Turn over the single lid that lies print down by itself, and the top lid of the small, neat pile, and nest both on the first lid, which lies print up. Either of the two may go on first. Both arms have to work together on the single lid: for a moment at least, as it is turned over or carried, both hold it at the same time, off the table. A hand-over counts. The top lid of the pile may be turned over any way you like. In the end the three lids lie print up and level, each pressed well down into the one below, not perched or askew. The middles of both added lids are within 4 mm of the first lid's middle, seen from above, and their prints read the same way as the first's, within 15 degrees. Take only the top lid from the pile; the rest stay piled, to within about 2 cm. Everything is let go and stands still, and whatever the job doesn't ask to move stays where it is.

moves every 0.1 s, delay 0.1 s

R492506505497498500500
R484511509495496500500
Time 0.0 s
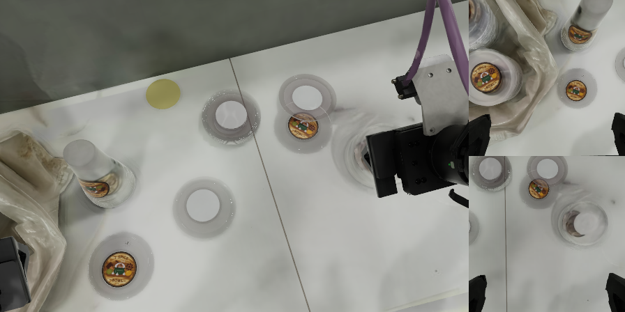C569 R552620301488589544596500527090 L430620265487589544597502525090

R474519514492494499495
R468521516491493499495
R468519516492494498495
R468519515493495498495
R468520513493495497495
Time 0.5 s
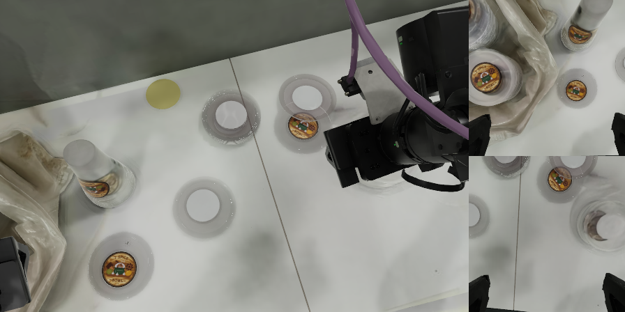C569 R541630305485594529593503537084 L430620265487589544597502525090

R468521512493495497495
R467522511493495497495
R467523509494495497495
R468524507494495496495
R468525504494496496495
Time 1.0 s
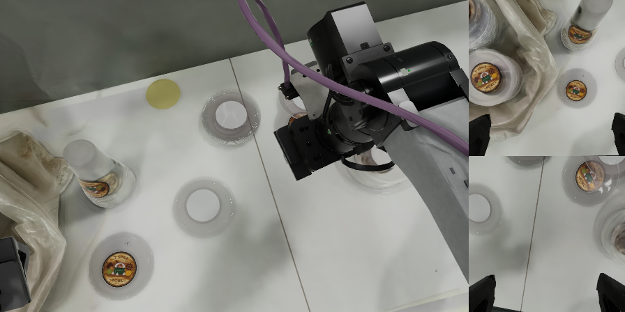C569 R527640308487598516589504546075 L430620265487589544597502525090

R469526504495496495495
R469526502495496495495
R470528501495496495495
R470529501495496495495
R472530500496496495495
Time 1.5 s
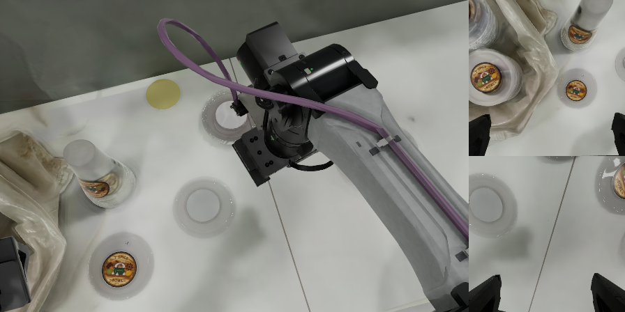C569 R514652308492600506585504553067 L430620265487589544597502525090

R473531500496496495495
R474532499497496495495
R475533500497497495495
R477535503498498496495
R480535506499499497495
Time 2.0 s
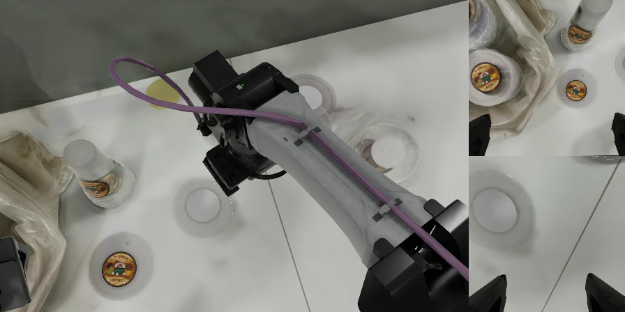C569 R503666306498600499581503559058 L430620265487589544597502525090

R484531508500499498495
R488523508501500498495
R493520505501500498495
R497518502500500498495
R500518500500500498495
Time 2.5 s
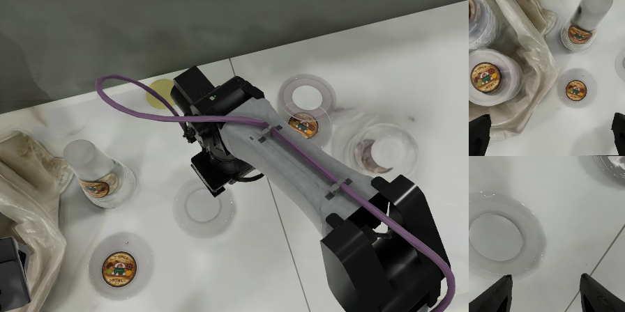C569 R497676309498600499580502560050 L430620265487589544597502525090

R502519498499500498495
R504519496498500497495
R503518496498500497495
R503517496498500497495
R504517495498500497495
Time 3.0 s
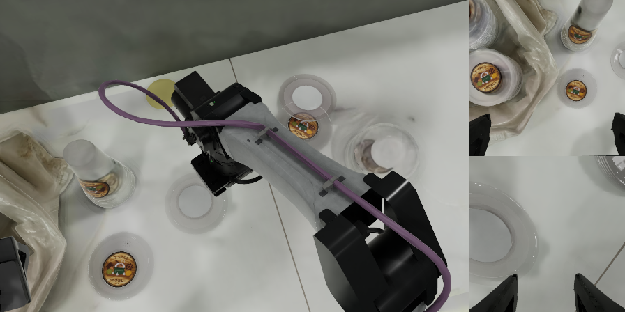C569 R497680309498600500580502560041 L430620265487589544597502525090

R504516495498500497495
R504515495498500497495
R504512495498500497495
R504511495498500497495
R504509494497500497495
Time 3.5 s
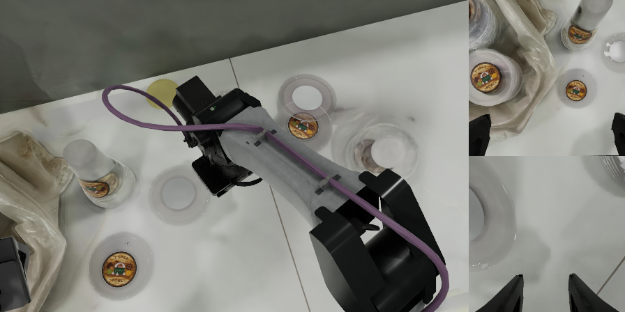C569 R497683309497600500580502560033 L430620265487589544597502525090

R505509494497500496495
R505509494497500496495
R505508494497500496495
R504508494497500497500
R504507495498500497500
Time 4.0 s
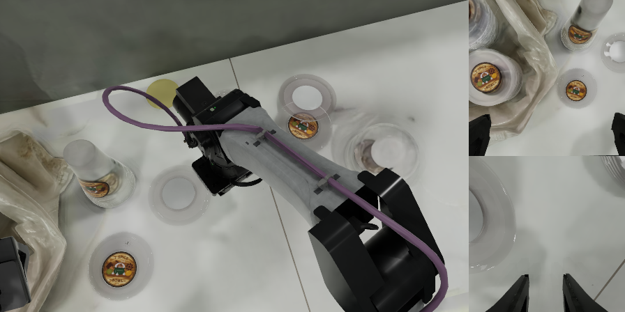C569 R497683309497600500580502560025 L430620265487589544597502525090

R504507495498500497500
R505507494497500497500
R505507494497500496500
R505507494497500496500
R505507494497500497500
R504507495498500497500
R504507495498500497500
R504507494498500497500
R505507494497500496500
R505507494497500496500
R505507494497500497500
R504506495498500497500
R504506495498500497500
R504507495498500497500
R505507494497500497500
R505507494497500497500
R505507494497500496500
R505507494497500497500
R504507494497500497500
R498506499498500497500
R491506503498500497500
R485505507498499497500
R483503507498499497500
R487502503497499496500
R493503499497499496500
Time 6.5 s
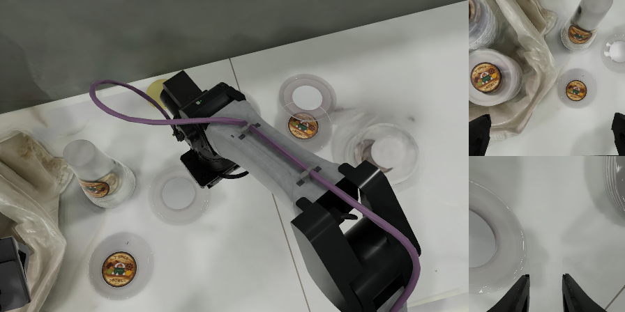C569 R491684314496600502579502561024 L430620265487589544597502525090

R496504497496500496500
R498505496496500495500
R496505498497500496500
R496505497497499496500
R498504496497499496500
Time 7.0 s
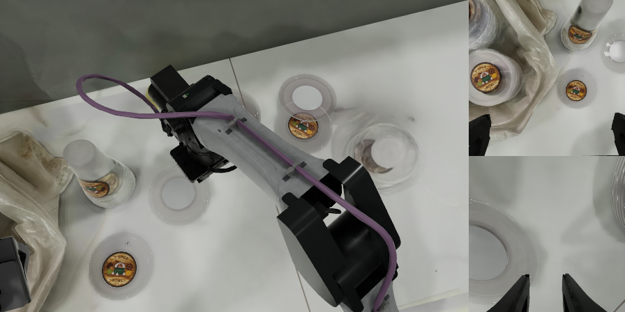C569 R487684315497600501579502562024 L430620265487589544597502525090

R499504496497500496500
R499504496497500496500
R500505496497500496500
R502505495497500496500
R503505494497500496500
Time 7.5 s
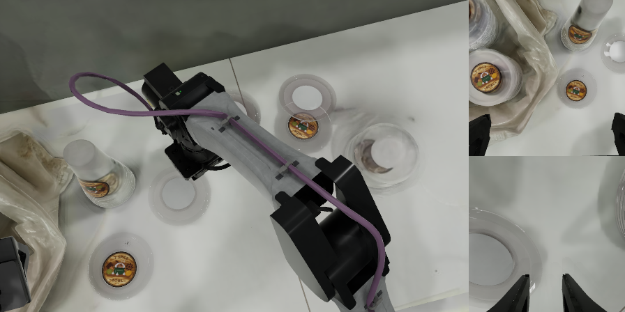C569 R485684316497600501578502562024 L430620265487589544597502525090

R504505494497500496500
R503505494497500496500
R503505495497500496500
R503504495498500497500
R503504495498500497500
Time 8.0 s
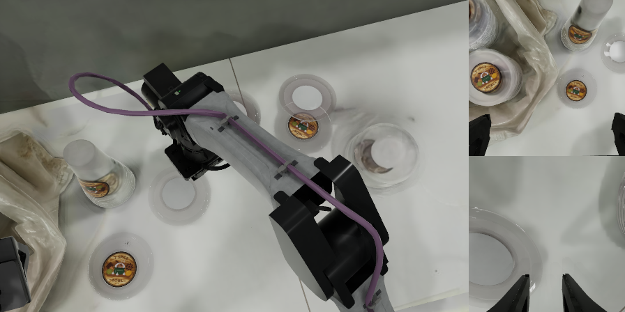C569 R485684316497600501578502562024 L430620265487589544597502525090

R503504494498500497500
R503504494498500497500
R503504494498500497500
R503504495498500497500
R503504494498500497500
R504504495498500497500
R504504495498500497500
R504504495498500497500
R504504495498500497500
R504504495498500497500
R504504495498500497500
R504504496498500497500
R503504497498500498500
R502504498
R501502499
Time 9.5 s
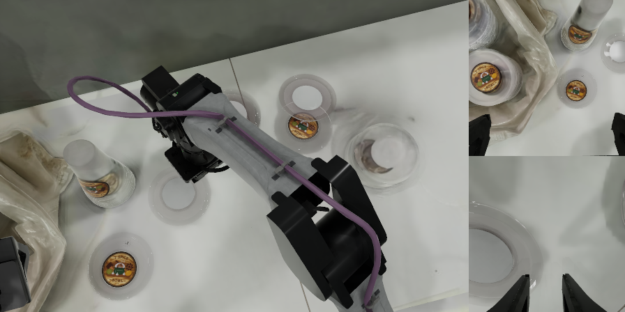C569 R486685315499600499578501563024 L430620265487589544597502525090

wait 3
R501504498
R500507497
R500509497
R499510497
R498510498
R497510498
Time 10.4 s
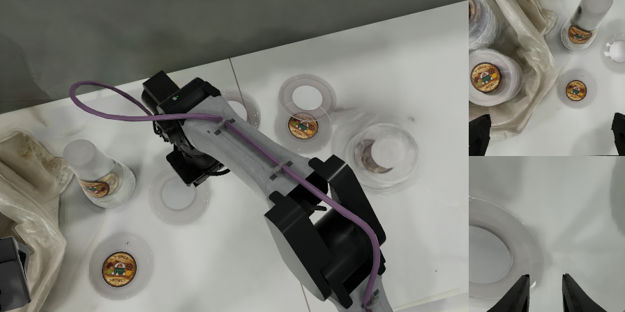C569 R487687313501600498578501563024 L430620265487589544597502525090

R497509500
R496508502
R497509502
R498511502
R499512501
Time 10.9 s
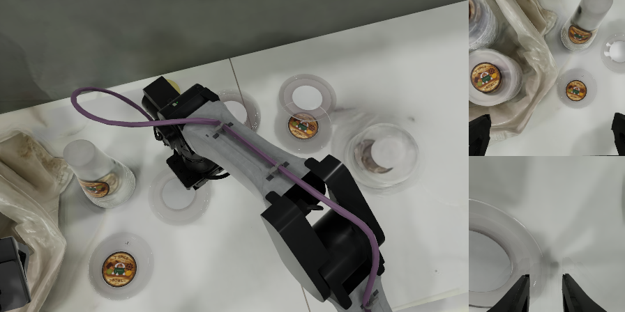C569 R486689313500600498578501563024 L430620265487589544597502525090

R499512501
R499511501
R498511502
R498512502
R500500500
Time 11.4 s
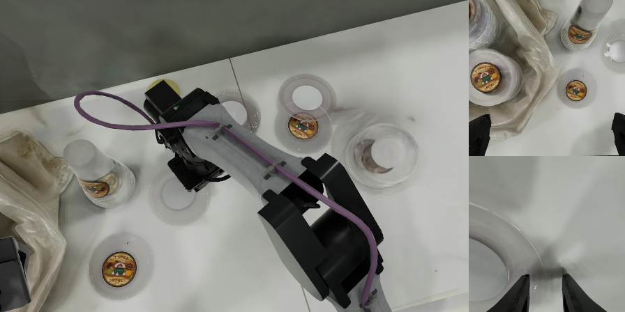C569 R486692313501600498578501563024 L430620265487589544597502525090

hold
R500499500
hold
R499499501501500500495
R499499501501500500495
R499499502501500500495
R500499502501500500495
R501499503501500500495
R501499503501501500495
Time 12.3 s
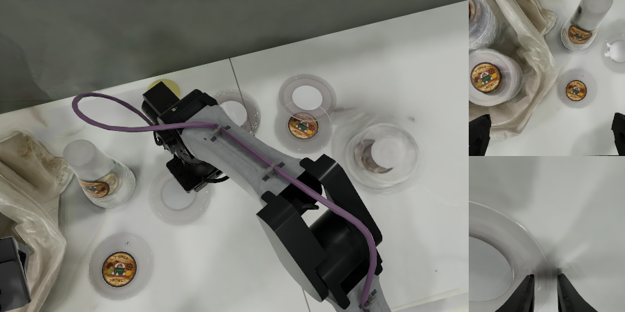C569 R486691312501600498578501563016 L430620265487589544597502525090

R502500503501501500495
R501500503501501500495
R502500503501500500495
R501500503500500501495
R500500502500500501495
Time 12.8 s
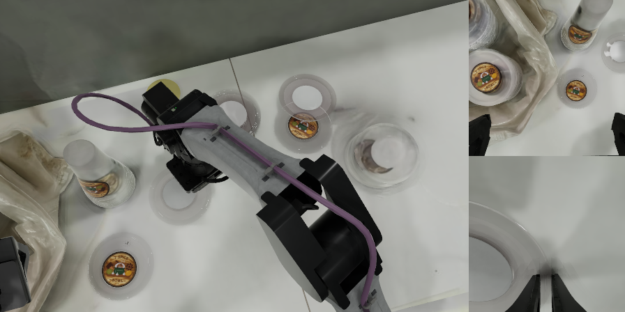C569 R486691313501600499578500563007 L430620265487589544597502525090

R500500502500500501495
hold
hold
hold
R500496502500500501508 L502501503501501499500
R500492501 L505502505501502498500
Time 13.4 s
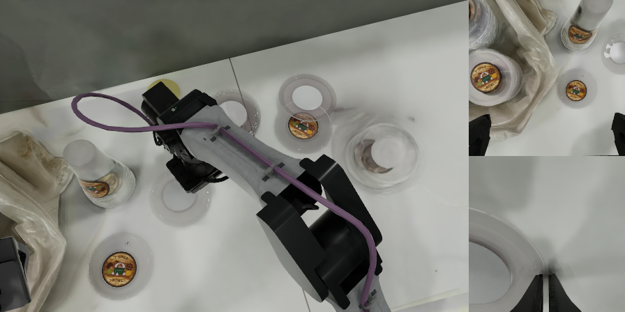C569 R486691313501600499578500563004 L430620265487589544597502525090

R499482501 L509504510503504496495
R499471501 L513506514504506494495
R500458502 L516507516504507493495
R501449502501500503500 L516506517504507493495
R503449500501500503500 L514505515504506494495
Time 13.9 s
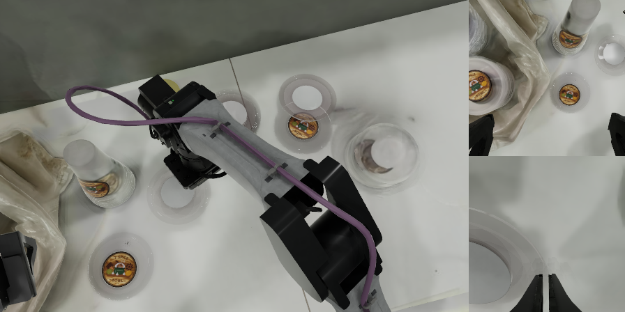C569 R485686313502600498578500563004 L433621268492587548598498521084

R503444503503501509500 L514506514503506494495
R501438508506502515500 L515506514503506494495
R499442509507502517500 L514505513503506494495
R494446511507501521500 L516506514503506493495
R489453510506500524500 L517506515504507492495
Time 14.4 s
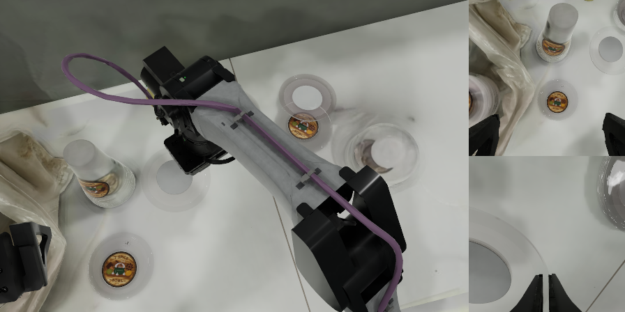C569 R486671315493600502580505560004 L437622273500586552599492514076

R486460511505499527500 L520507516504508492495
R484461514506499529500 L521507516504508492495
R482460517508498531500 L521506516504509491495
R479459518510497533500 L521505516505508491495
R479459518511495533500 L521505515505508491495
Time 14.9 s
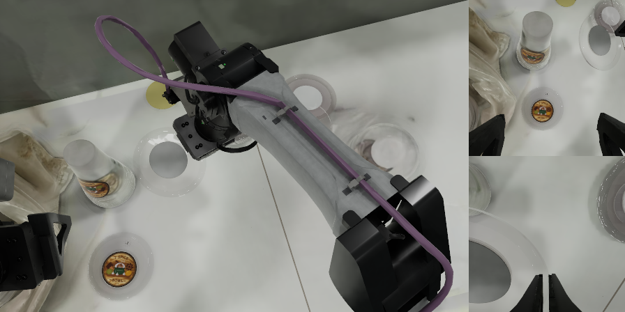C569 R485663319468595504578524558004 L443624277510583555599484505067

R479459518512494534500 L523505514505509491495
R481459517514493534500 L523504513504509491495
R483458516516493534500 L523503513504509491495
R485457514518492533500 L523504512504509491495
R486455514519491533500 L523504511504509491495
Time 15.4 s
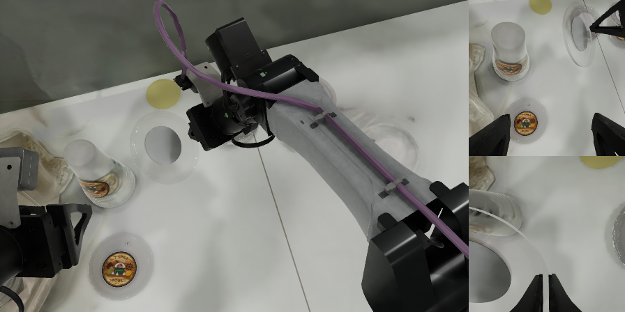C569 R482659322441580508567544560004 L450625282522579558597476496059

R489454511521489533500 L524504511504509491495
R492455508522489533500 L524503511504509491495
R497456502524488532500 L522503509504509491495
R499455498526487531500 L520503508503508492495
R502455493528486530500 L517502506503507493495
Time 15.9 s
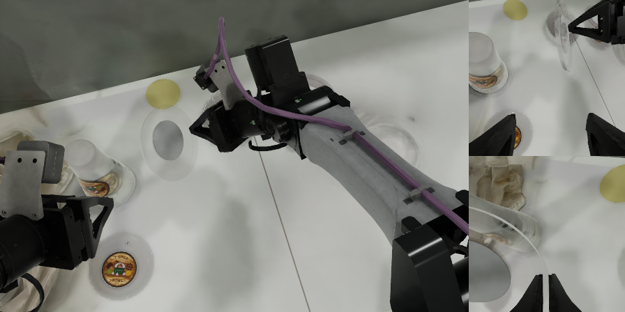C569 R483657323419558511548554569004 L457627285534574559594469486051

R505455489529485529500 L516502505502507494495
R503457491525488523500 L512502504501505495495
R503459490524489519500 L509502503501504496495
R502460490523490517500 L508502502500503496495
R505464487522490515500 L507502501500503496495
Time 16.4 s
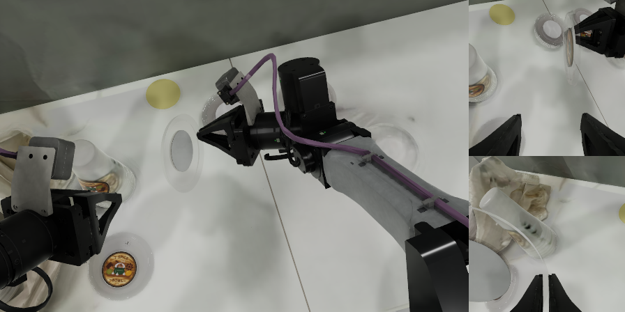C569 R486655320407536511529552580004 L460627286539571559592466481043

R504468491519492512500 L507502501500503497495
R504470492517493511500 L506502501500503497495
R503471491516494510500 L506503500500502497495
R505473489515494509500 L506503500499502497500
R505473490515494509500 L506503500499502497500
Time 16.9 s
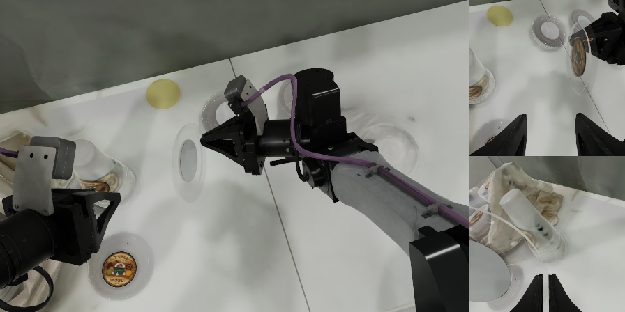C569 R487653316404527509521546586004 L460627287540570559592465480035

R505474491515495508500 L505501500500502498500
R505475491514495508500 L505501500500502498500
R503476493513496507500 L505501500500502498500
R502476495512496506500 L505501500500502498500
R501476497511497505500 L505501500500502498500
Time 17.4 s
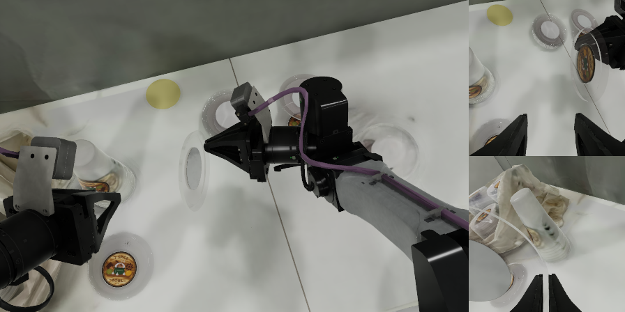C569 R489652314403522507516543589004 L460627287540570559591465480034

R502477497510497504500 L505501500500502498500
R502477497510497504500 L503501500
R502477497510497504500 L502501500
R502478497509497504500
R502479497509498504500
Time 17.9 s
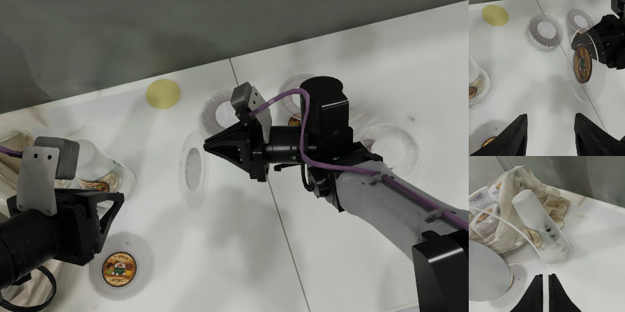C569 R488652314403522507516542590004 L461627287542569559591464479034

R502479498508498504500
R502479498508498504500
R502479498508498504500
R502479498508498504500
R502479498508498504500
R501481498508498504500
R500487498506498503500
R500495498503499501500
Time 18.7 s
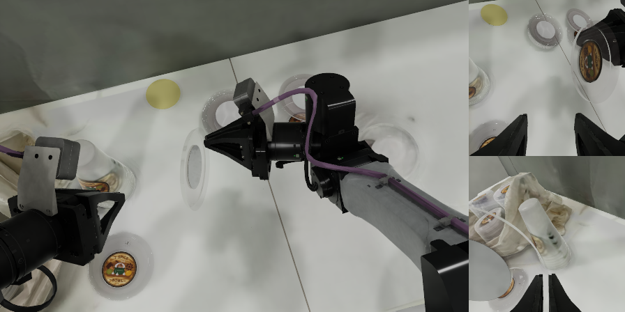C569 R489647314402518507513537592004 L462627287542569558590463479034

hold
hold
hold
R500499500504500500500 L502496502498500501500
R501497500508500500500 L504491503497501503500
R501493502516500500500 L507483505494501507500
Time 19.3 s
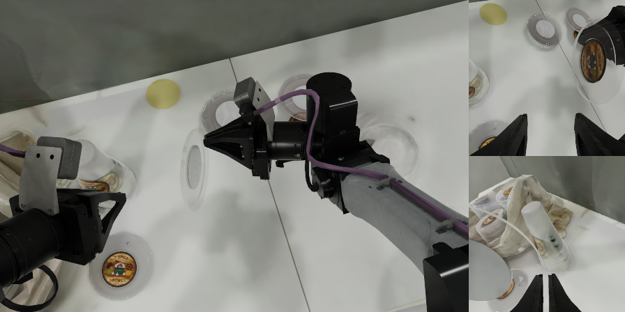C569 R489646313402518507512534593004 L462628287543570557590463478034

R500490503523500500500 L507475505493500510500
R500487503527501499500 L508475502492499513500
R500487504529502499500 L507482498490498514500
R500487504530503498500 L506490495488498515500
R500488504530503498500 L504494495488497516500
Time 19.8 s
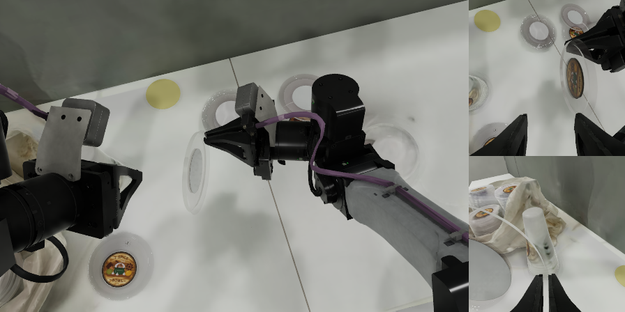C569 R489641313402515510511509599004 L469618291538577551592471475034

R500489503530504497500 L504497495489497516500
R500489503530504497500 L505498495490497517500
R499489501530504497500 L507500495491497517500
R497489500530504497500 L510501497492497518500
R497490499528504496500 L513504495494497516500
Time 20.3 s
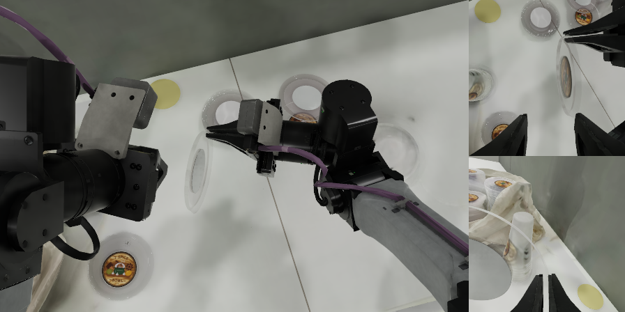C569 R490636313402512516513474596004 L477616293527587542595484473034

R497491499526504496500 L515504494496497515500
R498493500521504497500 L508508495497496511500
R498496501517504497500 L503508500499495508500
R497499502512503498500 L497511504500495505500
R497499502509503498500 L496516507500495504500
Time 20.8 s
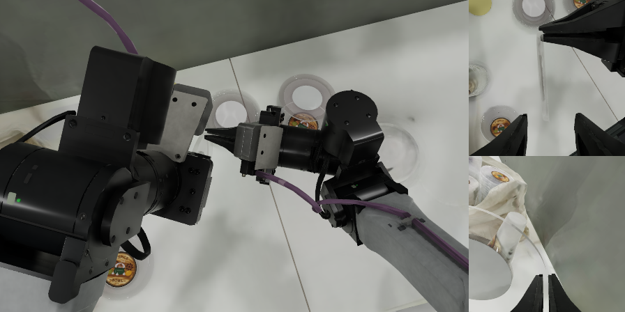C569 R490633311403509520513448585004 L486619291518591537596493471034

R497500502506503499500 L496516508501496504500
R498501502503503499500 L497511509502497503500
R498501502 L497507509503497503500
R498501503 L496506508503497503500
R497502503 L496506507503498503500
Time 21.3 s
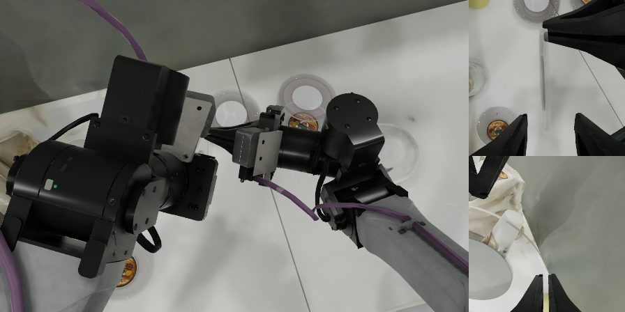C569 R490632311403509522513443581004 L487626293516592535596493474034

R497502503 L496506506502498503500
R497502502 L495503506502498503500
R497502502 L495502505502498503500
R498502502 L495504505502498503500
R498502502 L494506504501498503500
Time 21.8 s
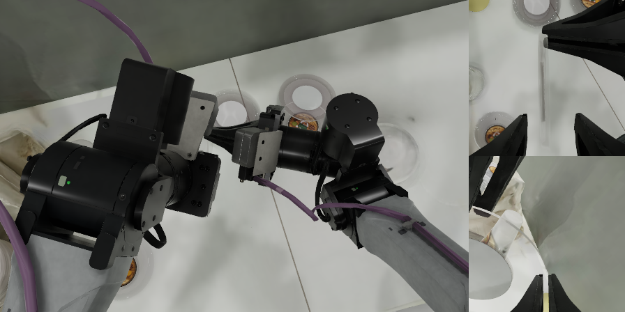C569 R490632311403509522513442581004 L487628295516592536596493474034

R498502502 L494505504501498503500
R498503502 L494502504502498503500
R498503502 L494501503502498503500
R498502502 L494501502501498503500
R498502502 L494499501501498503500
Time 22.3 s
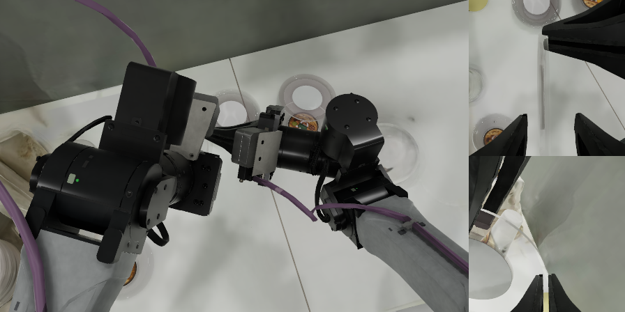C569 R490632311403509523513442581004 L488631296516592536596493474034

R498502502 L494498501501498503500
R498502502 L494498501501498503500
R498502502 L494498501501498503500
R498502502 L494498501501498503500
R498502501 L494498501501498503500
R499501501 L494498501501498503500
L496498501
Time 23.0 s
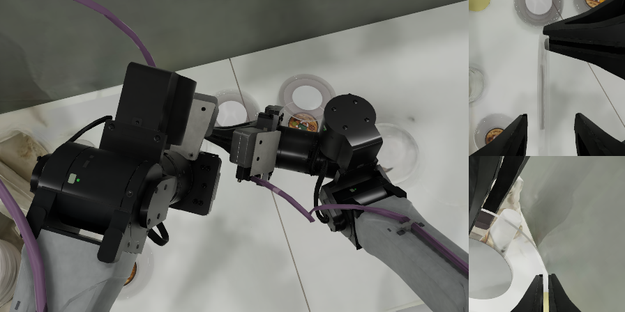C569 R490632311403509523514442580004 L487631296515592537596495474034

L497498500
L498498500
L499498500
L499498500
L499498499
L499498499
L499498499
L499498499
L499498499
L499498500
L500498499
L500498499
L500498499
L500498499
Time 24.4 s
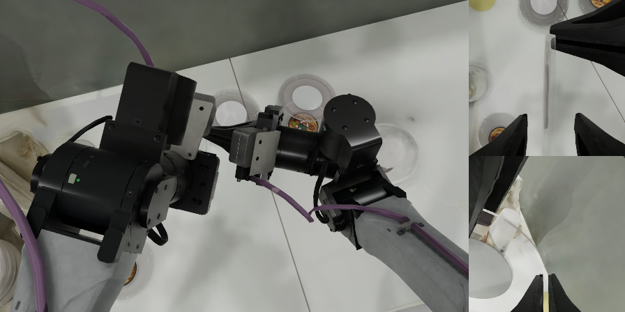C569 R490632312403509524514442580004 L486631296513592537597496475034

L500498499
L500498499
L500498500
L500498500
L500498500
L500498500
L500498500501500500495
L500498500501500500495
L500498500501500500494
L500498500501500499494
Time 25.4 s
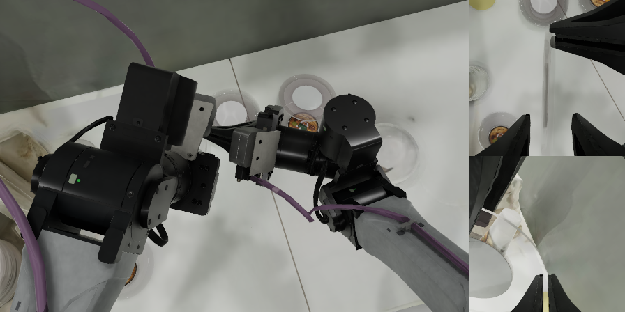C569 R490632312403509524514443581004 L486631296513592537597497475030

L500498500501500499494
L500498500501500499494
L500498500501500499494
L500498500501500499494
L500498500501500499494
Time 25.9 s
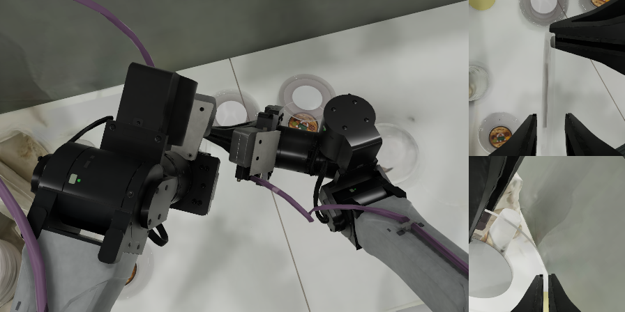C569 R490632312403509524514443581004 L486631296513592537597497475019

L500498501501500500494
L500498501500500500494
L500499500500500500495
L500499500500500499495
L501499500500500499495
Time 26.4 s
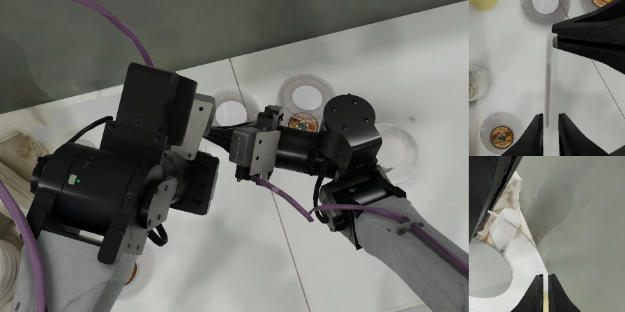C569 R490632312403509524514443581004 L486631296512592537597497476010

L501499500500500499495
L502499500500501499495
L501498500500500499495
L501499500500500499495
L501499500500500499507
hold
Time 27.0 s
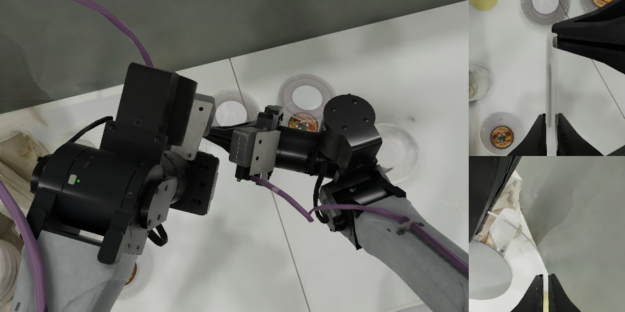C569 R490632312403509524514443581004 L486631296512592537597497476006

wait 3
L502499500
L502499500
R500501500500500500515
R500500500500500500514
R500500500500500500509
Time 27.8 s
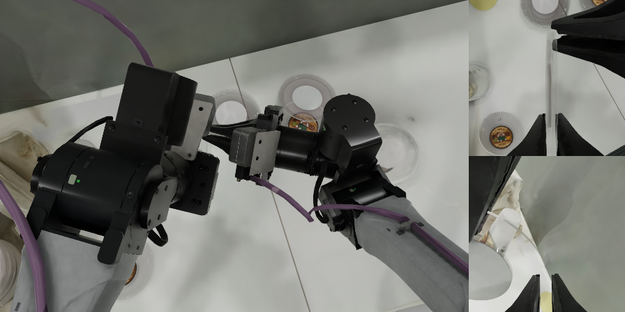C569 R490633312403509524514443581013 L486631296512592537597497476006

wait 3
R505498498
R511497496501499500500
R522501502496502500500 L498496496502501504500
R531505508490505499500 L496493491504501507500
R530504512483507499500 L490488481508500513500
R524502512478507500500 L485485473510500519500
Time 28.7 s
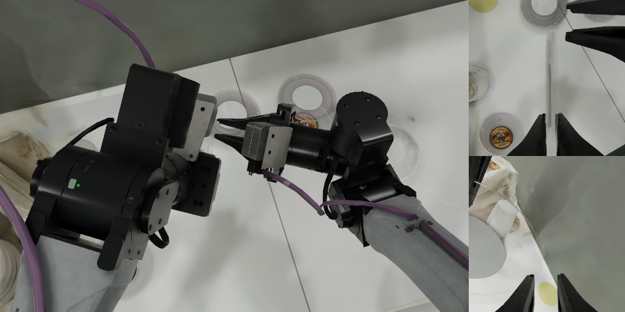C569 R495634315405512528518447583017 L486629295511591539597499475006

R513497509475504502500 L478488471511499523500
R508492508474504503500 L474490474512498525500
R504493507472503503500 L469497477511497527500
R502498507470504502500 L468499481512497528500
R502502509470505502500 L468501484512497529500
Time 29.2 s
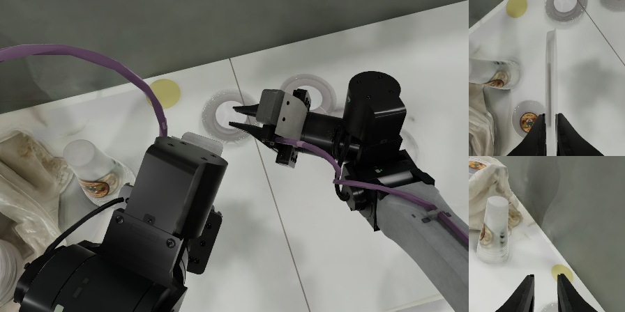C569 R499634319407519530524472593017 L482622282493585552594524474006

R502506511469506501500 L467502487512497529500
R501509513468508500500 L468505489512497529500
R501508514469509500500 L468507491511497530500
R501508514470510499500 L470513492510498530500
R501509513470510499500 L471516494509499531500
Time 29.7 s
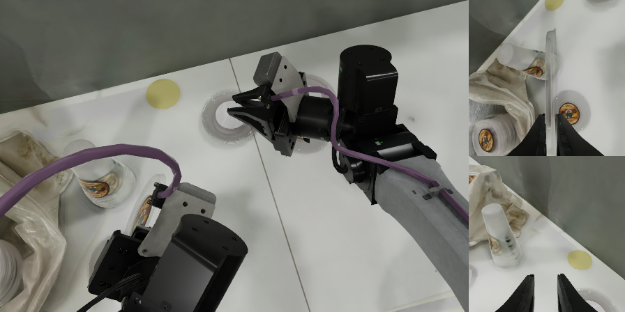C569 R499635324409528530532504595017 L473625275469572562581554478006

R500510513470511498500 L473524495507500531500
R499511512471511498500 L475528496506500531500
R499511510473511497500 L478532497504501529500
R500511509474511497500 L480534497503502527500
R500509507479509498500 L484527498503502522500
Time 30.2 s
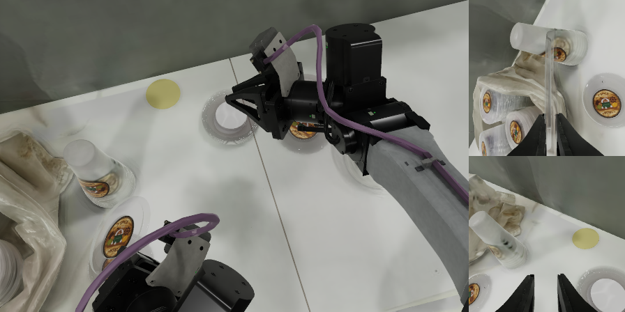C569 R498639330414540530544533583017 L465638270451557565558578476006

R501508506481509498500 L486527497502502519500
R500508505481509497500 L487529496501502518500
R500507506482509497500 L486535494499503518500
R500507507482509497500 L485537491498503517500
R501509506482509497500 L486536491498504516500
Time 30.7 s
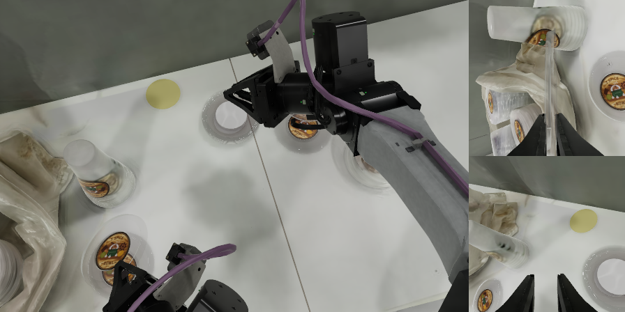C569 R498642333418550529554548569017 L460653267444550566540586470006

R501509506482509496500 L487534491498504514500
R501511506480511496500 L488530496500503511500
R500512506479513495500 L488526501502501508500
R501514506477514494500 L489521505503500506500
R502516505476515493500 L488518506503498504500
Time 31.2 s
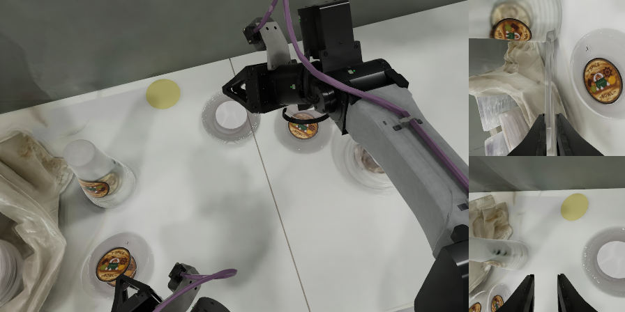C569 R497646336425560528565559549017 L457667265443547567529588464006

R504516504476516492500 L489512505503498503500
R505518502476517491500 L491509503502499503500
R506518501477518490500 L493507500501499503500
R507519500477518490500 L494506498500499503500
R508519499477518489500 L494506496499499503500
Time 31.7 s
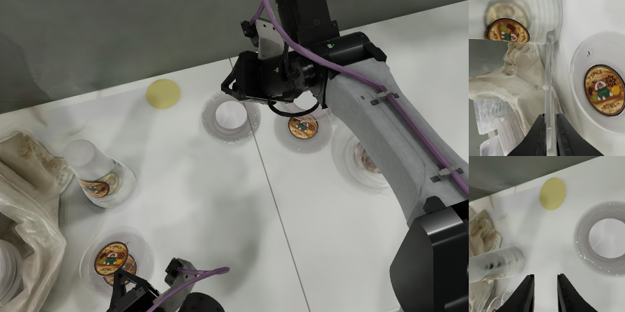C569 R497652339436573524577561519017 L455670267443544569529590467006

R509519498478519489500 L493507495498499504500
R510519497479519488500 L493508494498498504500
R511520494479519487500 L492508494498498504500
R512520494480520486500 L492508493498498504500
R513520493480520485500 L492507493498498503500
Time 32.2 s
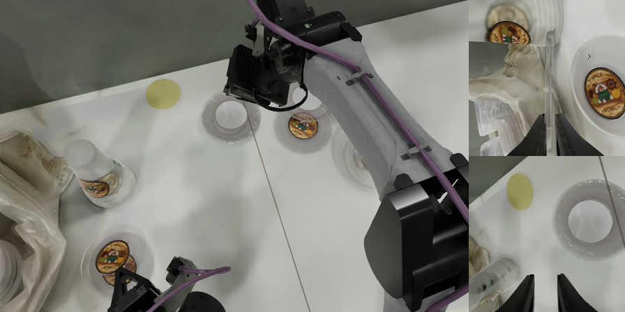C569 R498658341451585518585551488017 L456670268443544569529590467006

R514519491481520484505 L492507493498498503500
R515519490482520484505 L492507493498498504500
R517519488483521483500 L492507493498498504500
R519519487483521481500 L492507493498498503500
R520518486485521480500 L492507493498498503500
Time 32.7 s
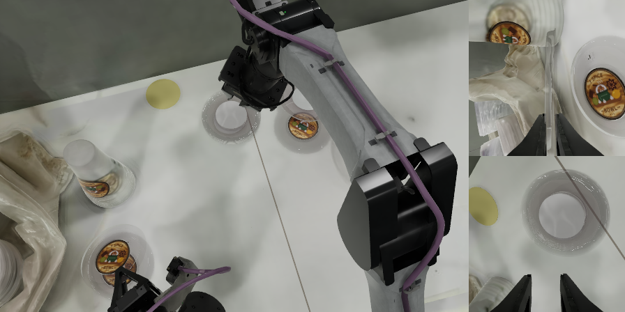C569 R500664341469594511586533460021 L456670268443544570529590468006

R521517485486521479500 L492507493498498503500
R523517483487520479500 L492507493498498503500
R523516484488520479500 L492507493498498503500
R520519487491514483500 L493506494498498503500
R517520488492509488500 L495503497499498503500
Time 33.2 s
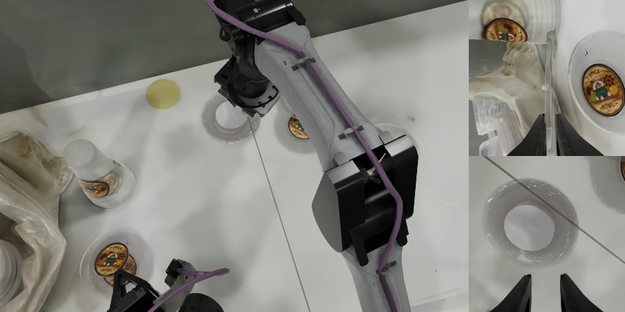C569 R503670339490599505578511439021 L455671267442544569528590466006

R514520489494505492500 L497501498
R512518491495502494500 L497500499
R509517493496501495500 L497499499
R507512496498501496500 L497499499
R507512496498501497500 L497499499
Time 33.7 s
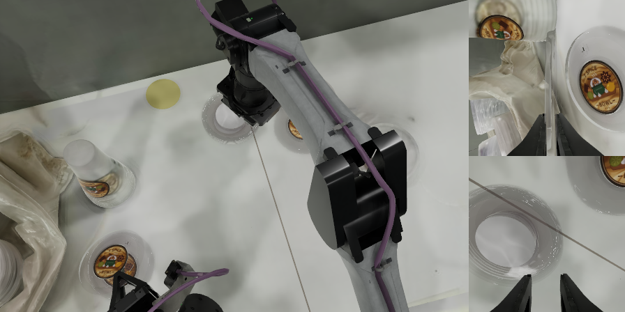C569 R506676338496600501575503434021 L455672266442544568528590465006

R507513495498500497500 L497499499
R507509495498500497500 L497499499
R506505496 L498499499
R506503497
R507502496499500497500
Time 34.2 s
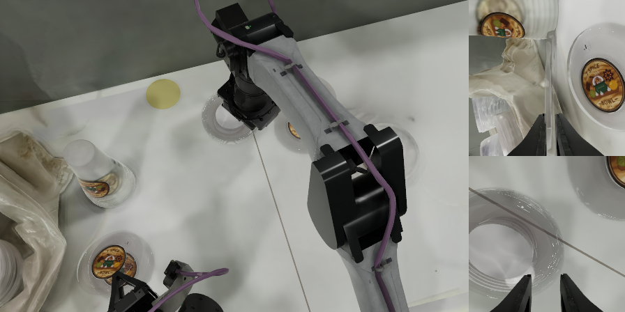C569 R506680338497600501575503434021 L454672266440543568527590466006

R507501495498500497500
R507500495498500497500
R507498495498500497500
R507499495498500497500
R507498495498500497500
R507498495498500497500
R507498495498500497500
R507498495498500497500
R507498495498500497500
R506498495498500497500
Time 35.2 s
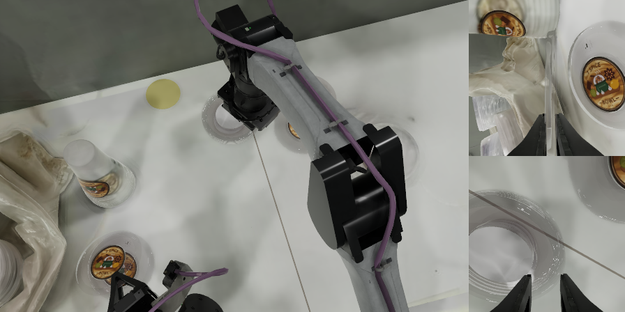C569 R506681338497600501575503434021 L454672266440543568527590466006

R505499495
R504498496
R503498497
R502498498
R502498498
R502498498
R502498498
R502498498
R502498499
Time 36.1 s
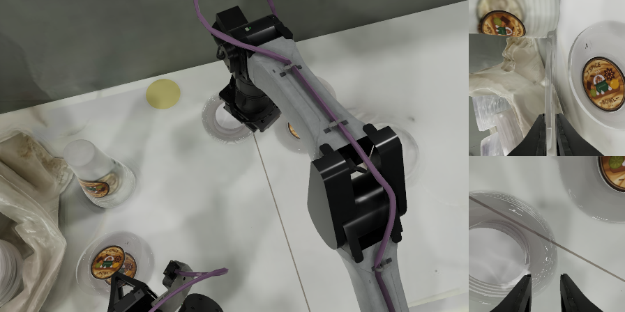C569 R507681337499600499575500434021 L454672266440543568527590466006

R501498499
R501498499
R501498499
R501498499
R501498499
R501498499
R501498499
R501498499 L501503501
R501498499 L502506501
L503508501
L503507502
L505505502503499498500
L505503503503499498500
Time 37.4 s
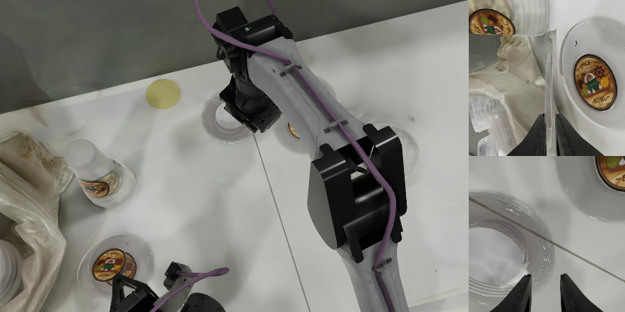C569 R507681336500600499575499434021 L454675265439544566525590464006

L504502503503500498500
L504500504503500498500
L503498503504500498500
L503499502
L502498502
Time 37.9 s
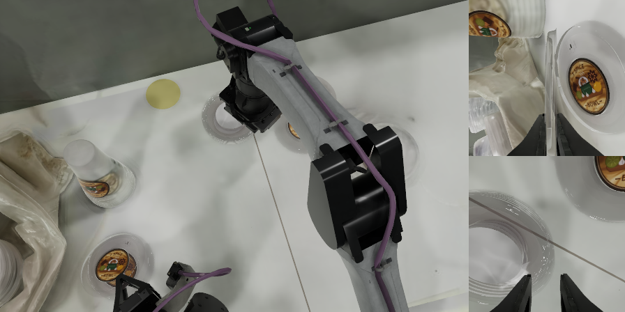C569 R507681336500600499575499434021 L454677265439544566526590465006

L502498502
L502498502
L502498502
L502498502
L502498502
L502498502
L502498502
L501498502
L501499501
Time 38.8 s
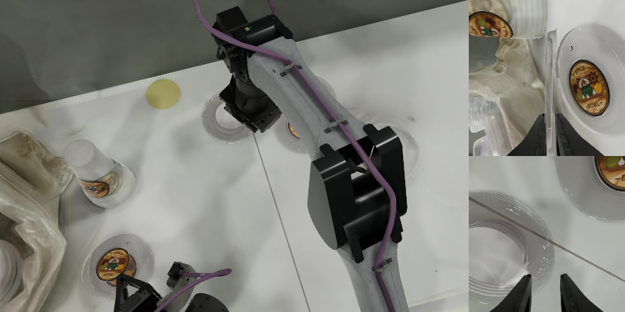C569 R507681336500600499575500434021 L455676266439543567527590466006

hold
hold
L500503500500500500509
L500506500
L501507499
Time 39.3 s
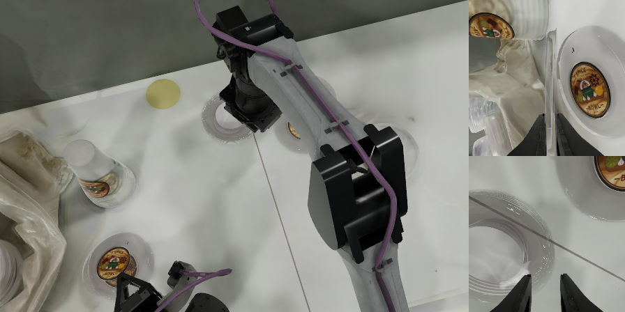C569 R507681336500600499575500434021 L455676266439543567527590467006

L502505498
L503505498
L503507497
L502505497499500499514
L501503497498500499507
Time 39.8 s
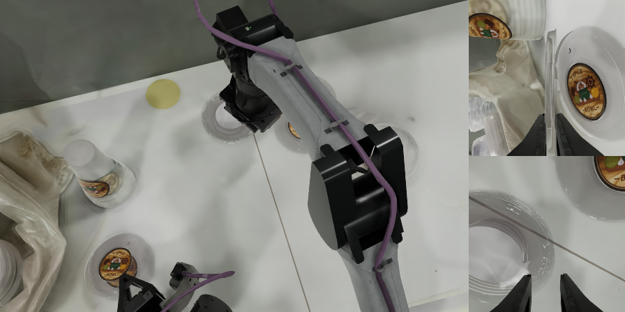C569 R507681336500600499575500434021 L455678266439541567526591468009

L501502497498500499510
L502501496498500499505
L504504496498501498505
L505506496497501498500
L505508496496500496500
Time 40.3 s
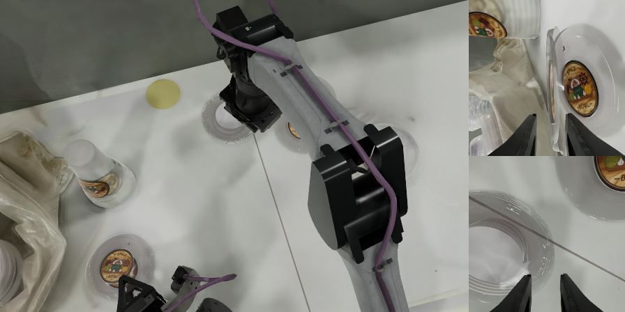C569 R507681336500600499575500434021 L456679264439542567527591467021

L505510495494500495500
L506509496493500494500
L507509496492501493500
L509507496491501492500
L509506494490501492500
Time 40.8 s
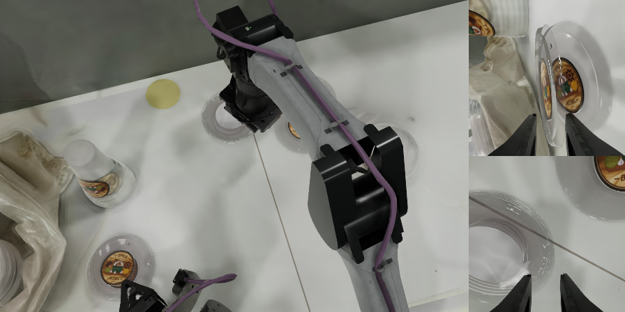C569 R507681336500600499575500434021 L457681262440548565530588463021

L510502494491501491500
L511501492492501492500
L510494492490501491500
L510487492488501491500
L505485495490500492495
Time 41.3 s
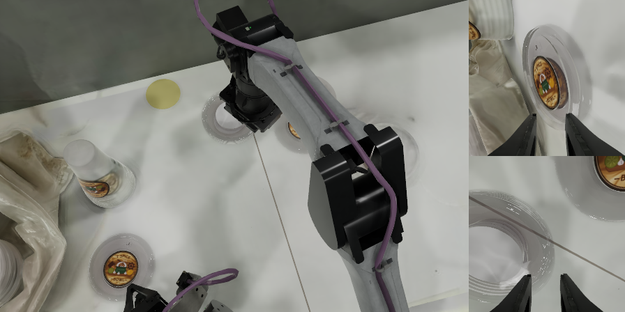C569 R507681336500600499575500434021 L460681261445557561537582456021

L500490496491500494495
L493501496492499499495
L493506498494500501495
L496506502497501501495
L497506503498502501495
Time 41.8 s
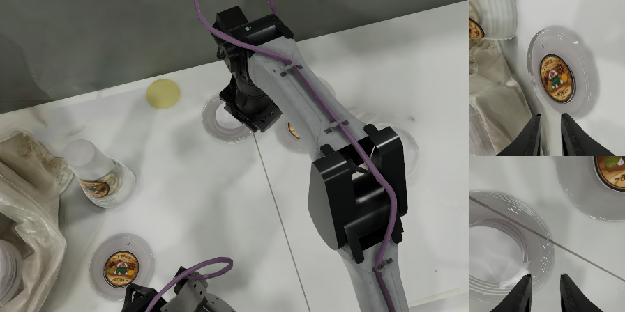C569 R507681336500600499575500434021 L460677261447562558541579454013

L497506502498501501495
L498505501498501501495
L498504500498501500495
L498502500498501500495
L497502499
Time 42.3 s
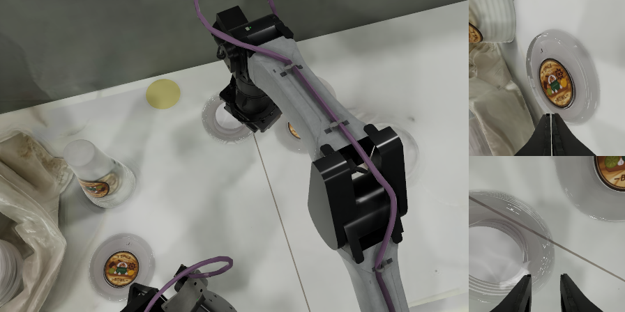C569 R507681336500600499575500434021 L459679262447561559540579454000

L498501499
L498502499
L498502498
L498502498498500500509
L498502498
L498502498
L498502498
L498502498
L498502498
L498502498
L498502498
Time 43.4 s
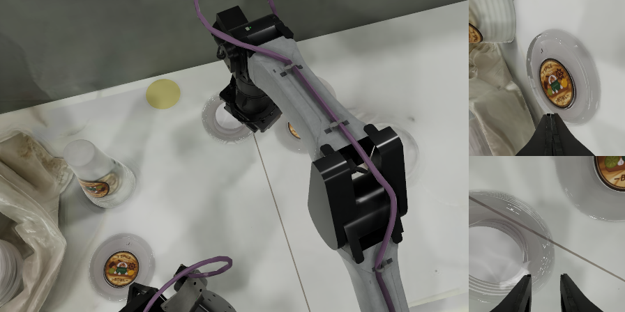C569 R507681336500600499575500434021 L459679262447561559540579454000

L499502498
L500502498
L500501498
L500501498
hold
hold
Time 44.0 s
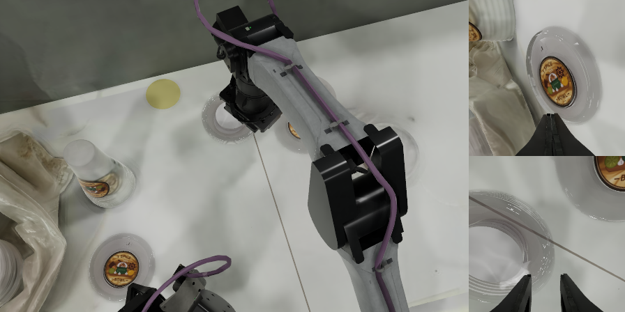C569 R507681336500600499575500434021 L459679262447561558540579453000

hold
hold
hold
hold
hold
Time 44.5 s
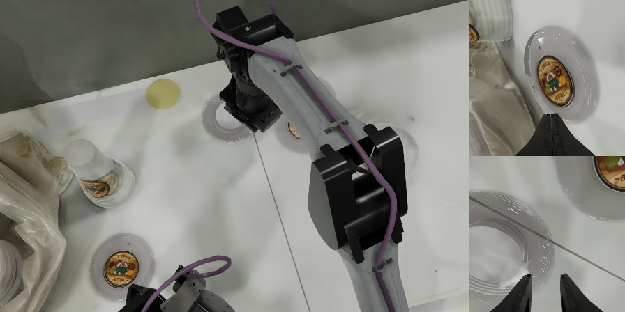C569 R507681336500600499575500434021 L459679262447562558540578452000

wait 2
R500504500
R500507500
R499508500
R498507502
R498507503
R497507503
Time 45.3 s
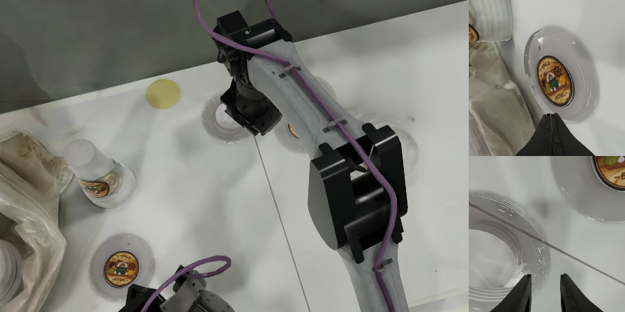C569 R508683335500600498575498434021 L459679262447562558540578452000

R498508502
R497507503
R497508503
R497507504
R497508503
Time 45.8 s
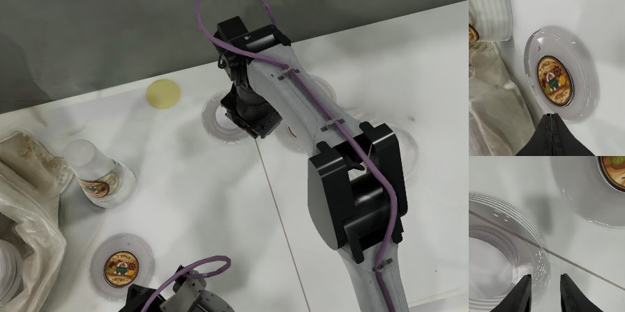C569 R508686335500600498575498434021 L459679262447562558540578452000

R498509502
R498510502
R500500500500500500500
hold
hold
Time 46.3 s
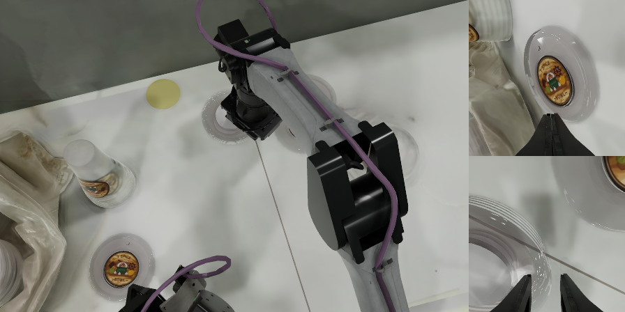C569 R508687335500600498575499434021 L459679262447562558540578452000

hold
R500500500500500500495
R500500500500500500495
R500500500500500500495
R500500500500500500495
R500500500500500500495
R500500500500500500495
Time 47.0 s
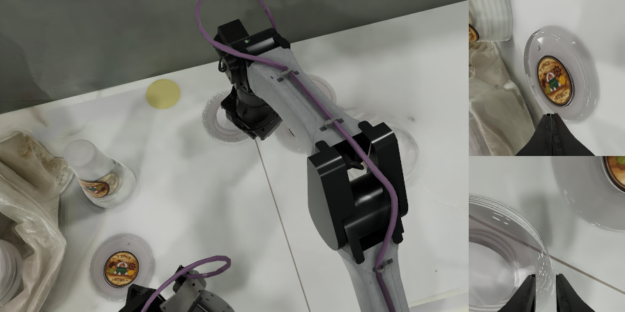C569 R508687335500600498575499434014 L459679262447562558540578452000

R500500500500500500495
R500500500500500500495
R499500501500500500495
R499500501500500500495
R499500501500500500495
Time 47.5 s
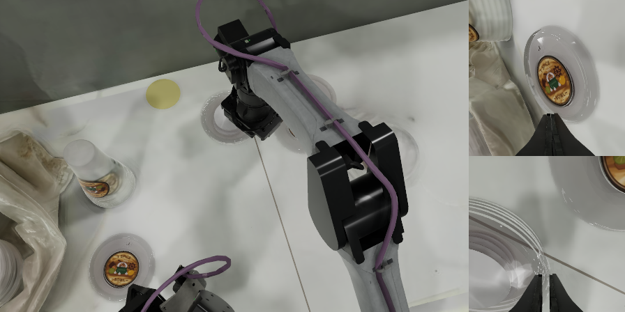C569 R508687335500600498575498434005 L459679262447562558540578452000

hold
hold
hold
R500498500500500500508 L500493501
R500494500 L501486501
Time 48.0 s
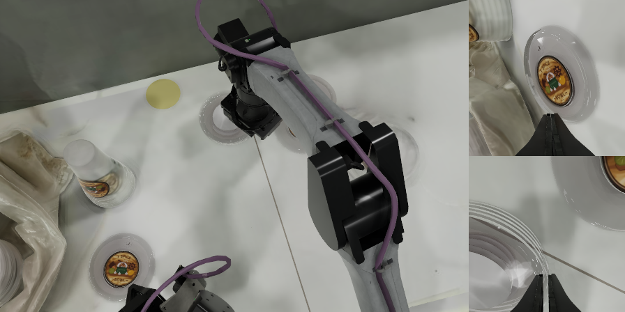C569 R508687335500600498575499434004 L459679262447562558540578452000

R499483499 L500473500
R498472498 L501461501
R495457495501500501500 L505453507501500498514
R493447490501500501500 L507453510501500498506
R488440488504496507500 L509455514501499495500
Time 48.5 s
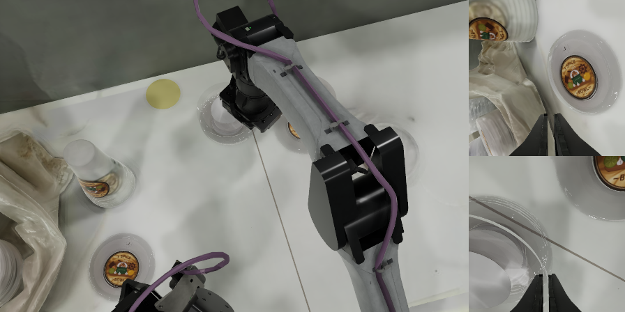C569 R507679336500600499575500434004 L460667263449561560542579455007

R484434488507493513500 L510457515501498491500
R481440490508489518500 L510459515500498487507
R478450493509485520500 L510463515500497484507
R476467495508482521500 L510470512499498482508
R474477499508481521500 L510476510499498480500
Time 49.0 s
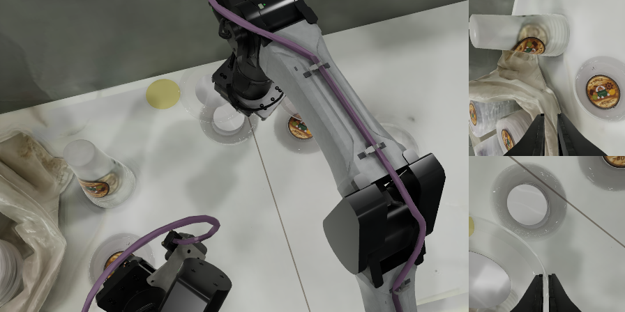C569 R502657333485599507579516441004 L462649271454565561554575461010

R472480504511480521500 L510482509498498479505
R471477508513480522500 L511483510498498479500
R473475509516479523500 L511484510498499478500
R474474511517479523500 L512486511498499478500
R476476511519479522500 L512488510498499478505
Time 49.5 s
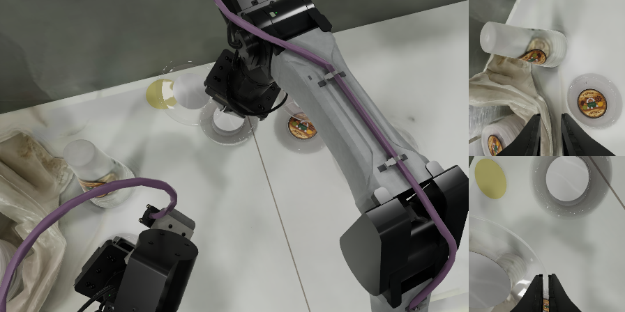C569 R495653331464593509585537461004 L463641274467574559572560465015

R476476512520479522500 L513488510498499477505
R477477510521479522500 L513488511499500477505
R477476510522479522500 L513488511499500477500
R479476510524480522500 L513489511500500477500
R480475509525480521500 L513489511499500476500
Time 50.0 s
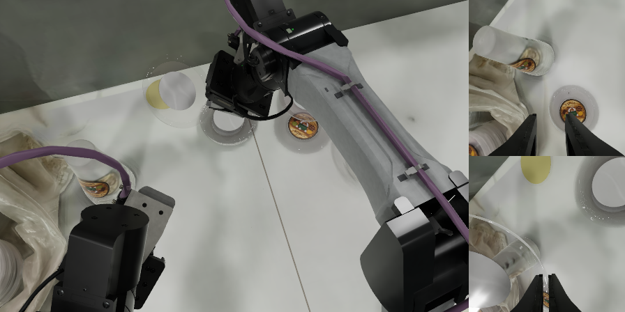C569 R490651332444582512581557486004 L463637277483581557586540468021

R482475508526480521500 L513488511500500476505
R483474507527479520500 L513487512500500476505
R485474505528479520500 L513487512500501476500
R486475503529480520500 L512487512500501476500
R488475500530480519500 L511487512501501476500
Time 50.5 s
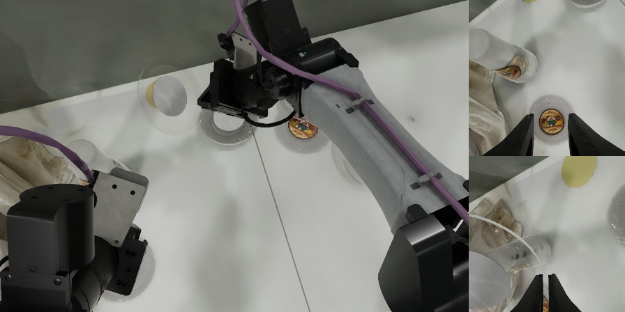C569 R486650331428568515570570514004 L463635280501583556595517473025

R490474499531480519500 L511487511501501476500
R492474497532481519500 L511486511501502476505
R494474495533481519500 L510485512501502476505
R496475491533481518500 L509485512502502476505
R496475490534481517500 L509484511502502476500
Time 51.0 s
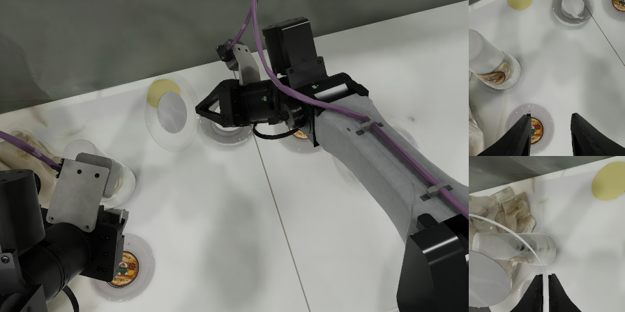C569 R485651328416553515554573543004 L461633283519581555597493478029

R498476486534482517500 L508484510502502477500
R500477483535482517500 L508483510503502479500
R502478480535482516500 L508485509503502482500
R503477481535483515500 L509486508503503485500
R501476485530486513500 L509487507503503488500
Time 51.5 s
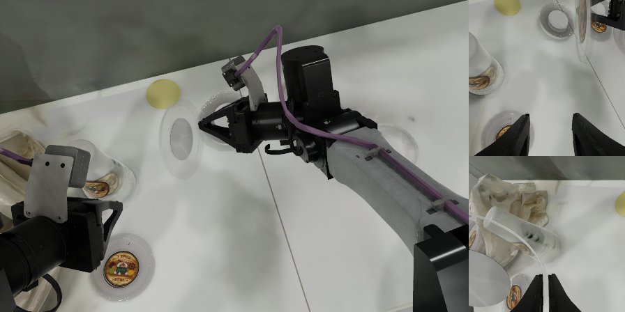C569 R487651322408537513535563569004 L460631285534575556594472481031

R501477486526488512500 L508488507503503491500
R502478487524489511500 L507488507503503493500
R503482486521490510500 L506489507503503494500
R503483489518492508500 L505490507503502495500
R502483489517492507500 L505491506503502495500
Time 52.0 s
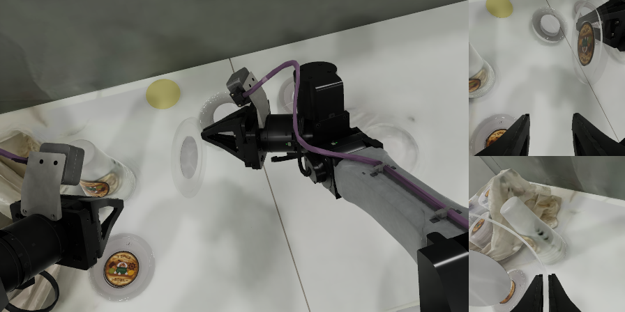C569 R488650318404527510523551583004 L461630285539573557592466481031

R503484488516493507500 L505491506503502496500
R504485487516493507500 L505491506503502496500
R503487489513494506500 L505491506503503497500
R502487492512494506500 L505491506503503497500
R502486492512494506500 L505491506503503497500
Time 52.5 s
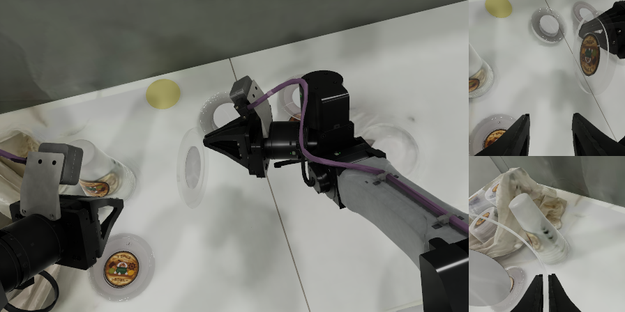C569 R488650315403524509519544588004 L461630285539572557592465481031

R502487492511495505500 L505491506503503497500
R502488493509495505500 L505491506503503497500
R502487494509495505500 L504493505503502497500
R502487495508496505500 L503495503502501498500
R502488495508496504500 L502497502
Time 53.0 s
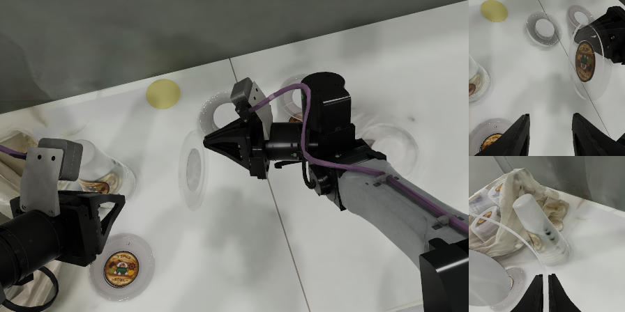C569 R489649314403522508517541590004 L462628286542571557591463479031

R502489495507496504500 L500498502
R502490495507496504500 L500498502
R502489495506496504500 L500498502
R501490495506496504500 L500498502
R501490495506496504500 L500498502
R501490495506496504500 L500498502
R501490495506496504500 L500498502
R501490495506496504500 L500499502
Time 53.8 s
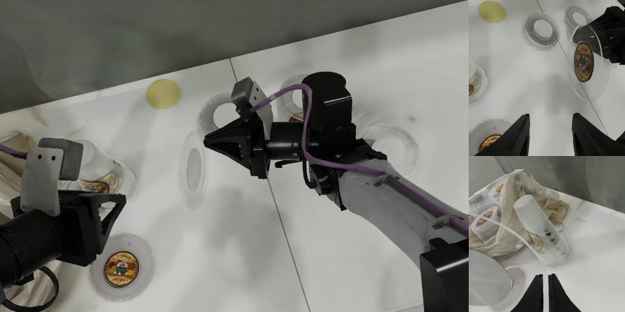C569 R489649314403521508516540590004 L462628286543570557590463479031

R502491495506497503500
R501493496505498502500
R501494498503499501500
R500497499
hold
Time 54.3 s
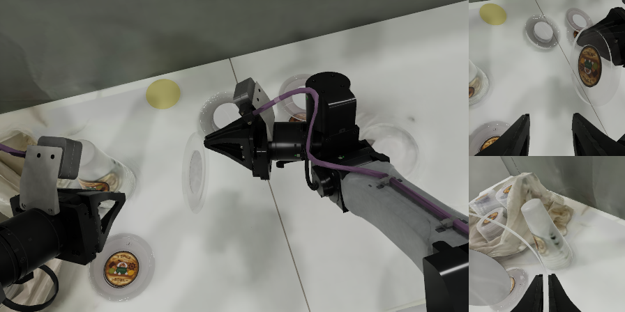C569 R489647313402519506512537592004 L462627287542570558590463479031

hold
R500500499497500500500 L504507500499500502500
R501502498493501500500 L507513501498500505500
R501505495486501500500 L512526501496499509500
R502508493478502499500 L516539500495498514500
R502510492473502498500 L516545499496495517500
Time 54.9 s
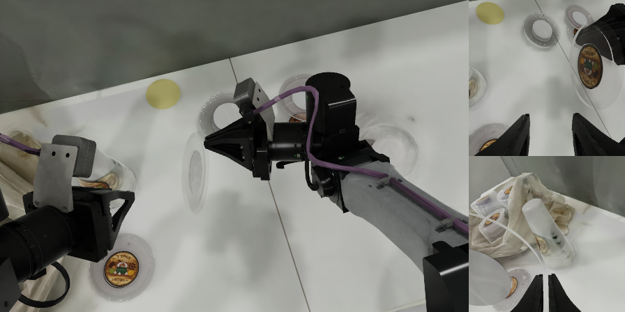C569 R489647313402519505513541590004 L466631287541572556591466477031

R502511491470503498500 L513542500499493519500
R502512490469503497500 L509535502503491520500
R502511490468504497500 L507530504506489521500
R502511489468504497500 L506527504509488520500
R502510488468504497500 L505524503511487519500
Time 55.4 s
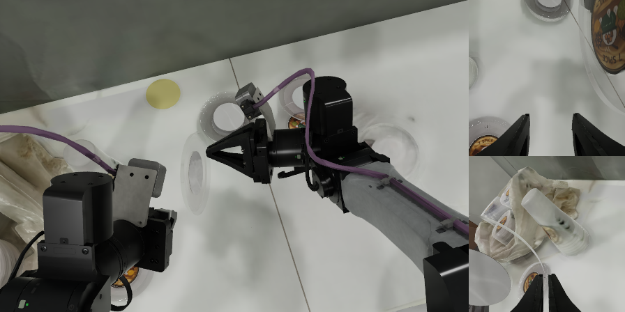C569 R490650310403522502517566573004 L476648285525581553596484479031

R502510488468504497500 L502519503514486517500
R502510486468503497500 L502515503516486515500
R502507486468504497500 L502516498515486514500
R501504486468504497500 L501517495515486512500
R501501484469504497500 L499513494515486510500
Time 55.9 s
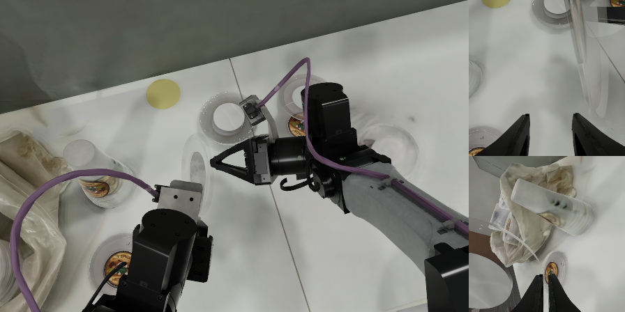C569 R491655307404528500525586545004 L483655285508574567599503486031

R500498483469504497500 L498509493516486508500
R501496483470504497500 L497501494518485505500
R501499483469504496500 L497492497521485502500
R500500482468504495500 L496487497523485500500
R500499482468505495500 L495485497523485498500
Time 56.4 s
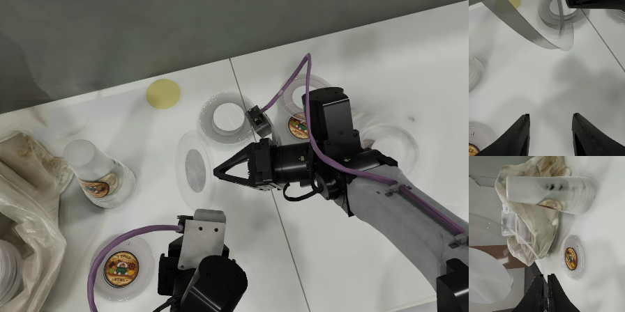C569 R493655302405531497530594513003 L488661281497563578599511495031

R499496482469505495500 L494484495522485496500
R499495483470505495500 L493483495522485495500
R499496484470505494500 L492481494521486493500
R499496485470506494500 L492482493520486492500
R498495486470506493500 L491481493519487490500
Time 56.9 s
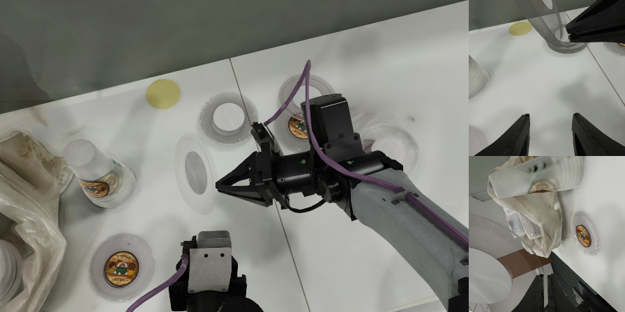C569 R494654297406534492535591479003 L490658278492545589600506506031

R498494487470507493500 L491481492519487490500
R498492488471507492500 L489481492518487489500
R498492489471508491500 L489481492517488488500
R498491489471508491500 L489480493517488487500
R499491489471508490500 L489480493516489487500
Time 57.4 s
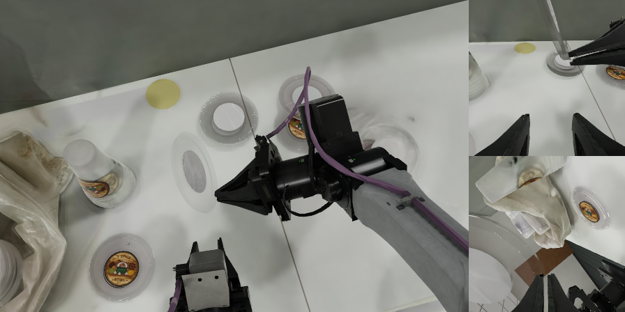C569 R493651292408537487538577448003 L491653276489529595599491514031

R499492490473508490500 L489480493515489486500
R499493490475507490500 L489481493514490486500
R499494491478506491500 L489480493513490485500
R499495492481506492500 L489480494513491485500
R500497493486505493500 L490479495513492485500
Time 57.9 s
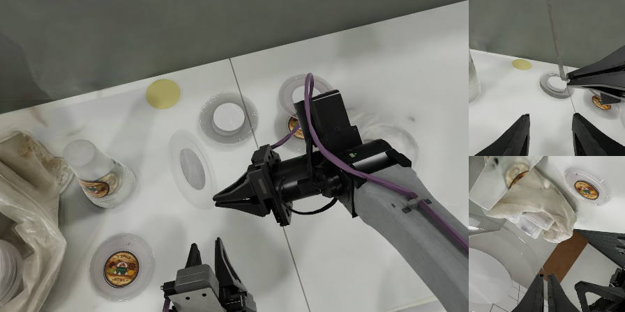C569 R493648290410540484538557427003 L491646275486516598594471518031

R500498494489503494500 L490479496512493485500
R499499496493502496500 L493484503509494489500
R499500498495501496500 L495490511505495494500
R499500498496501497500 L497496517502496498500
R499500498497501497500 L498496521501497500500
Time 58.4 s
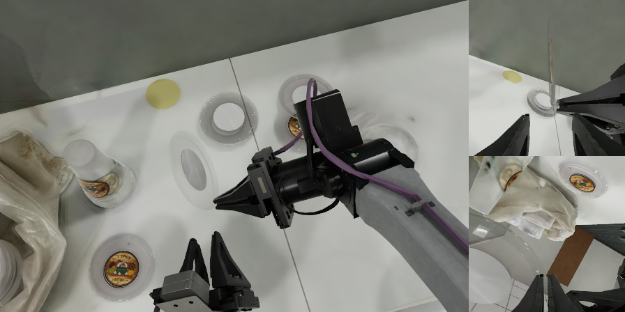C569 R493647289410541483537549421003 L491641277484507598588456518031

R499500499497500497500 L499495515
R498500499498500497500 L499496512
R498500499498500497500 L498497511
R498500499498500497500 L497498513
R498500499498500497500 L497498512
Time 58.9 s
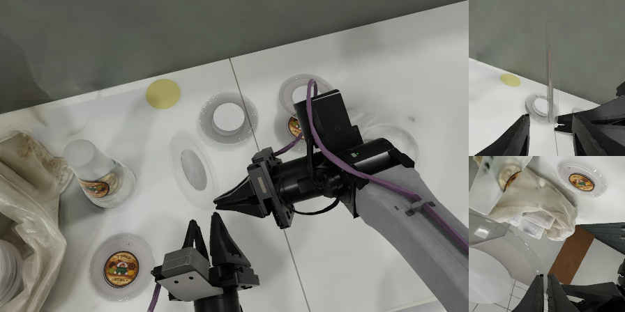C569 R493647289410541483537548421003 L490640283483507598587455519031

R498500499498500497500 L497499509
R498500499498500497500 L497499508
R499500499498500497500 L496499508
R499501499498500498500 L496498506
R500502499 L496498505
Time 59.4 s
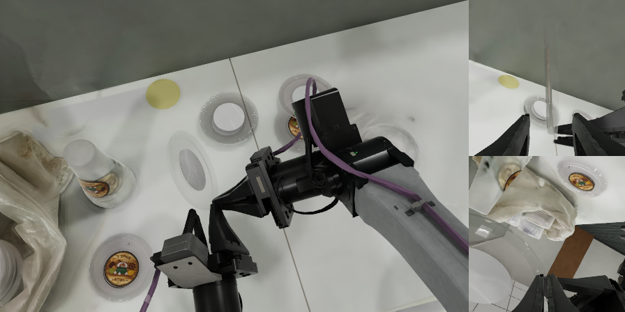C569 R493646289411541483538548421003 L490640287483507598587455518031

R500503499 L496499505
R500503499 L496499505
R500503499 L496499504
R500503499 L497498502
R500502499 L497498501
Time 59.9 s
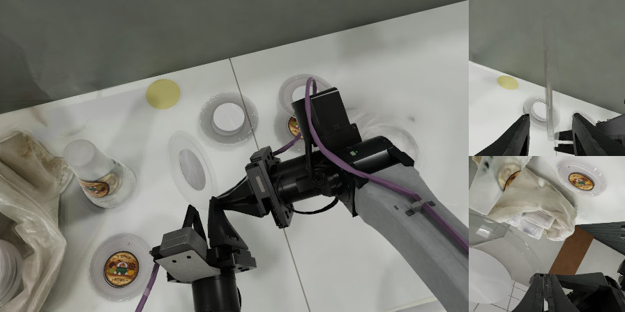C569 R493646288411542483538548421003 L490640288483507598587455518031

R500502500 L496499501
L496499501
L496499501
L496499501
L496499501500497502500
L496499501500497502500
L496499501
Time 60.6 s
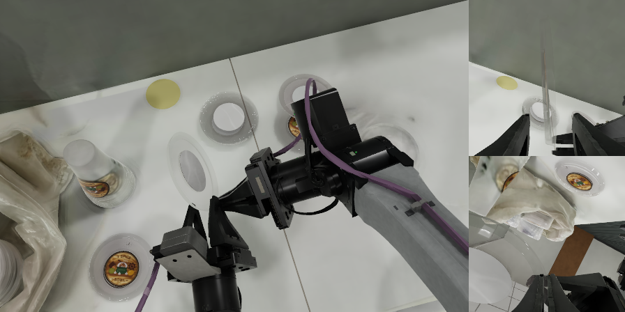C569 R493646288411542482538547420003 L490640288484507598587455518031

L496500500
L496500500
L496500500
L496500500
L496500500
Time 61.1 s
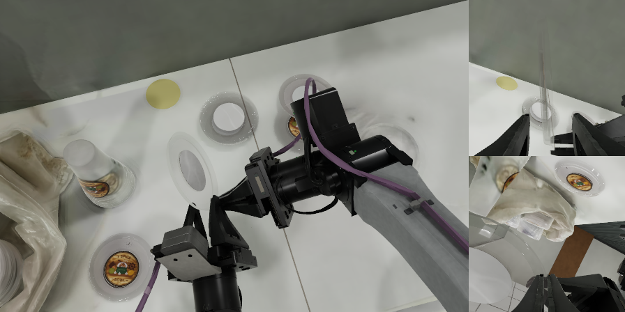C569 R493647288411542482538546420003 L490640288484507598588455518031

L496500500
L496500500
L497499500
hold
hold
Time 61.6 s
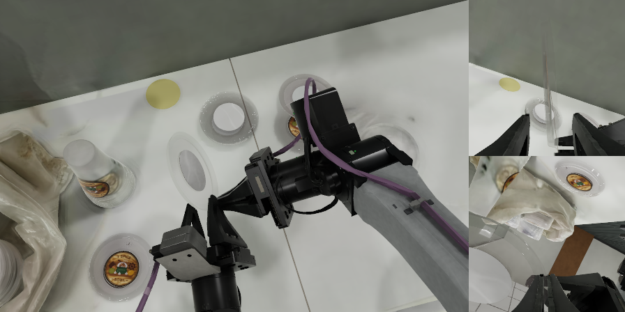C569 R493647288411542482538546420003 L489640288482506598588456519031

hold
L500500500500500500495
L500500500500500499495
L500500500500500499494
L500500500500500500494
L500500500500500500494
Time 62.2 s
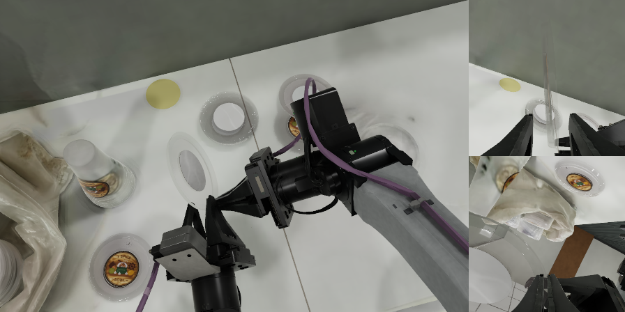C569 R493647288411542482538546420003 L489640288482506598588456519025

L500500500500500500494
L500500500500500500494
L500500500500500500494
L500500500500500500494
L500500500500500499494
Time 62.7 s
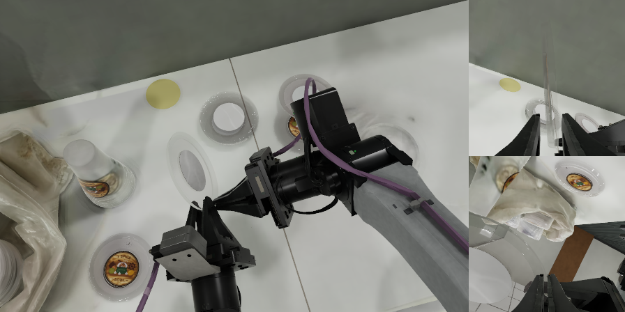C569 R493647288411542482538546420003 L489640288482506598588456519014

L500500500500500500495
L500500500500500500495
L500500500500500500495
L499500499500500500495
L499501499500500500495
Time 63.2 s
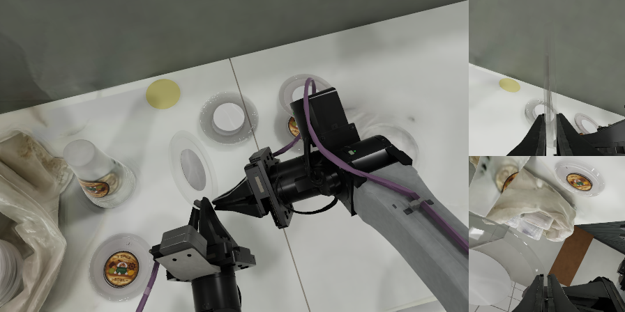C569 R493647288411542482538546420003 L489640288482506598588456519006

L500501499500500500495
R500500500500500500507 L499501499500500500495
L499501499500500500507
hold
hold
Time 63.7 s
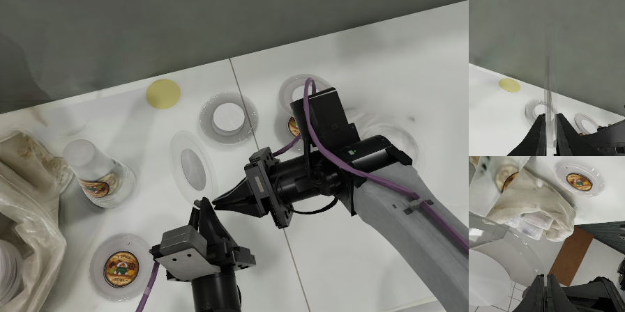C569 R493647288411542482538546420002 L489640288482506598588456519006

hold
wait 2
R500500500500500500516
R500500500500500500516
R500501500500500500510
R500500500
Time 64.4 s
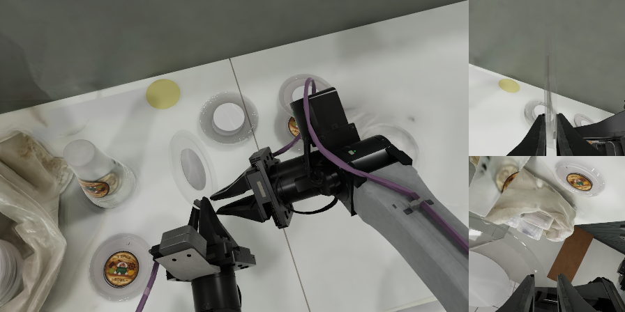C569 R493647288411542482538546420017 L489640288482506598588455519007

R500500500 L500502499
L500502499
R506498501
R512495502
R523490504504499498500 L502501503497500502500
R534486507508499497500 L504501506494500504500
R536486506509498496500 L505501508493500505500
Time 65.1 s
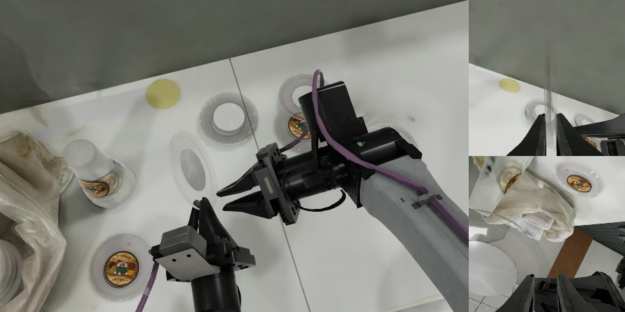C569 R497644290411544484538548421017 L489640288482507598588457520007

R534490503513495493500 L507496513489499508500
R531494500516492491500 L509496516484498511500
R526497500520490490500 L507497515479498514500
R523499502522490490500 L503503511476497516500
R520500503523489490507 L495513504473497519500
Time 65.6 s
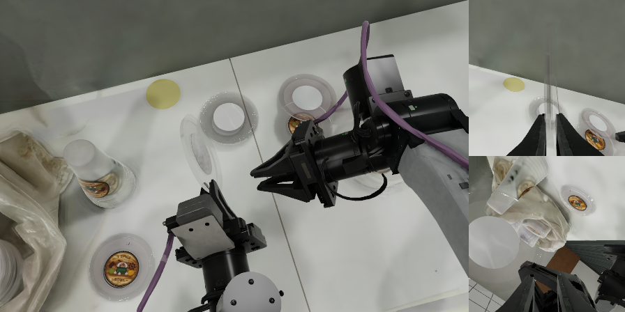C569 R508639296415552491545561435017 L492636294479517596591468526007

R520499504523489489507 L492518500472497521500
R521496506524489488507 L487520495471496521500
R521495506525489488500 L485518491471496521500
R523495505524489487506 L481517487472496520500
R524493503524489486500 L479517483473496520500
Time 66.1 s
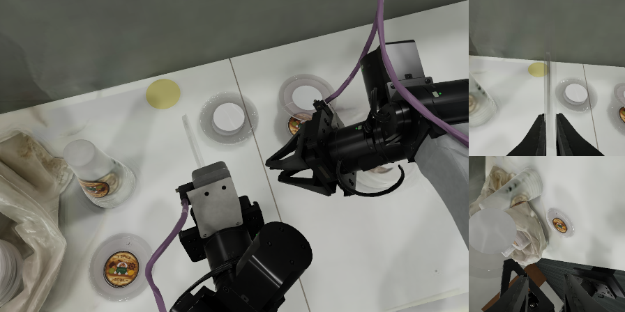C569 R514639299423564497560569460027 L490637295469538587594497534007

R525490502524490484506 L476520479473495520500
R526488501525491483500 L475521478473495519500
R526488500522493482505 L472521475473495519500
R526489500519496483500 L471521474474495519500
R524491500515498485500 L472520472474495519500
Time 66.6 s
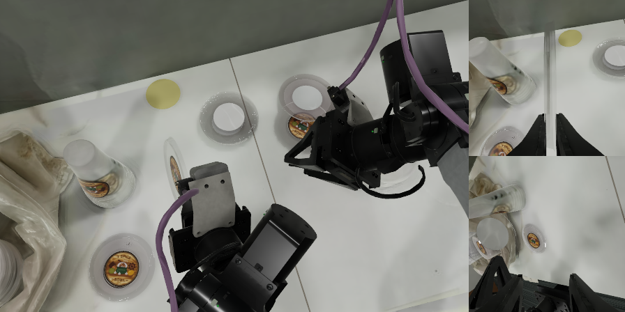C569 R522636301436577508575564485035 L483643290455554571589528535007

R522492499512500486500 L473519471475496519500
R518493499509500489500 L474516471475496519500
R514493499508501492500 L473513471476496519500
R509494499506501495500 L474511472476496519500
R507495498504501497500 L474509472476496519500
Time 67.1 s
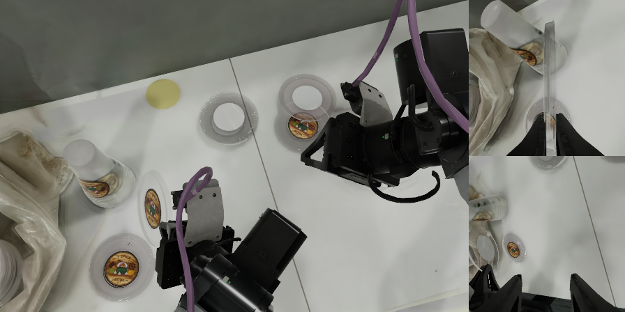C569 R528635301447583516583555492036 L475650281441561553580555526007

R505495498503500498500 L475507473476496520500
R504496498503500499500 L476506474476496520500
R503496498 L477506476476495520500
R503495499 L477506478476495520500
R503495499 L479512484476493521500
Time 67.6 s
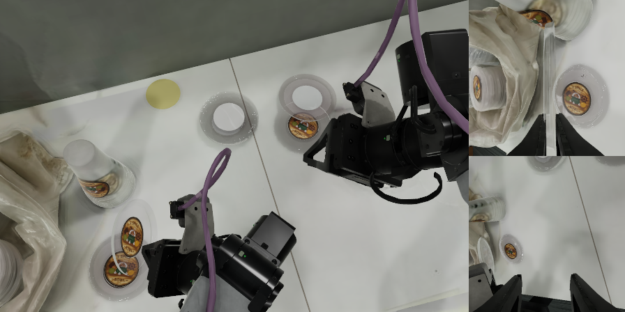C569 R529635301448584517584554493036 L468656273427559534565575510007

R503495499 L481516488478492521500
R503495499 L486511491483494516500
R503495499 L487507493489494513500
R503495499 L489502496493494510500
R502497499 L489504498494494510500
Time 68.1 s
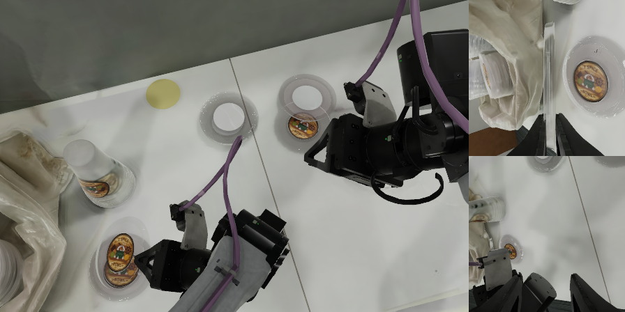C569 R529634301448584518584554493036 L463665271416552517552585497007

L490504498494495509500
L491501496495496508500
L492498497496497508500
L492498497496497508500
L492499497496497508500
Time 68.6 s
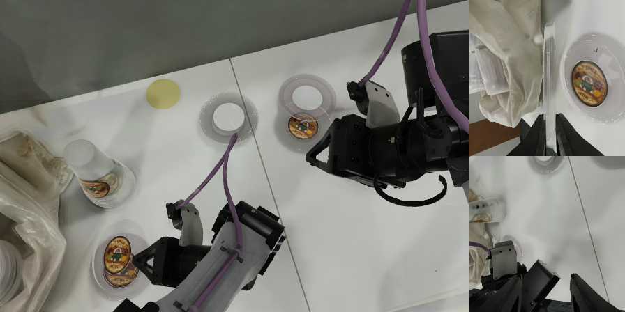C569 R529633301448583519584554494036 L462669272413548510549587498007

L492497497496498508500
L493495498496498507500
L493495498496498507500
L494494498496499507500
L494493497495499507500
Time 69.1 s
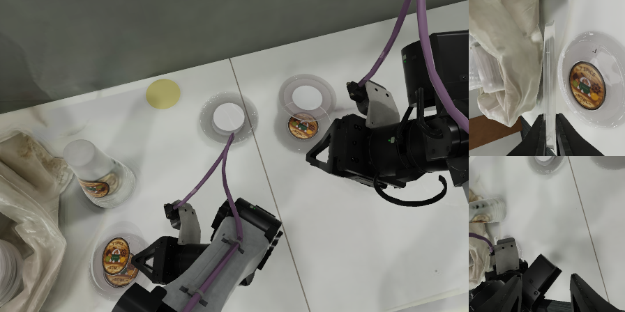C569 R529633301448584519584553494036 L460672272412547508547588499007

L495491497496500507500
L495490497496500507500
L495490497496500507500
L495491497495500507500
L495491497495501506500
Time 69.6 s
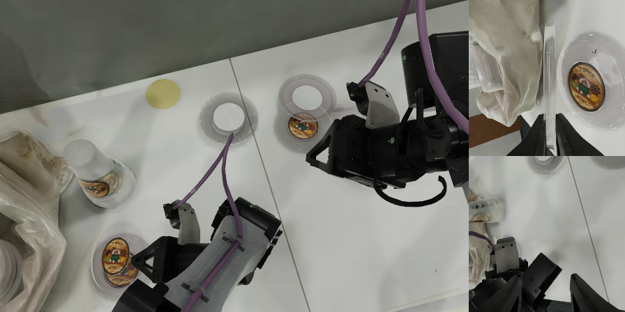C569 R529634301448584519584553494036 L460672272412547507547588500007

L495490497495501506500
L495490496495501506500
L495490496495501506500
L495490496495501506500
L495490496495501506500
L495490496495501506500
L495491496495500506500
L496492497496500505500
L497495497497500504500
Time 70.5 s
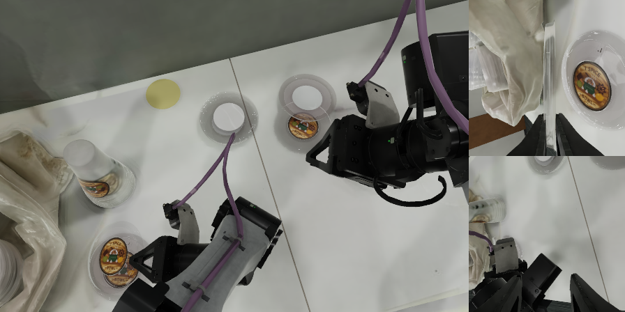C569 R529634301448584519584553494036 L460671272411544507544590498007

L498496498497500503500
L498497498497500503500
L498497497497499502500
L498497498498499502500
L498497498
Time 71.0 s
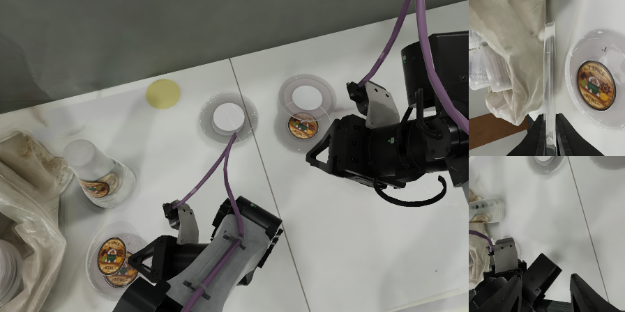C569 R529634301448584519584553494036 L459670272410543507543590497007

L499498498
L499498498
L498498498
L498498497498500502500
L498498497497500502500
L498498497497500502500
L499502496497500502500
L499505495497500502500
L499505495497500502500
L499507494
L500509494
L500509494
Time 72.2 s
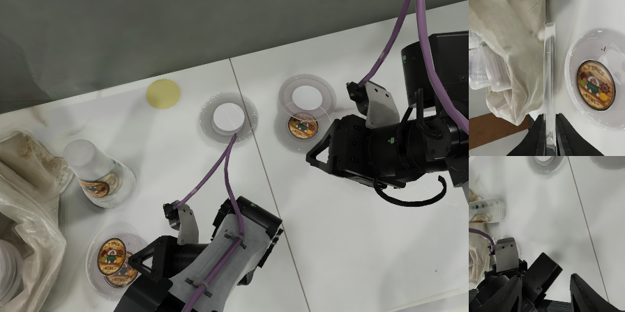C569 R529634301448584519584553494036 L459671271410543507542591497007

L501510494
L501510493
L501509493
L501508494499501500500
L501507495
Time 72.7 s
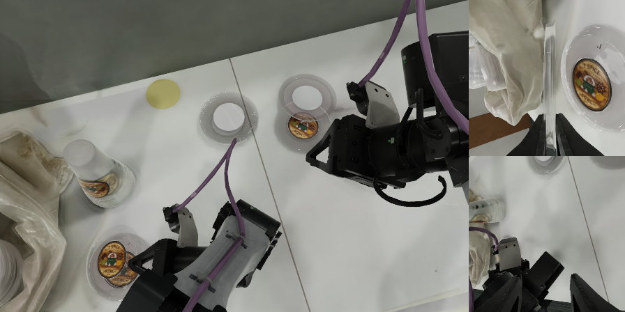C569 R529634301448584519584553494036 L459673270409542506542591496007

L501505495
L502503496
L502502496
L502502496
L502502496
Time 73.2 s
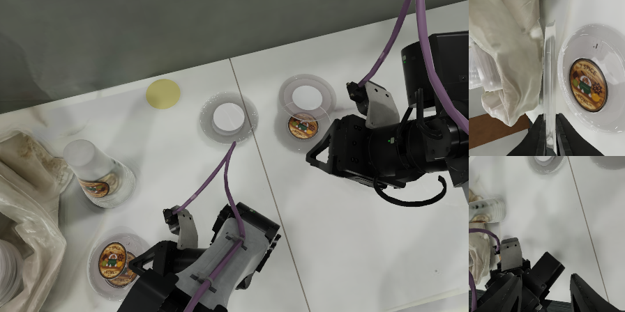C569 R529634301448584519584553494036 L459674270410542507542591497007

L502501496
L501501496
L501501496
L501501496
L501501496
L501501496
L501501496
L501501497
L501501498
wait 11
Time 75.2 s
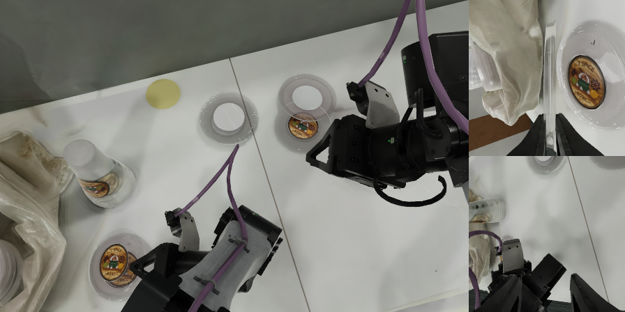C569 R529634301448584519584553494036 L459675269410542507542591496007

hold
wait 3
L500503500500500501509
L500506500
L501506500
L502506500
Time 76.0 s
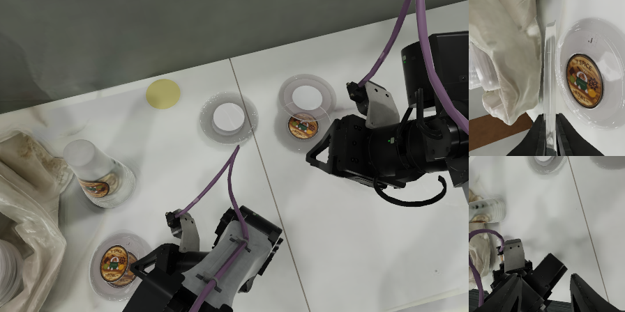C569 R529634301448584519584553494036 L459676269409542506541591494007

L504505501
L505506501
L504504501502499499514
L503502501503499498507
L502500502503498498510
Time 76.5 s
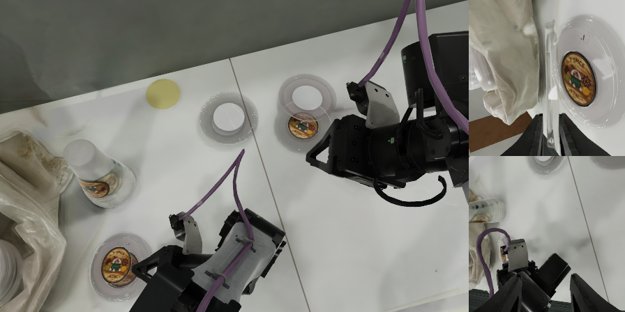C569 R529634301448584519584553494036 L460677268409541506540591492014

L502500503503499498500
L504503503503499497500
L505507503503499496500
L507509503503499494500
L508511503503499493500
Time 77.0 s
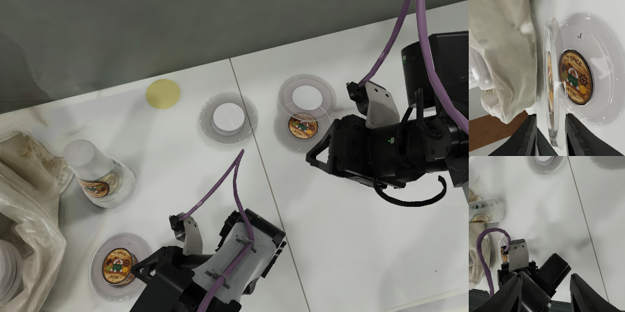C569 R529634301448584519584553494036 L461678268409542506542591493020

L507511503502499491500
L507510503502500490500
L508507502502500489500
L509503502502500488500
L511498504503499488500
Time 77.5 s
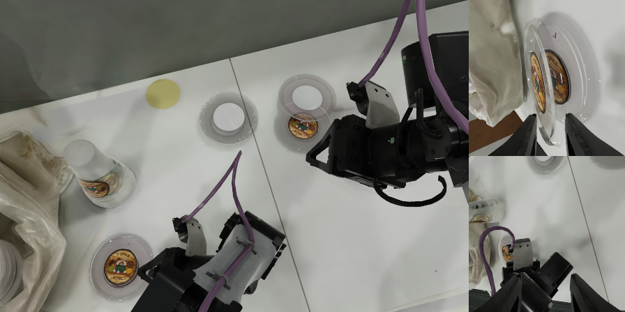C569 R529634301448584519584553494036 L462682268413549504548587491020

L512496504504499488500
L512486504503499486500
L512475504503500483500
L503478507503500479495
L493486509502500477495
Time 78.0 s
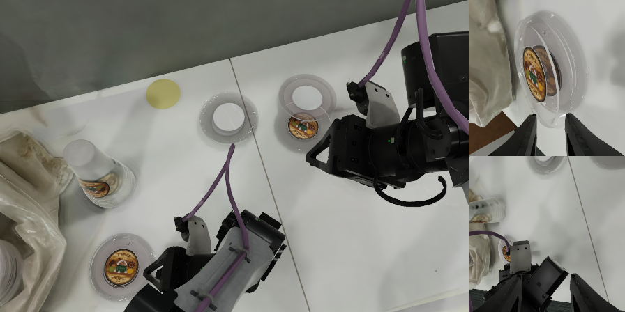C569 R529634301448584519584553494036 L466680267421561504560579491020

L485501509500499481495
L485510509500500486495
L492512510502502489495
L497508511504502491495
L498503513506501492495
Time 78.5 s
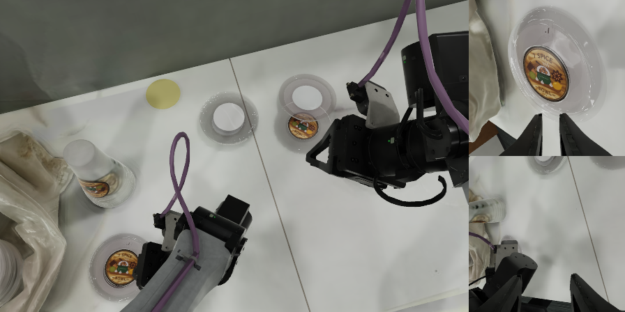C569 R529634301448584519584553494036 L460681267432573499573568489011

L497501514507500493495
L495502512507500494500
L495501511507500495500
L496500511507499495496
L497499511507499495500
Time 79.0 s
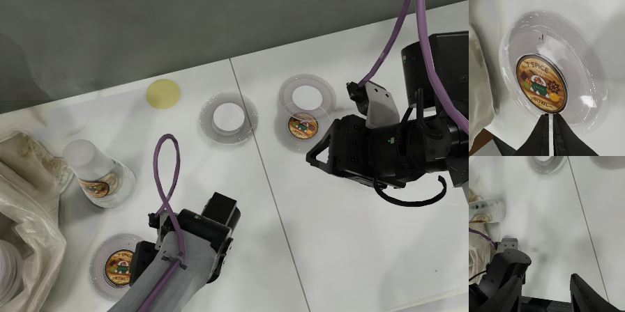C569 R529634301448584519584553494036 L458683268435576499576564488001

L498497511507499496500
L499496510507499496500
L500495510507499497500
L500495509507499497509
L500495508507499497500
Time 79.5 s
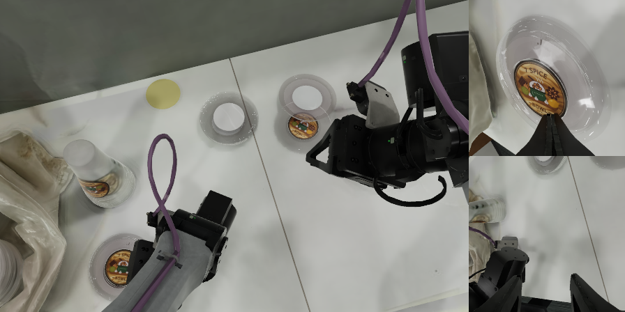C569 R529634301448584519584553494036 L458684269436577500577563488000

L500494508507499497500
L499494508507499497500
L500494509507499497500
L500494509507499497500
L500494509507498497500
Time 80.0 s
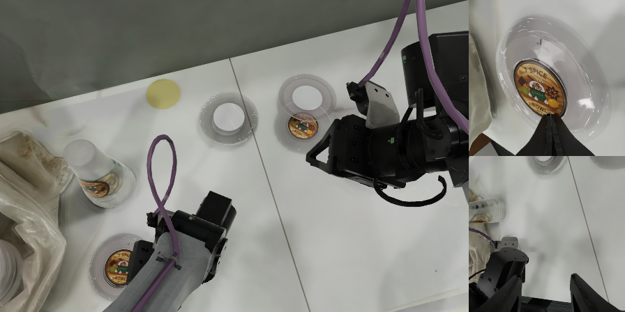C569 R529634301448584519584553494036 L458684269437577500577563488000

L500494509507498497500
L500494509507498497500
L499494509507498498500
L499494509507498498500
L500495508506499498500
L500496507505499498500
L500496507505499498500
L500496507505499498500
L500496506505499498500
L500496506505499498500
L500496506505499498500
L500496506504499499500
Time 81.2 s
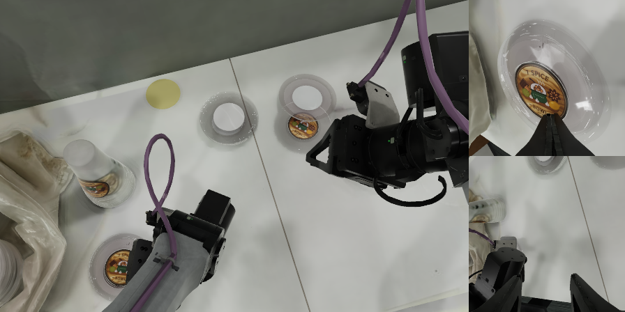C569 R529634301448584519584553494036 L458684269437578501578562489000

L499496506504499499500
L499496506504499499500
L499496505504499499500
L499496505504499499500
L499496505504499499500
L498496505505496496514
L496495504506493494506
L494495502507487489500
L494496501508483486500
L496496500509480483509
L499496499509479482509
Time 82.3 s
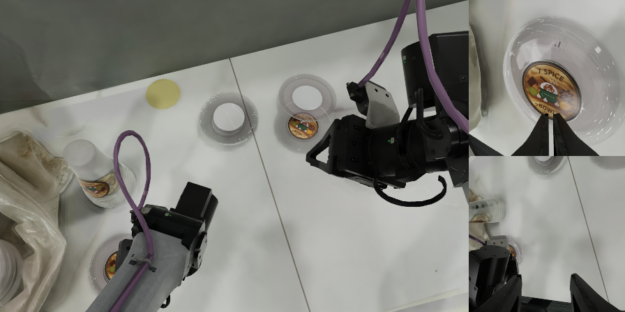C569 R529634301448584519584553494036 L455683269445583498583555502004

L502496500510479482512
L504496500510479482507
L506495500510478482511
L507495500510478482507
L509494501510478482512
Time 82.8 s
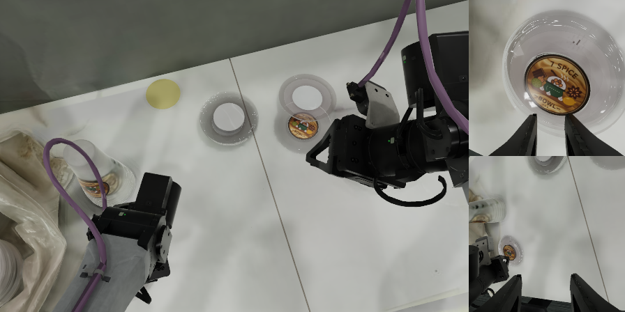C569 R529634301448584519584553494036 L454681268464593495588536530022

L510494501509477483508
L512494501509477483513
L513494501508476484509
L513494500508475484515
L514494499507474485510
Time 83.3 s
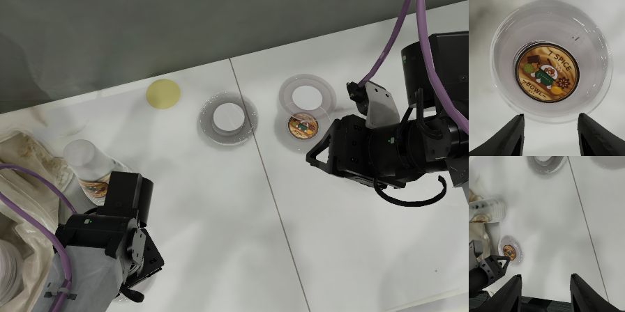C569 R529634301448584519584553494036 L456679268483599497581516557041

L513496497505473487517
L513497497504473488512
L512502494502473491516
L512506491501473493510
L514513491501480496506
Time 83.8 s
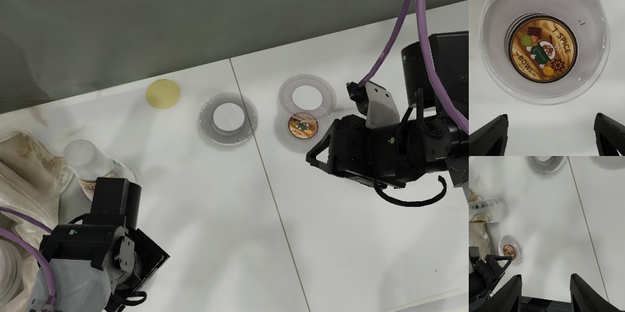C569 R529634301448584519584553494036 L460678265497600497561504579066

L516517494502488497500
L517517499504494498500
L515513503505497498500
L510511507505497499500
L506510508505498499500
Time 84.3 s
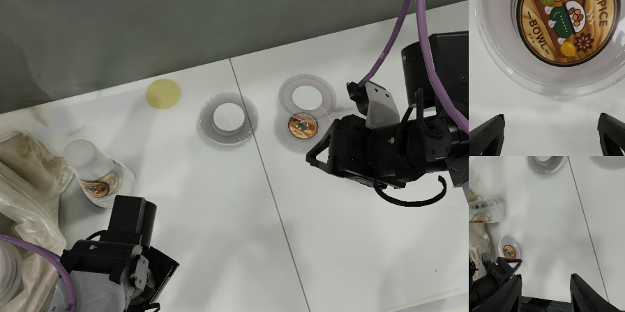C569 R529634301448584519584553494036 L464684260499600495551505586069

L504511508504499499500
L503509506503499499500
L503510505
L503511505
L503513504
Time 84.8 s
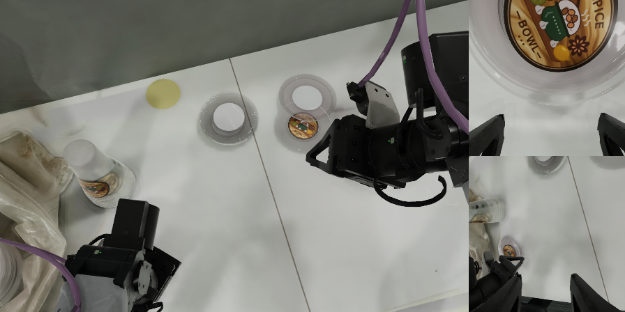C569 R529634301448584519584553494036 L465687261499600498549502587069

L503512504
L503510504
L503507504
L503505503
L503505503
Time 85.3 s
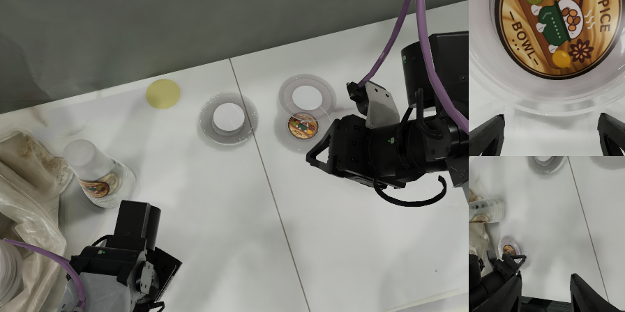C569 R529634301448584519584553494036 L465689261499600498549502587069

L503505502
L503505502
L503505501
L503504501
L503505501
L503504501
L503504501
L503504501
L503504501
L503504501
L502504501
L502503501
L501501501
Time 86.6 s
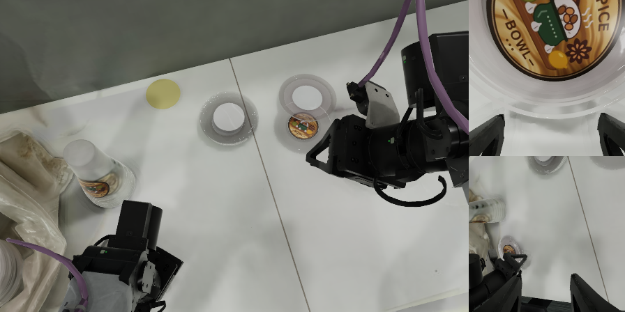C569 R529634301448584519584553494036 L465690262500600498549501587069

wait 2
L499500502
L497500504
L495500505
L493500507
L492498509
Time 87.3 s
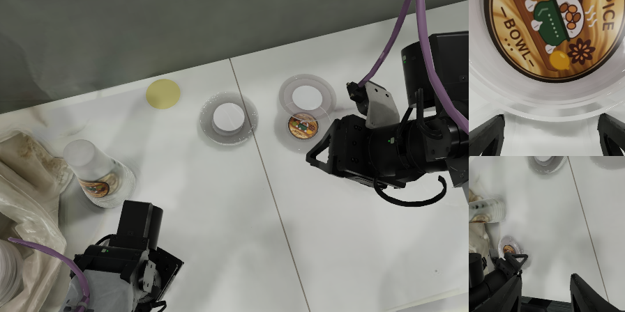C569 R529634301448584519584553494036 L465691261500600497549502587069

L491497510
L493496511
L494496512
L495496510
L496496509
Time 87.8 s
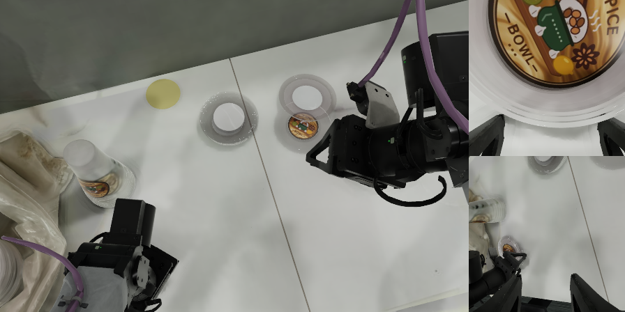C569 R529634301448584519584553494036 L463691262500600497549503587069

L497496509
L497496509
L497496509
L497496509
L497496508
L497496508
L498496507
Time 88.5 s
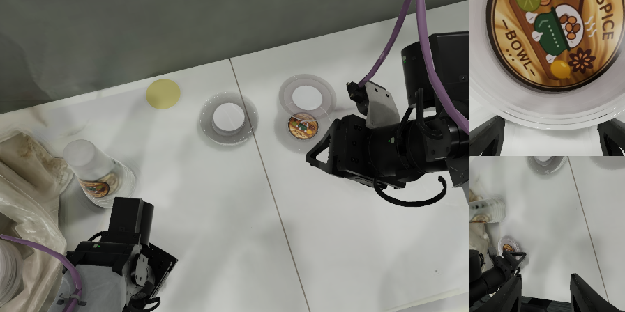C569 R529634301448584519584553494036 L463691263500600497549503587069

L499497506
L499497506
L499497505
L499497505
L499497505
L499497505
L498497504
L499497504
L499498503
L499498503
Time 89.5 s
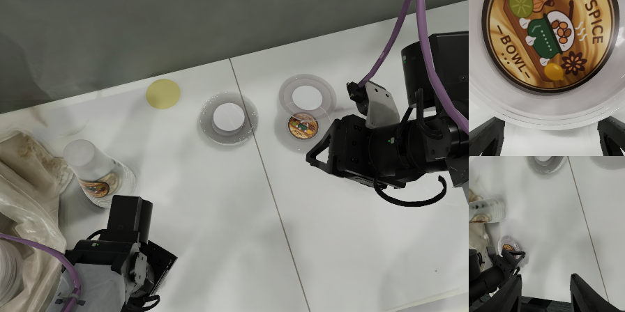C569 R529634301448584519584553494036 L463691264500600498549502587069

L499498503
L499498503
L499498503
L499498502
L499499502
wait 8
L504497498
L509495496
L509485493
L509475491
L506463500502502501495
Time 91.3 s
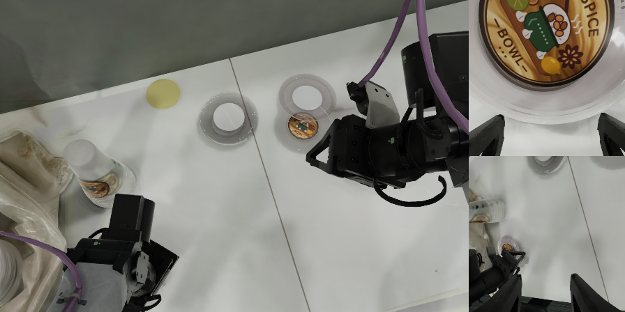C569 R529634301448584519584553494036 L464690264500600498550502587069

L503457508504504502495
L500467510503511507495
L497479505501516511495
L494490499498521515495
L492495498497522516495
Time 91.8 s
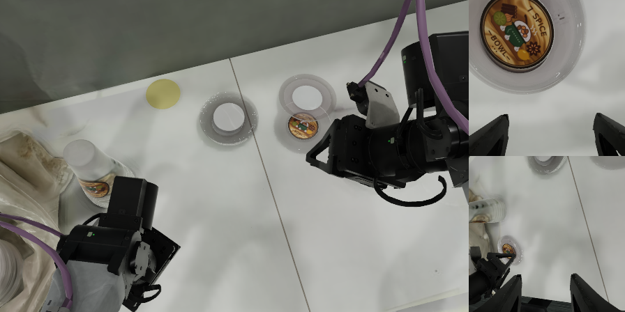C569 R529634301448584519584553494036 L465678269496600504558499582061

L490498500496523517495
L490501500496523518495
L489502500495524518495
L490502501494524518495
L489502501494524518495
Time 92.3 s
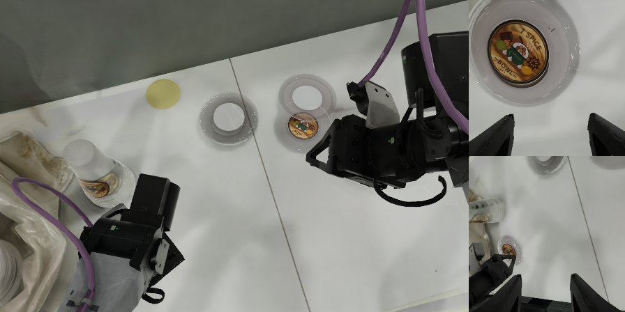C569 R529634301448584519584553494036 L463678269480598502577514563053

L490502501493523518495
L490502501493523518495
L490502501492523519495
L490502501492523519495
L491501502491523518495
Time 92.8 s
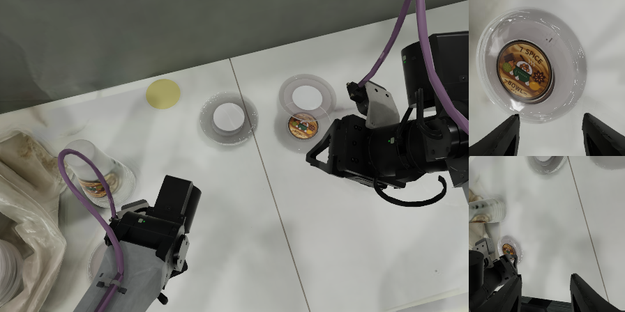C569 R529634301448584519584553494036 L461681270464593501587533537045

L491501502491522518495
L491501502490522518495
L492501501491520517495
L493500502491519516495
L493498502493516514495
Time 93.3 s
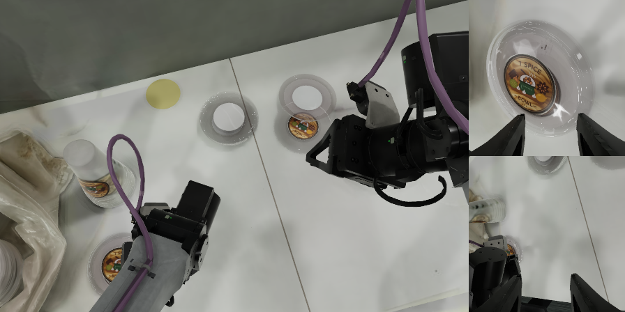C569 R529634301448584519584553494036 L459683270449586501586551510037

L494498502494513512495
L495496501496510510495
L496496501497508508495
L497496500499505507495
L498496500499504506495
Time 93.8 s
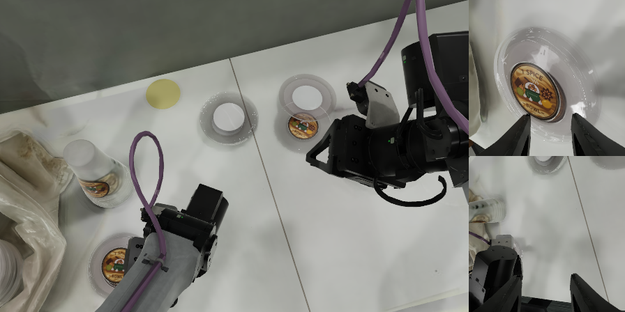C569 R529634301448584519584553494036 L458684271442581502581558496029

L498497499500503505495
L498497499500502504495
L498496499500502504495
L498497499500502504495
L498497499500502504495
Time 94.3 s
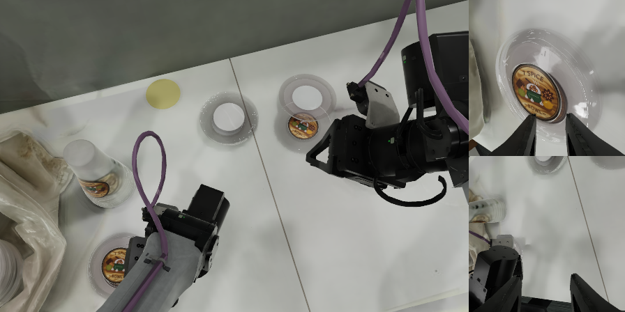C569 R529634301448584519584553494036 L458684271441581502581559494021

L498497499500502504495
L498497499500502504495
L498497499500502504495
L499497499500501503495
L499498498500501502495
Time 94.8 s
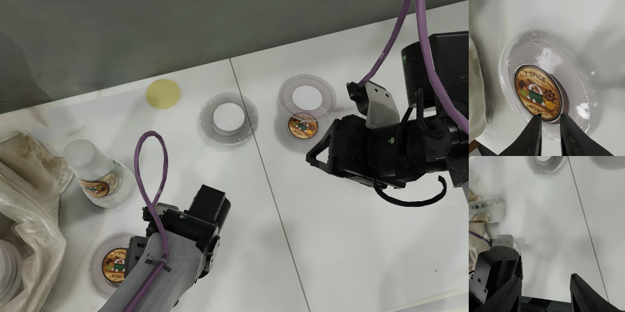C569 R529634301448584519584553494036 L458683271440580504580560494012

L499499498499500501495
L499499498500500501495
L499499498499500501495
L499500498
L499500498
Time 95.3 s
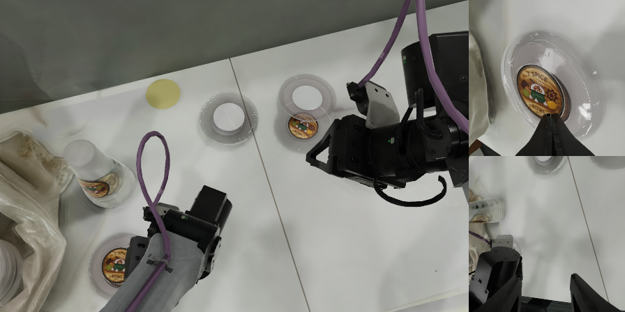C569 R529634301448584519584553494036 L457683271439579504579561493000

L499500498
L499500498
L500500498
hold
hold
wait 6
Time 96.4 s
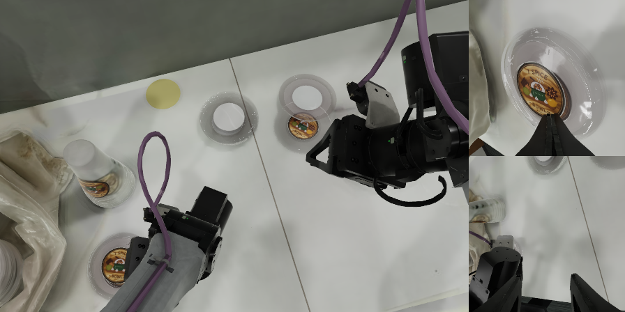C569 R529634301448584519584553494036 L457683271438579503578562492000

hold
L497501500501499498500
L494502501500499497500
L495503501500500497500
L493504501500500495500
L493505501500500494500
L494504500500500494500
L495503501501500493500
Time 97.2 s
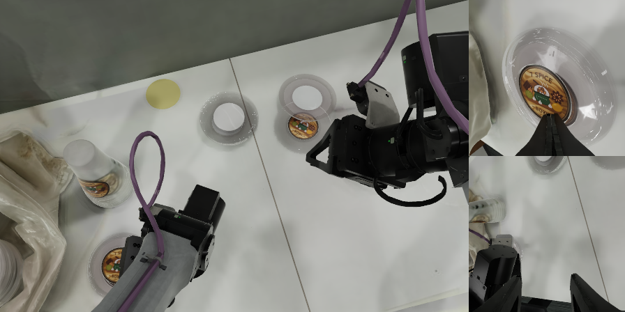C569 R529634301448584519584553494036 L455684271439579502579561491000

L496502502502500492500
L497501502502500493500
L496501502503500492500
L496502502503500492500
L497501502503500492500
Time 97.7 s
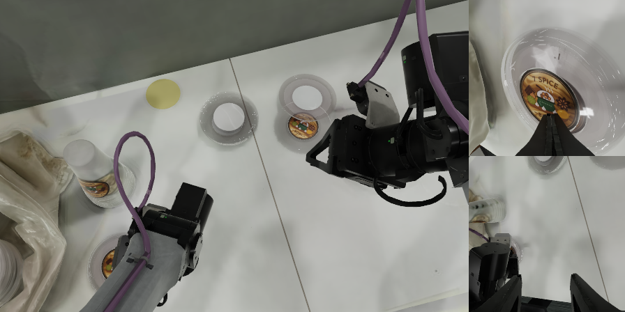C569 R529634301448584519584553494036 L453685271442581501581558491000

L499503503503500494500
L502505503503501495500
L502505502502501495500
L502507501502500495500
L502508502502500495500
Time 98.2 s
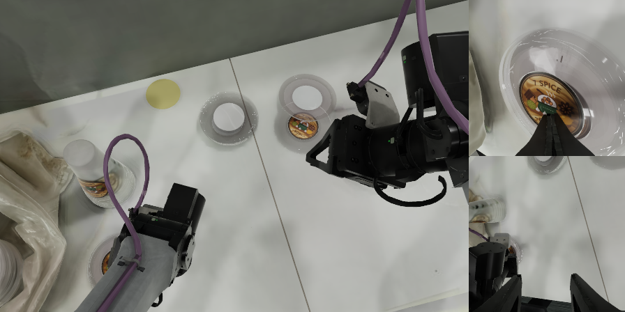C569 R529634301448584519584553494036 L452686271444583502582556491000

L502508501502500496500
L501509500501500496500
L501511500501499496500
L501510499501499496500
L501513499500499497500
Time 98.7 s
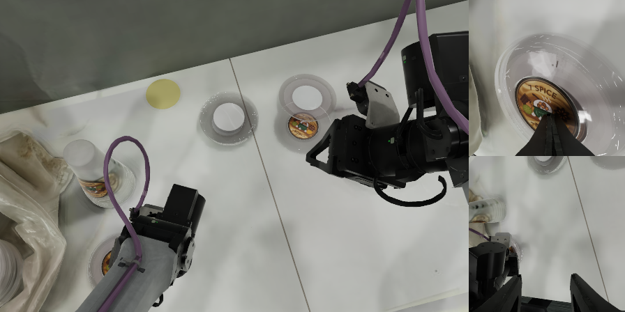C569 R529634301448584519584553494036 L452687272445583503583555492000

L501515499500499497500
L500500500500500500500
L500500500
hold
hold
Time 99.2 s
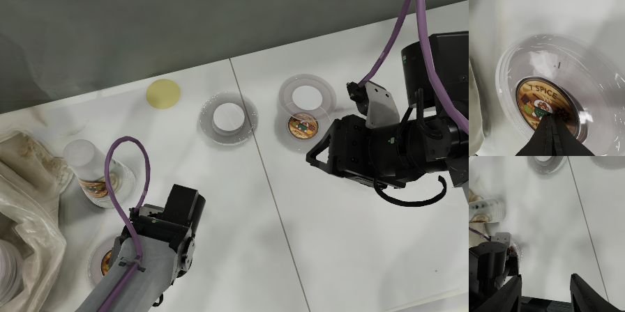C569 R529634301448584519584553494036 L452687272444583503582556491000

L500478500
L500456500
L506440500501500499540
L511434499502500499540
L508455494500499499526
L504477490
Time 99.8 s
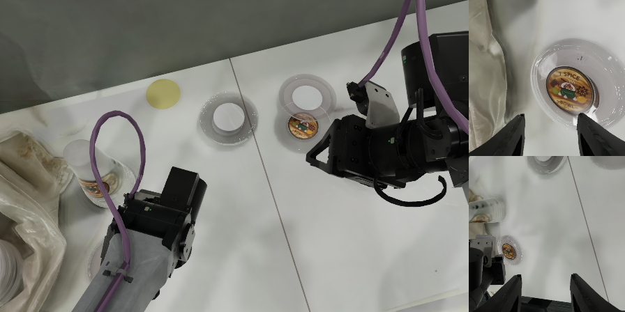C569 R529634301448584519584553494036 L454671274444583505582556493038

L499492488497499500500
L499496492
L500496497
L500496498
L500496499
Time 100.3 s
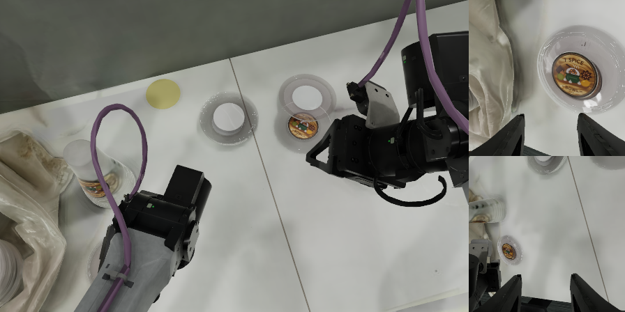C569 R529634301448584519584553494036 L454669272443582502582557490038

L501497499
L501497499
L501496499
L501497499
L501497499
L501497499
L501497499
L501497499
L501497499
L501497499
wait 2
L500502499
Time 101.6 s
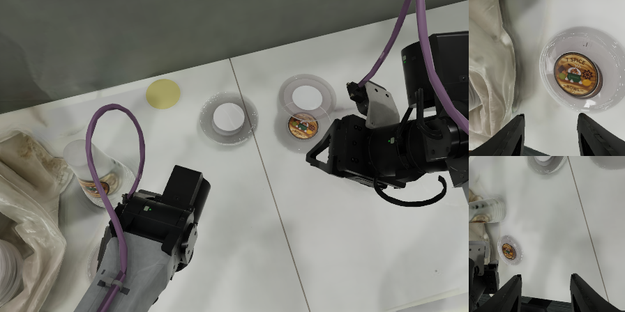C569 R529634301448584519584553494036 L454667272443582504582557492038

L500502499
L500502499
L500502499
L500502499
hold
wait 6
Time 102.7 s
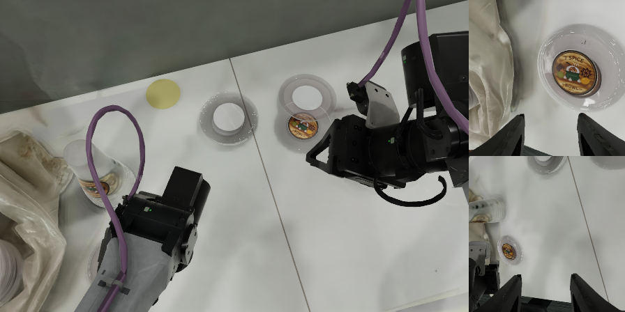C569 R529634301448584519584553494036 L454668271444583503582556492039

hold
hold
hold
hold
hold
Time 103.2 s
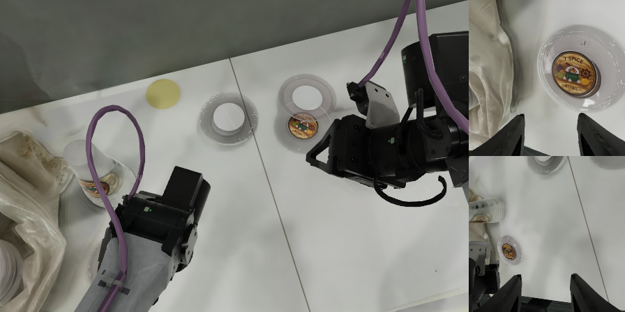C569 R529634301448584519584553494036 L454668272444583503582556492039

hold
hold
hold
hold
hold
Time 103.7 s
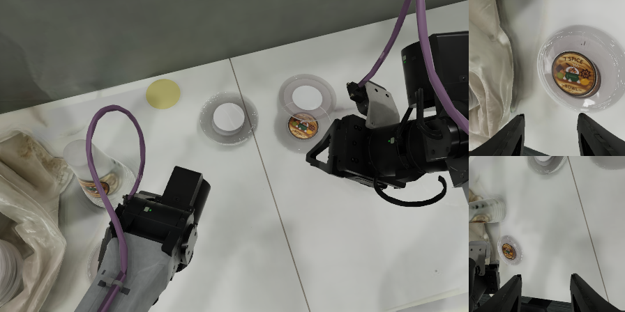C569 R529634301448584519584553494036 L454668272444583503582556492039

done
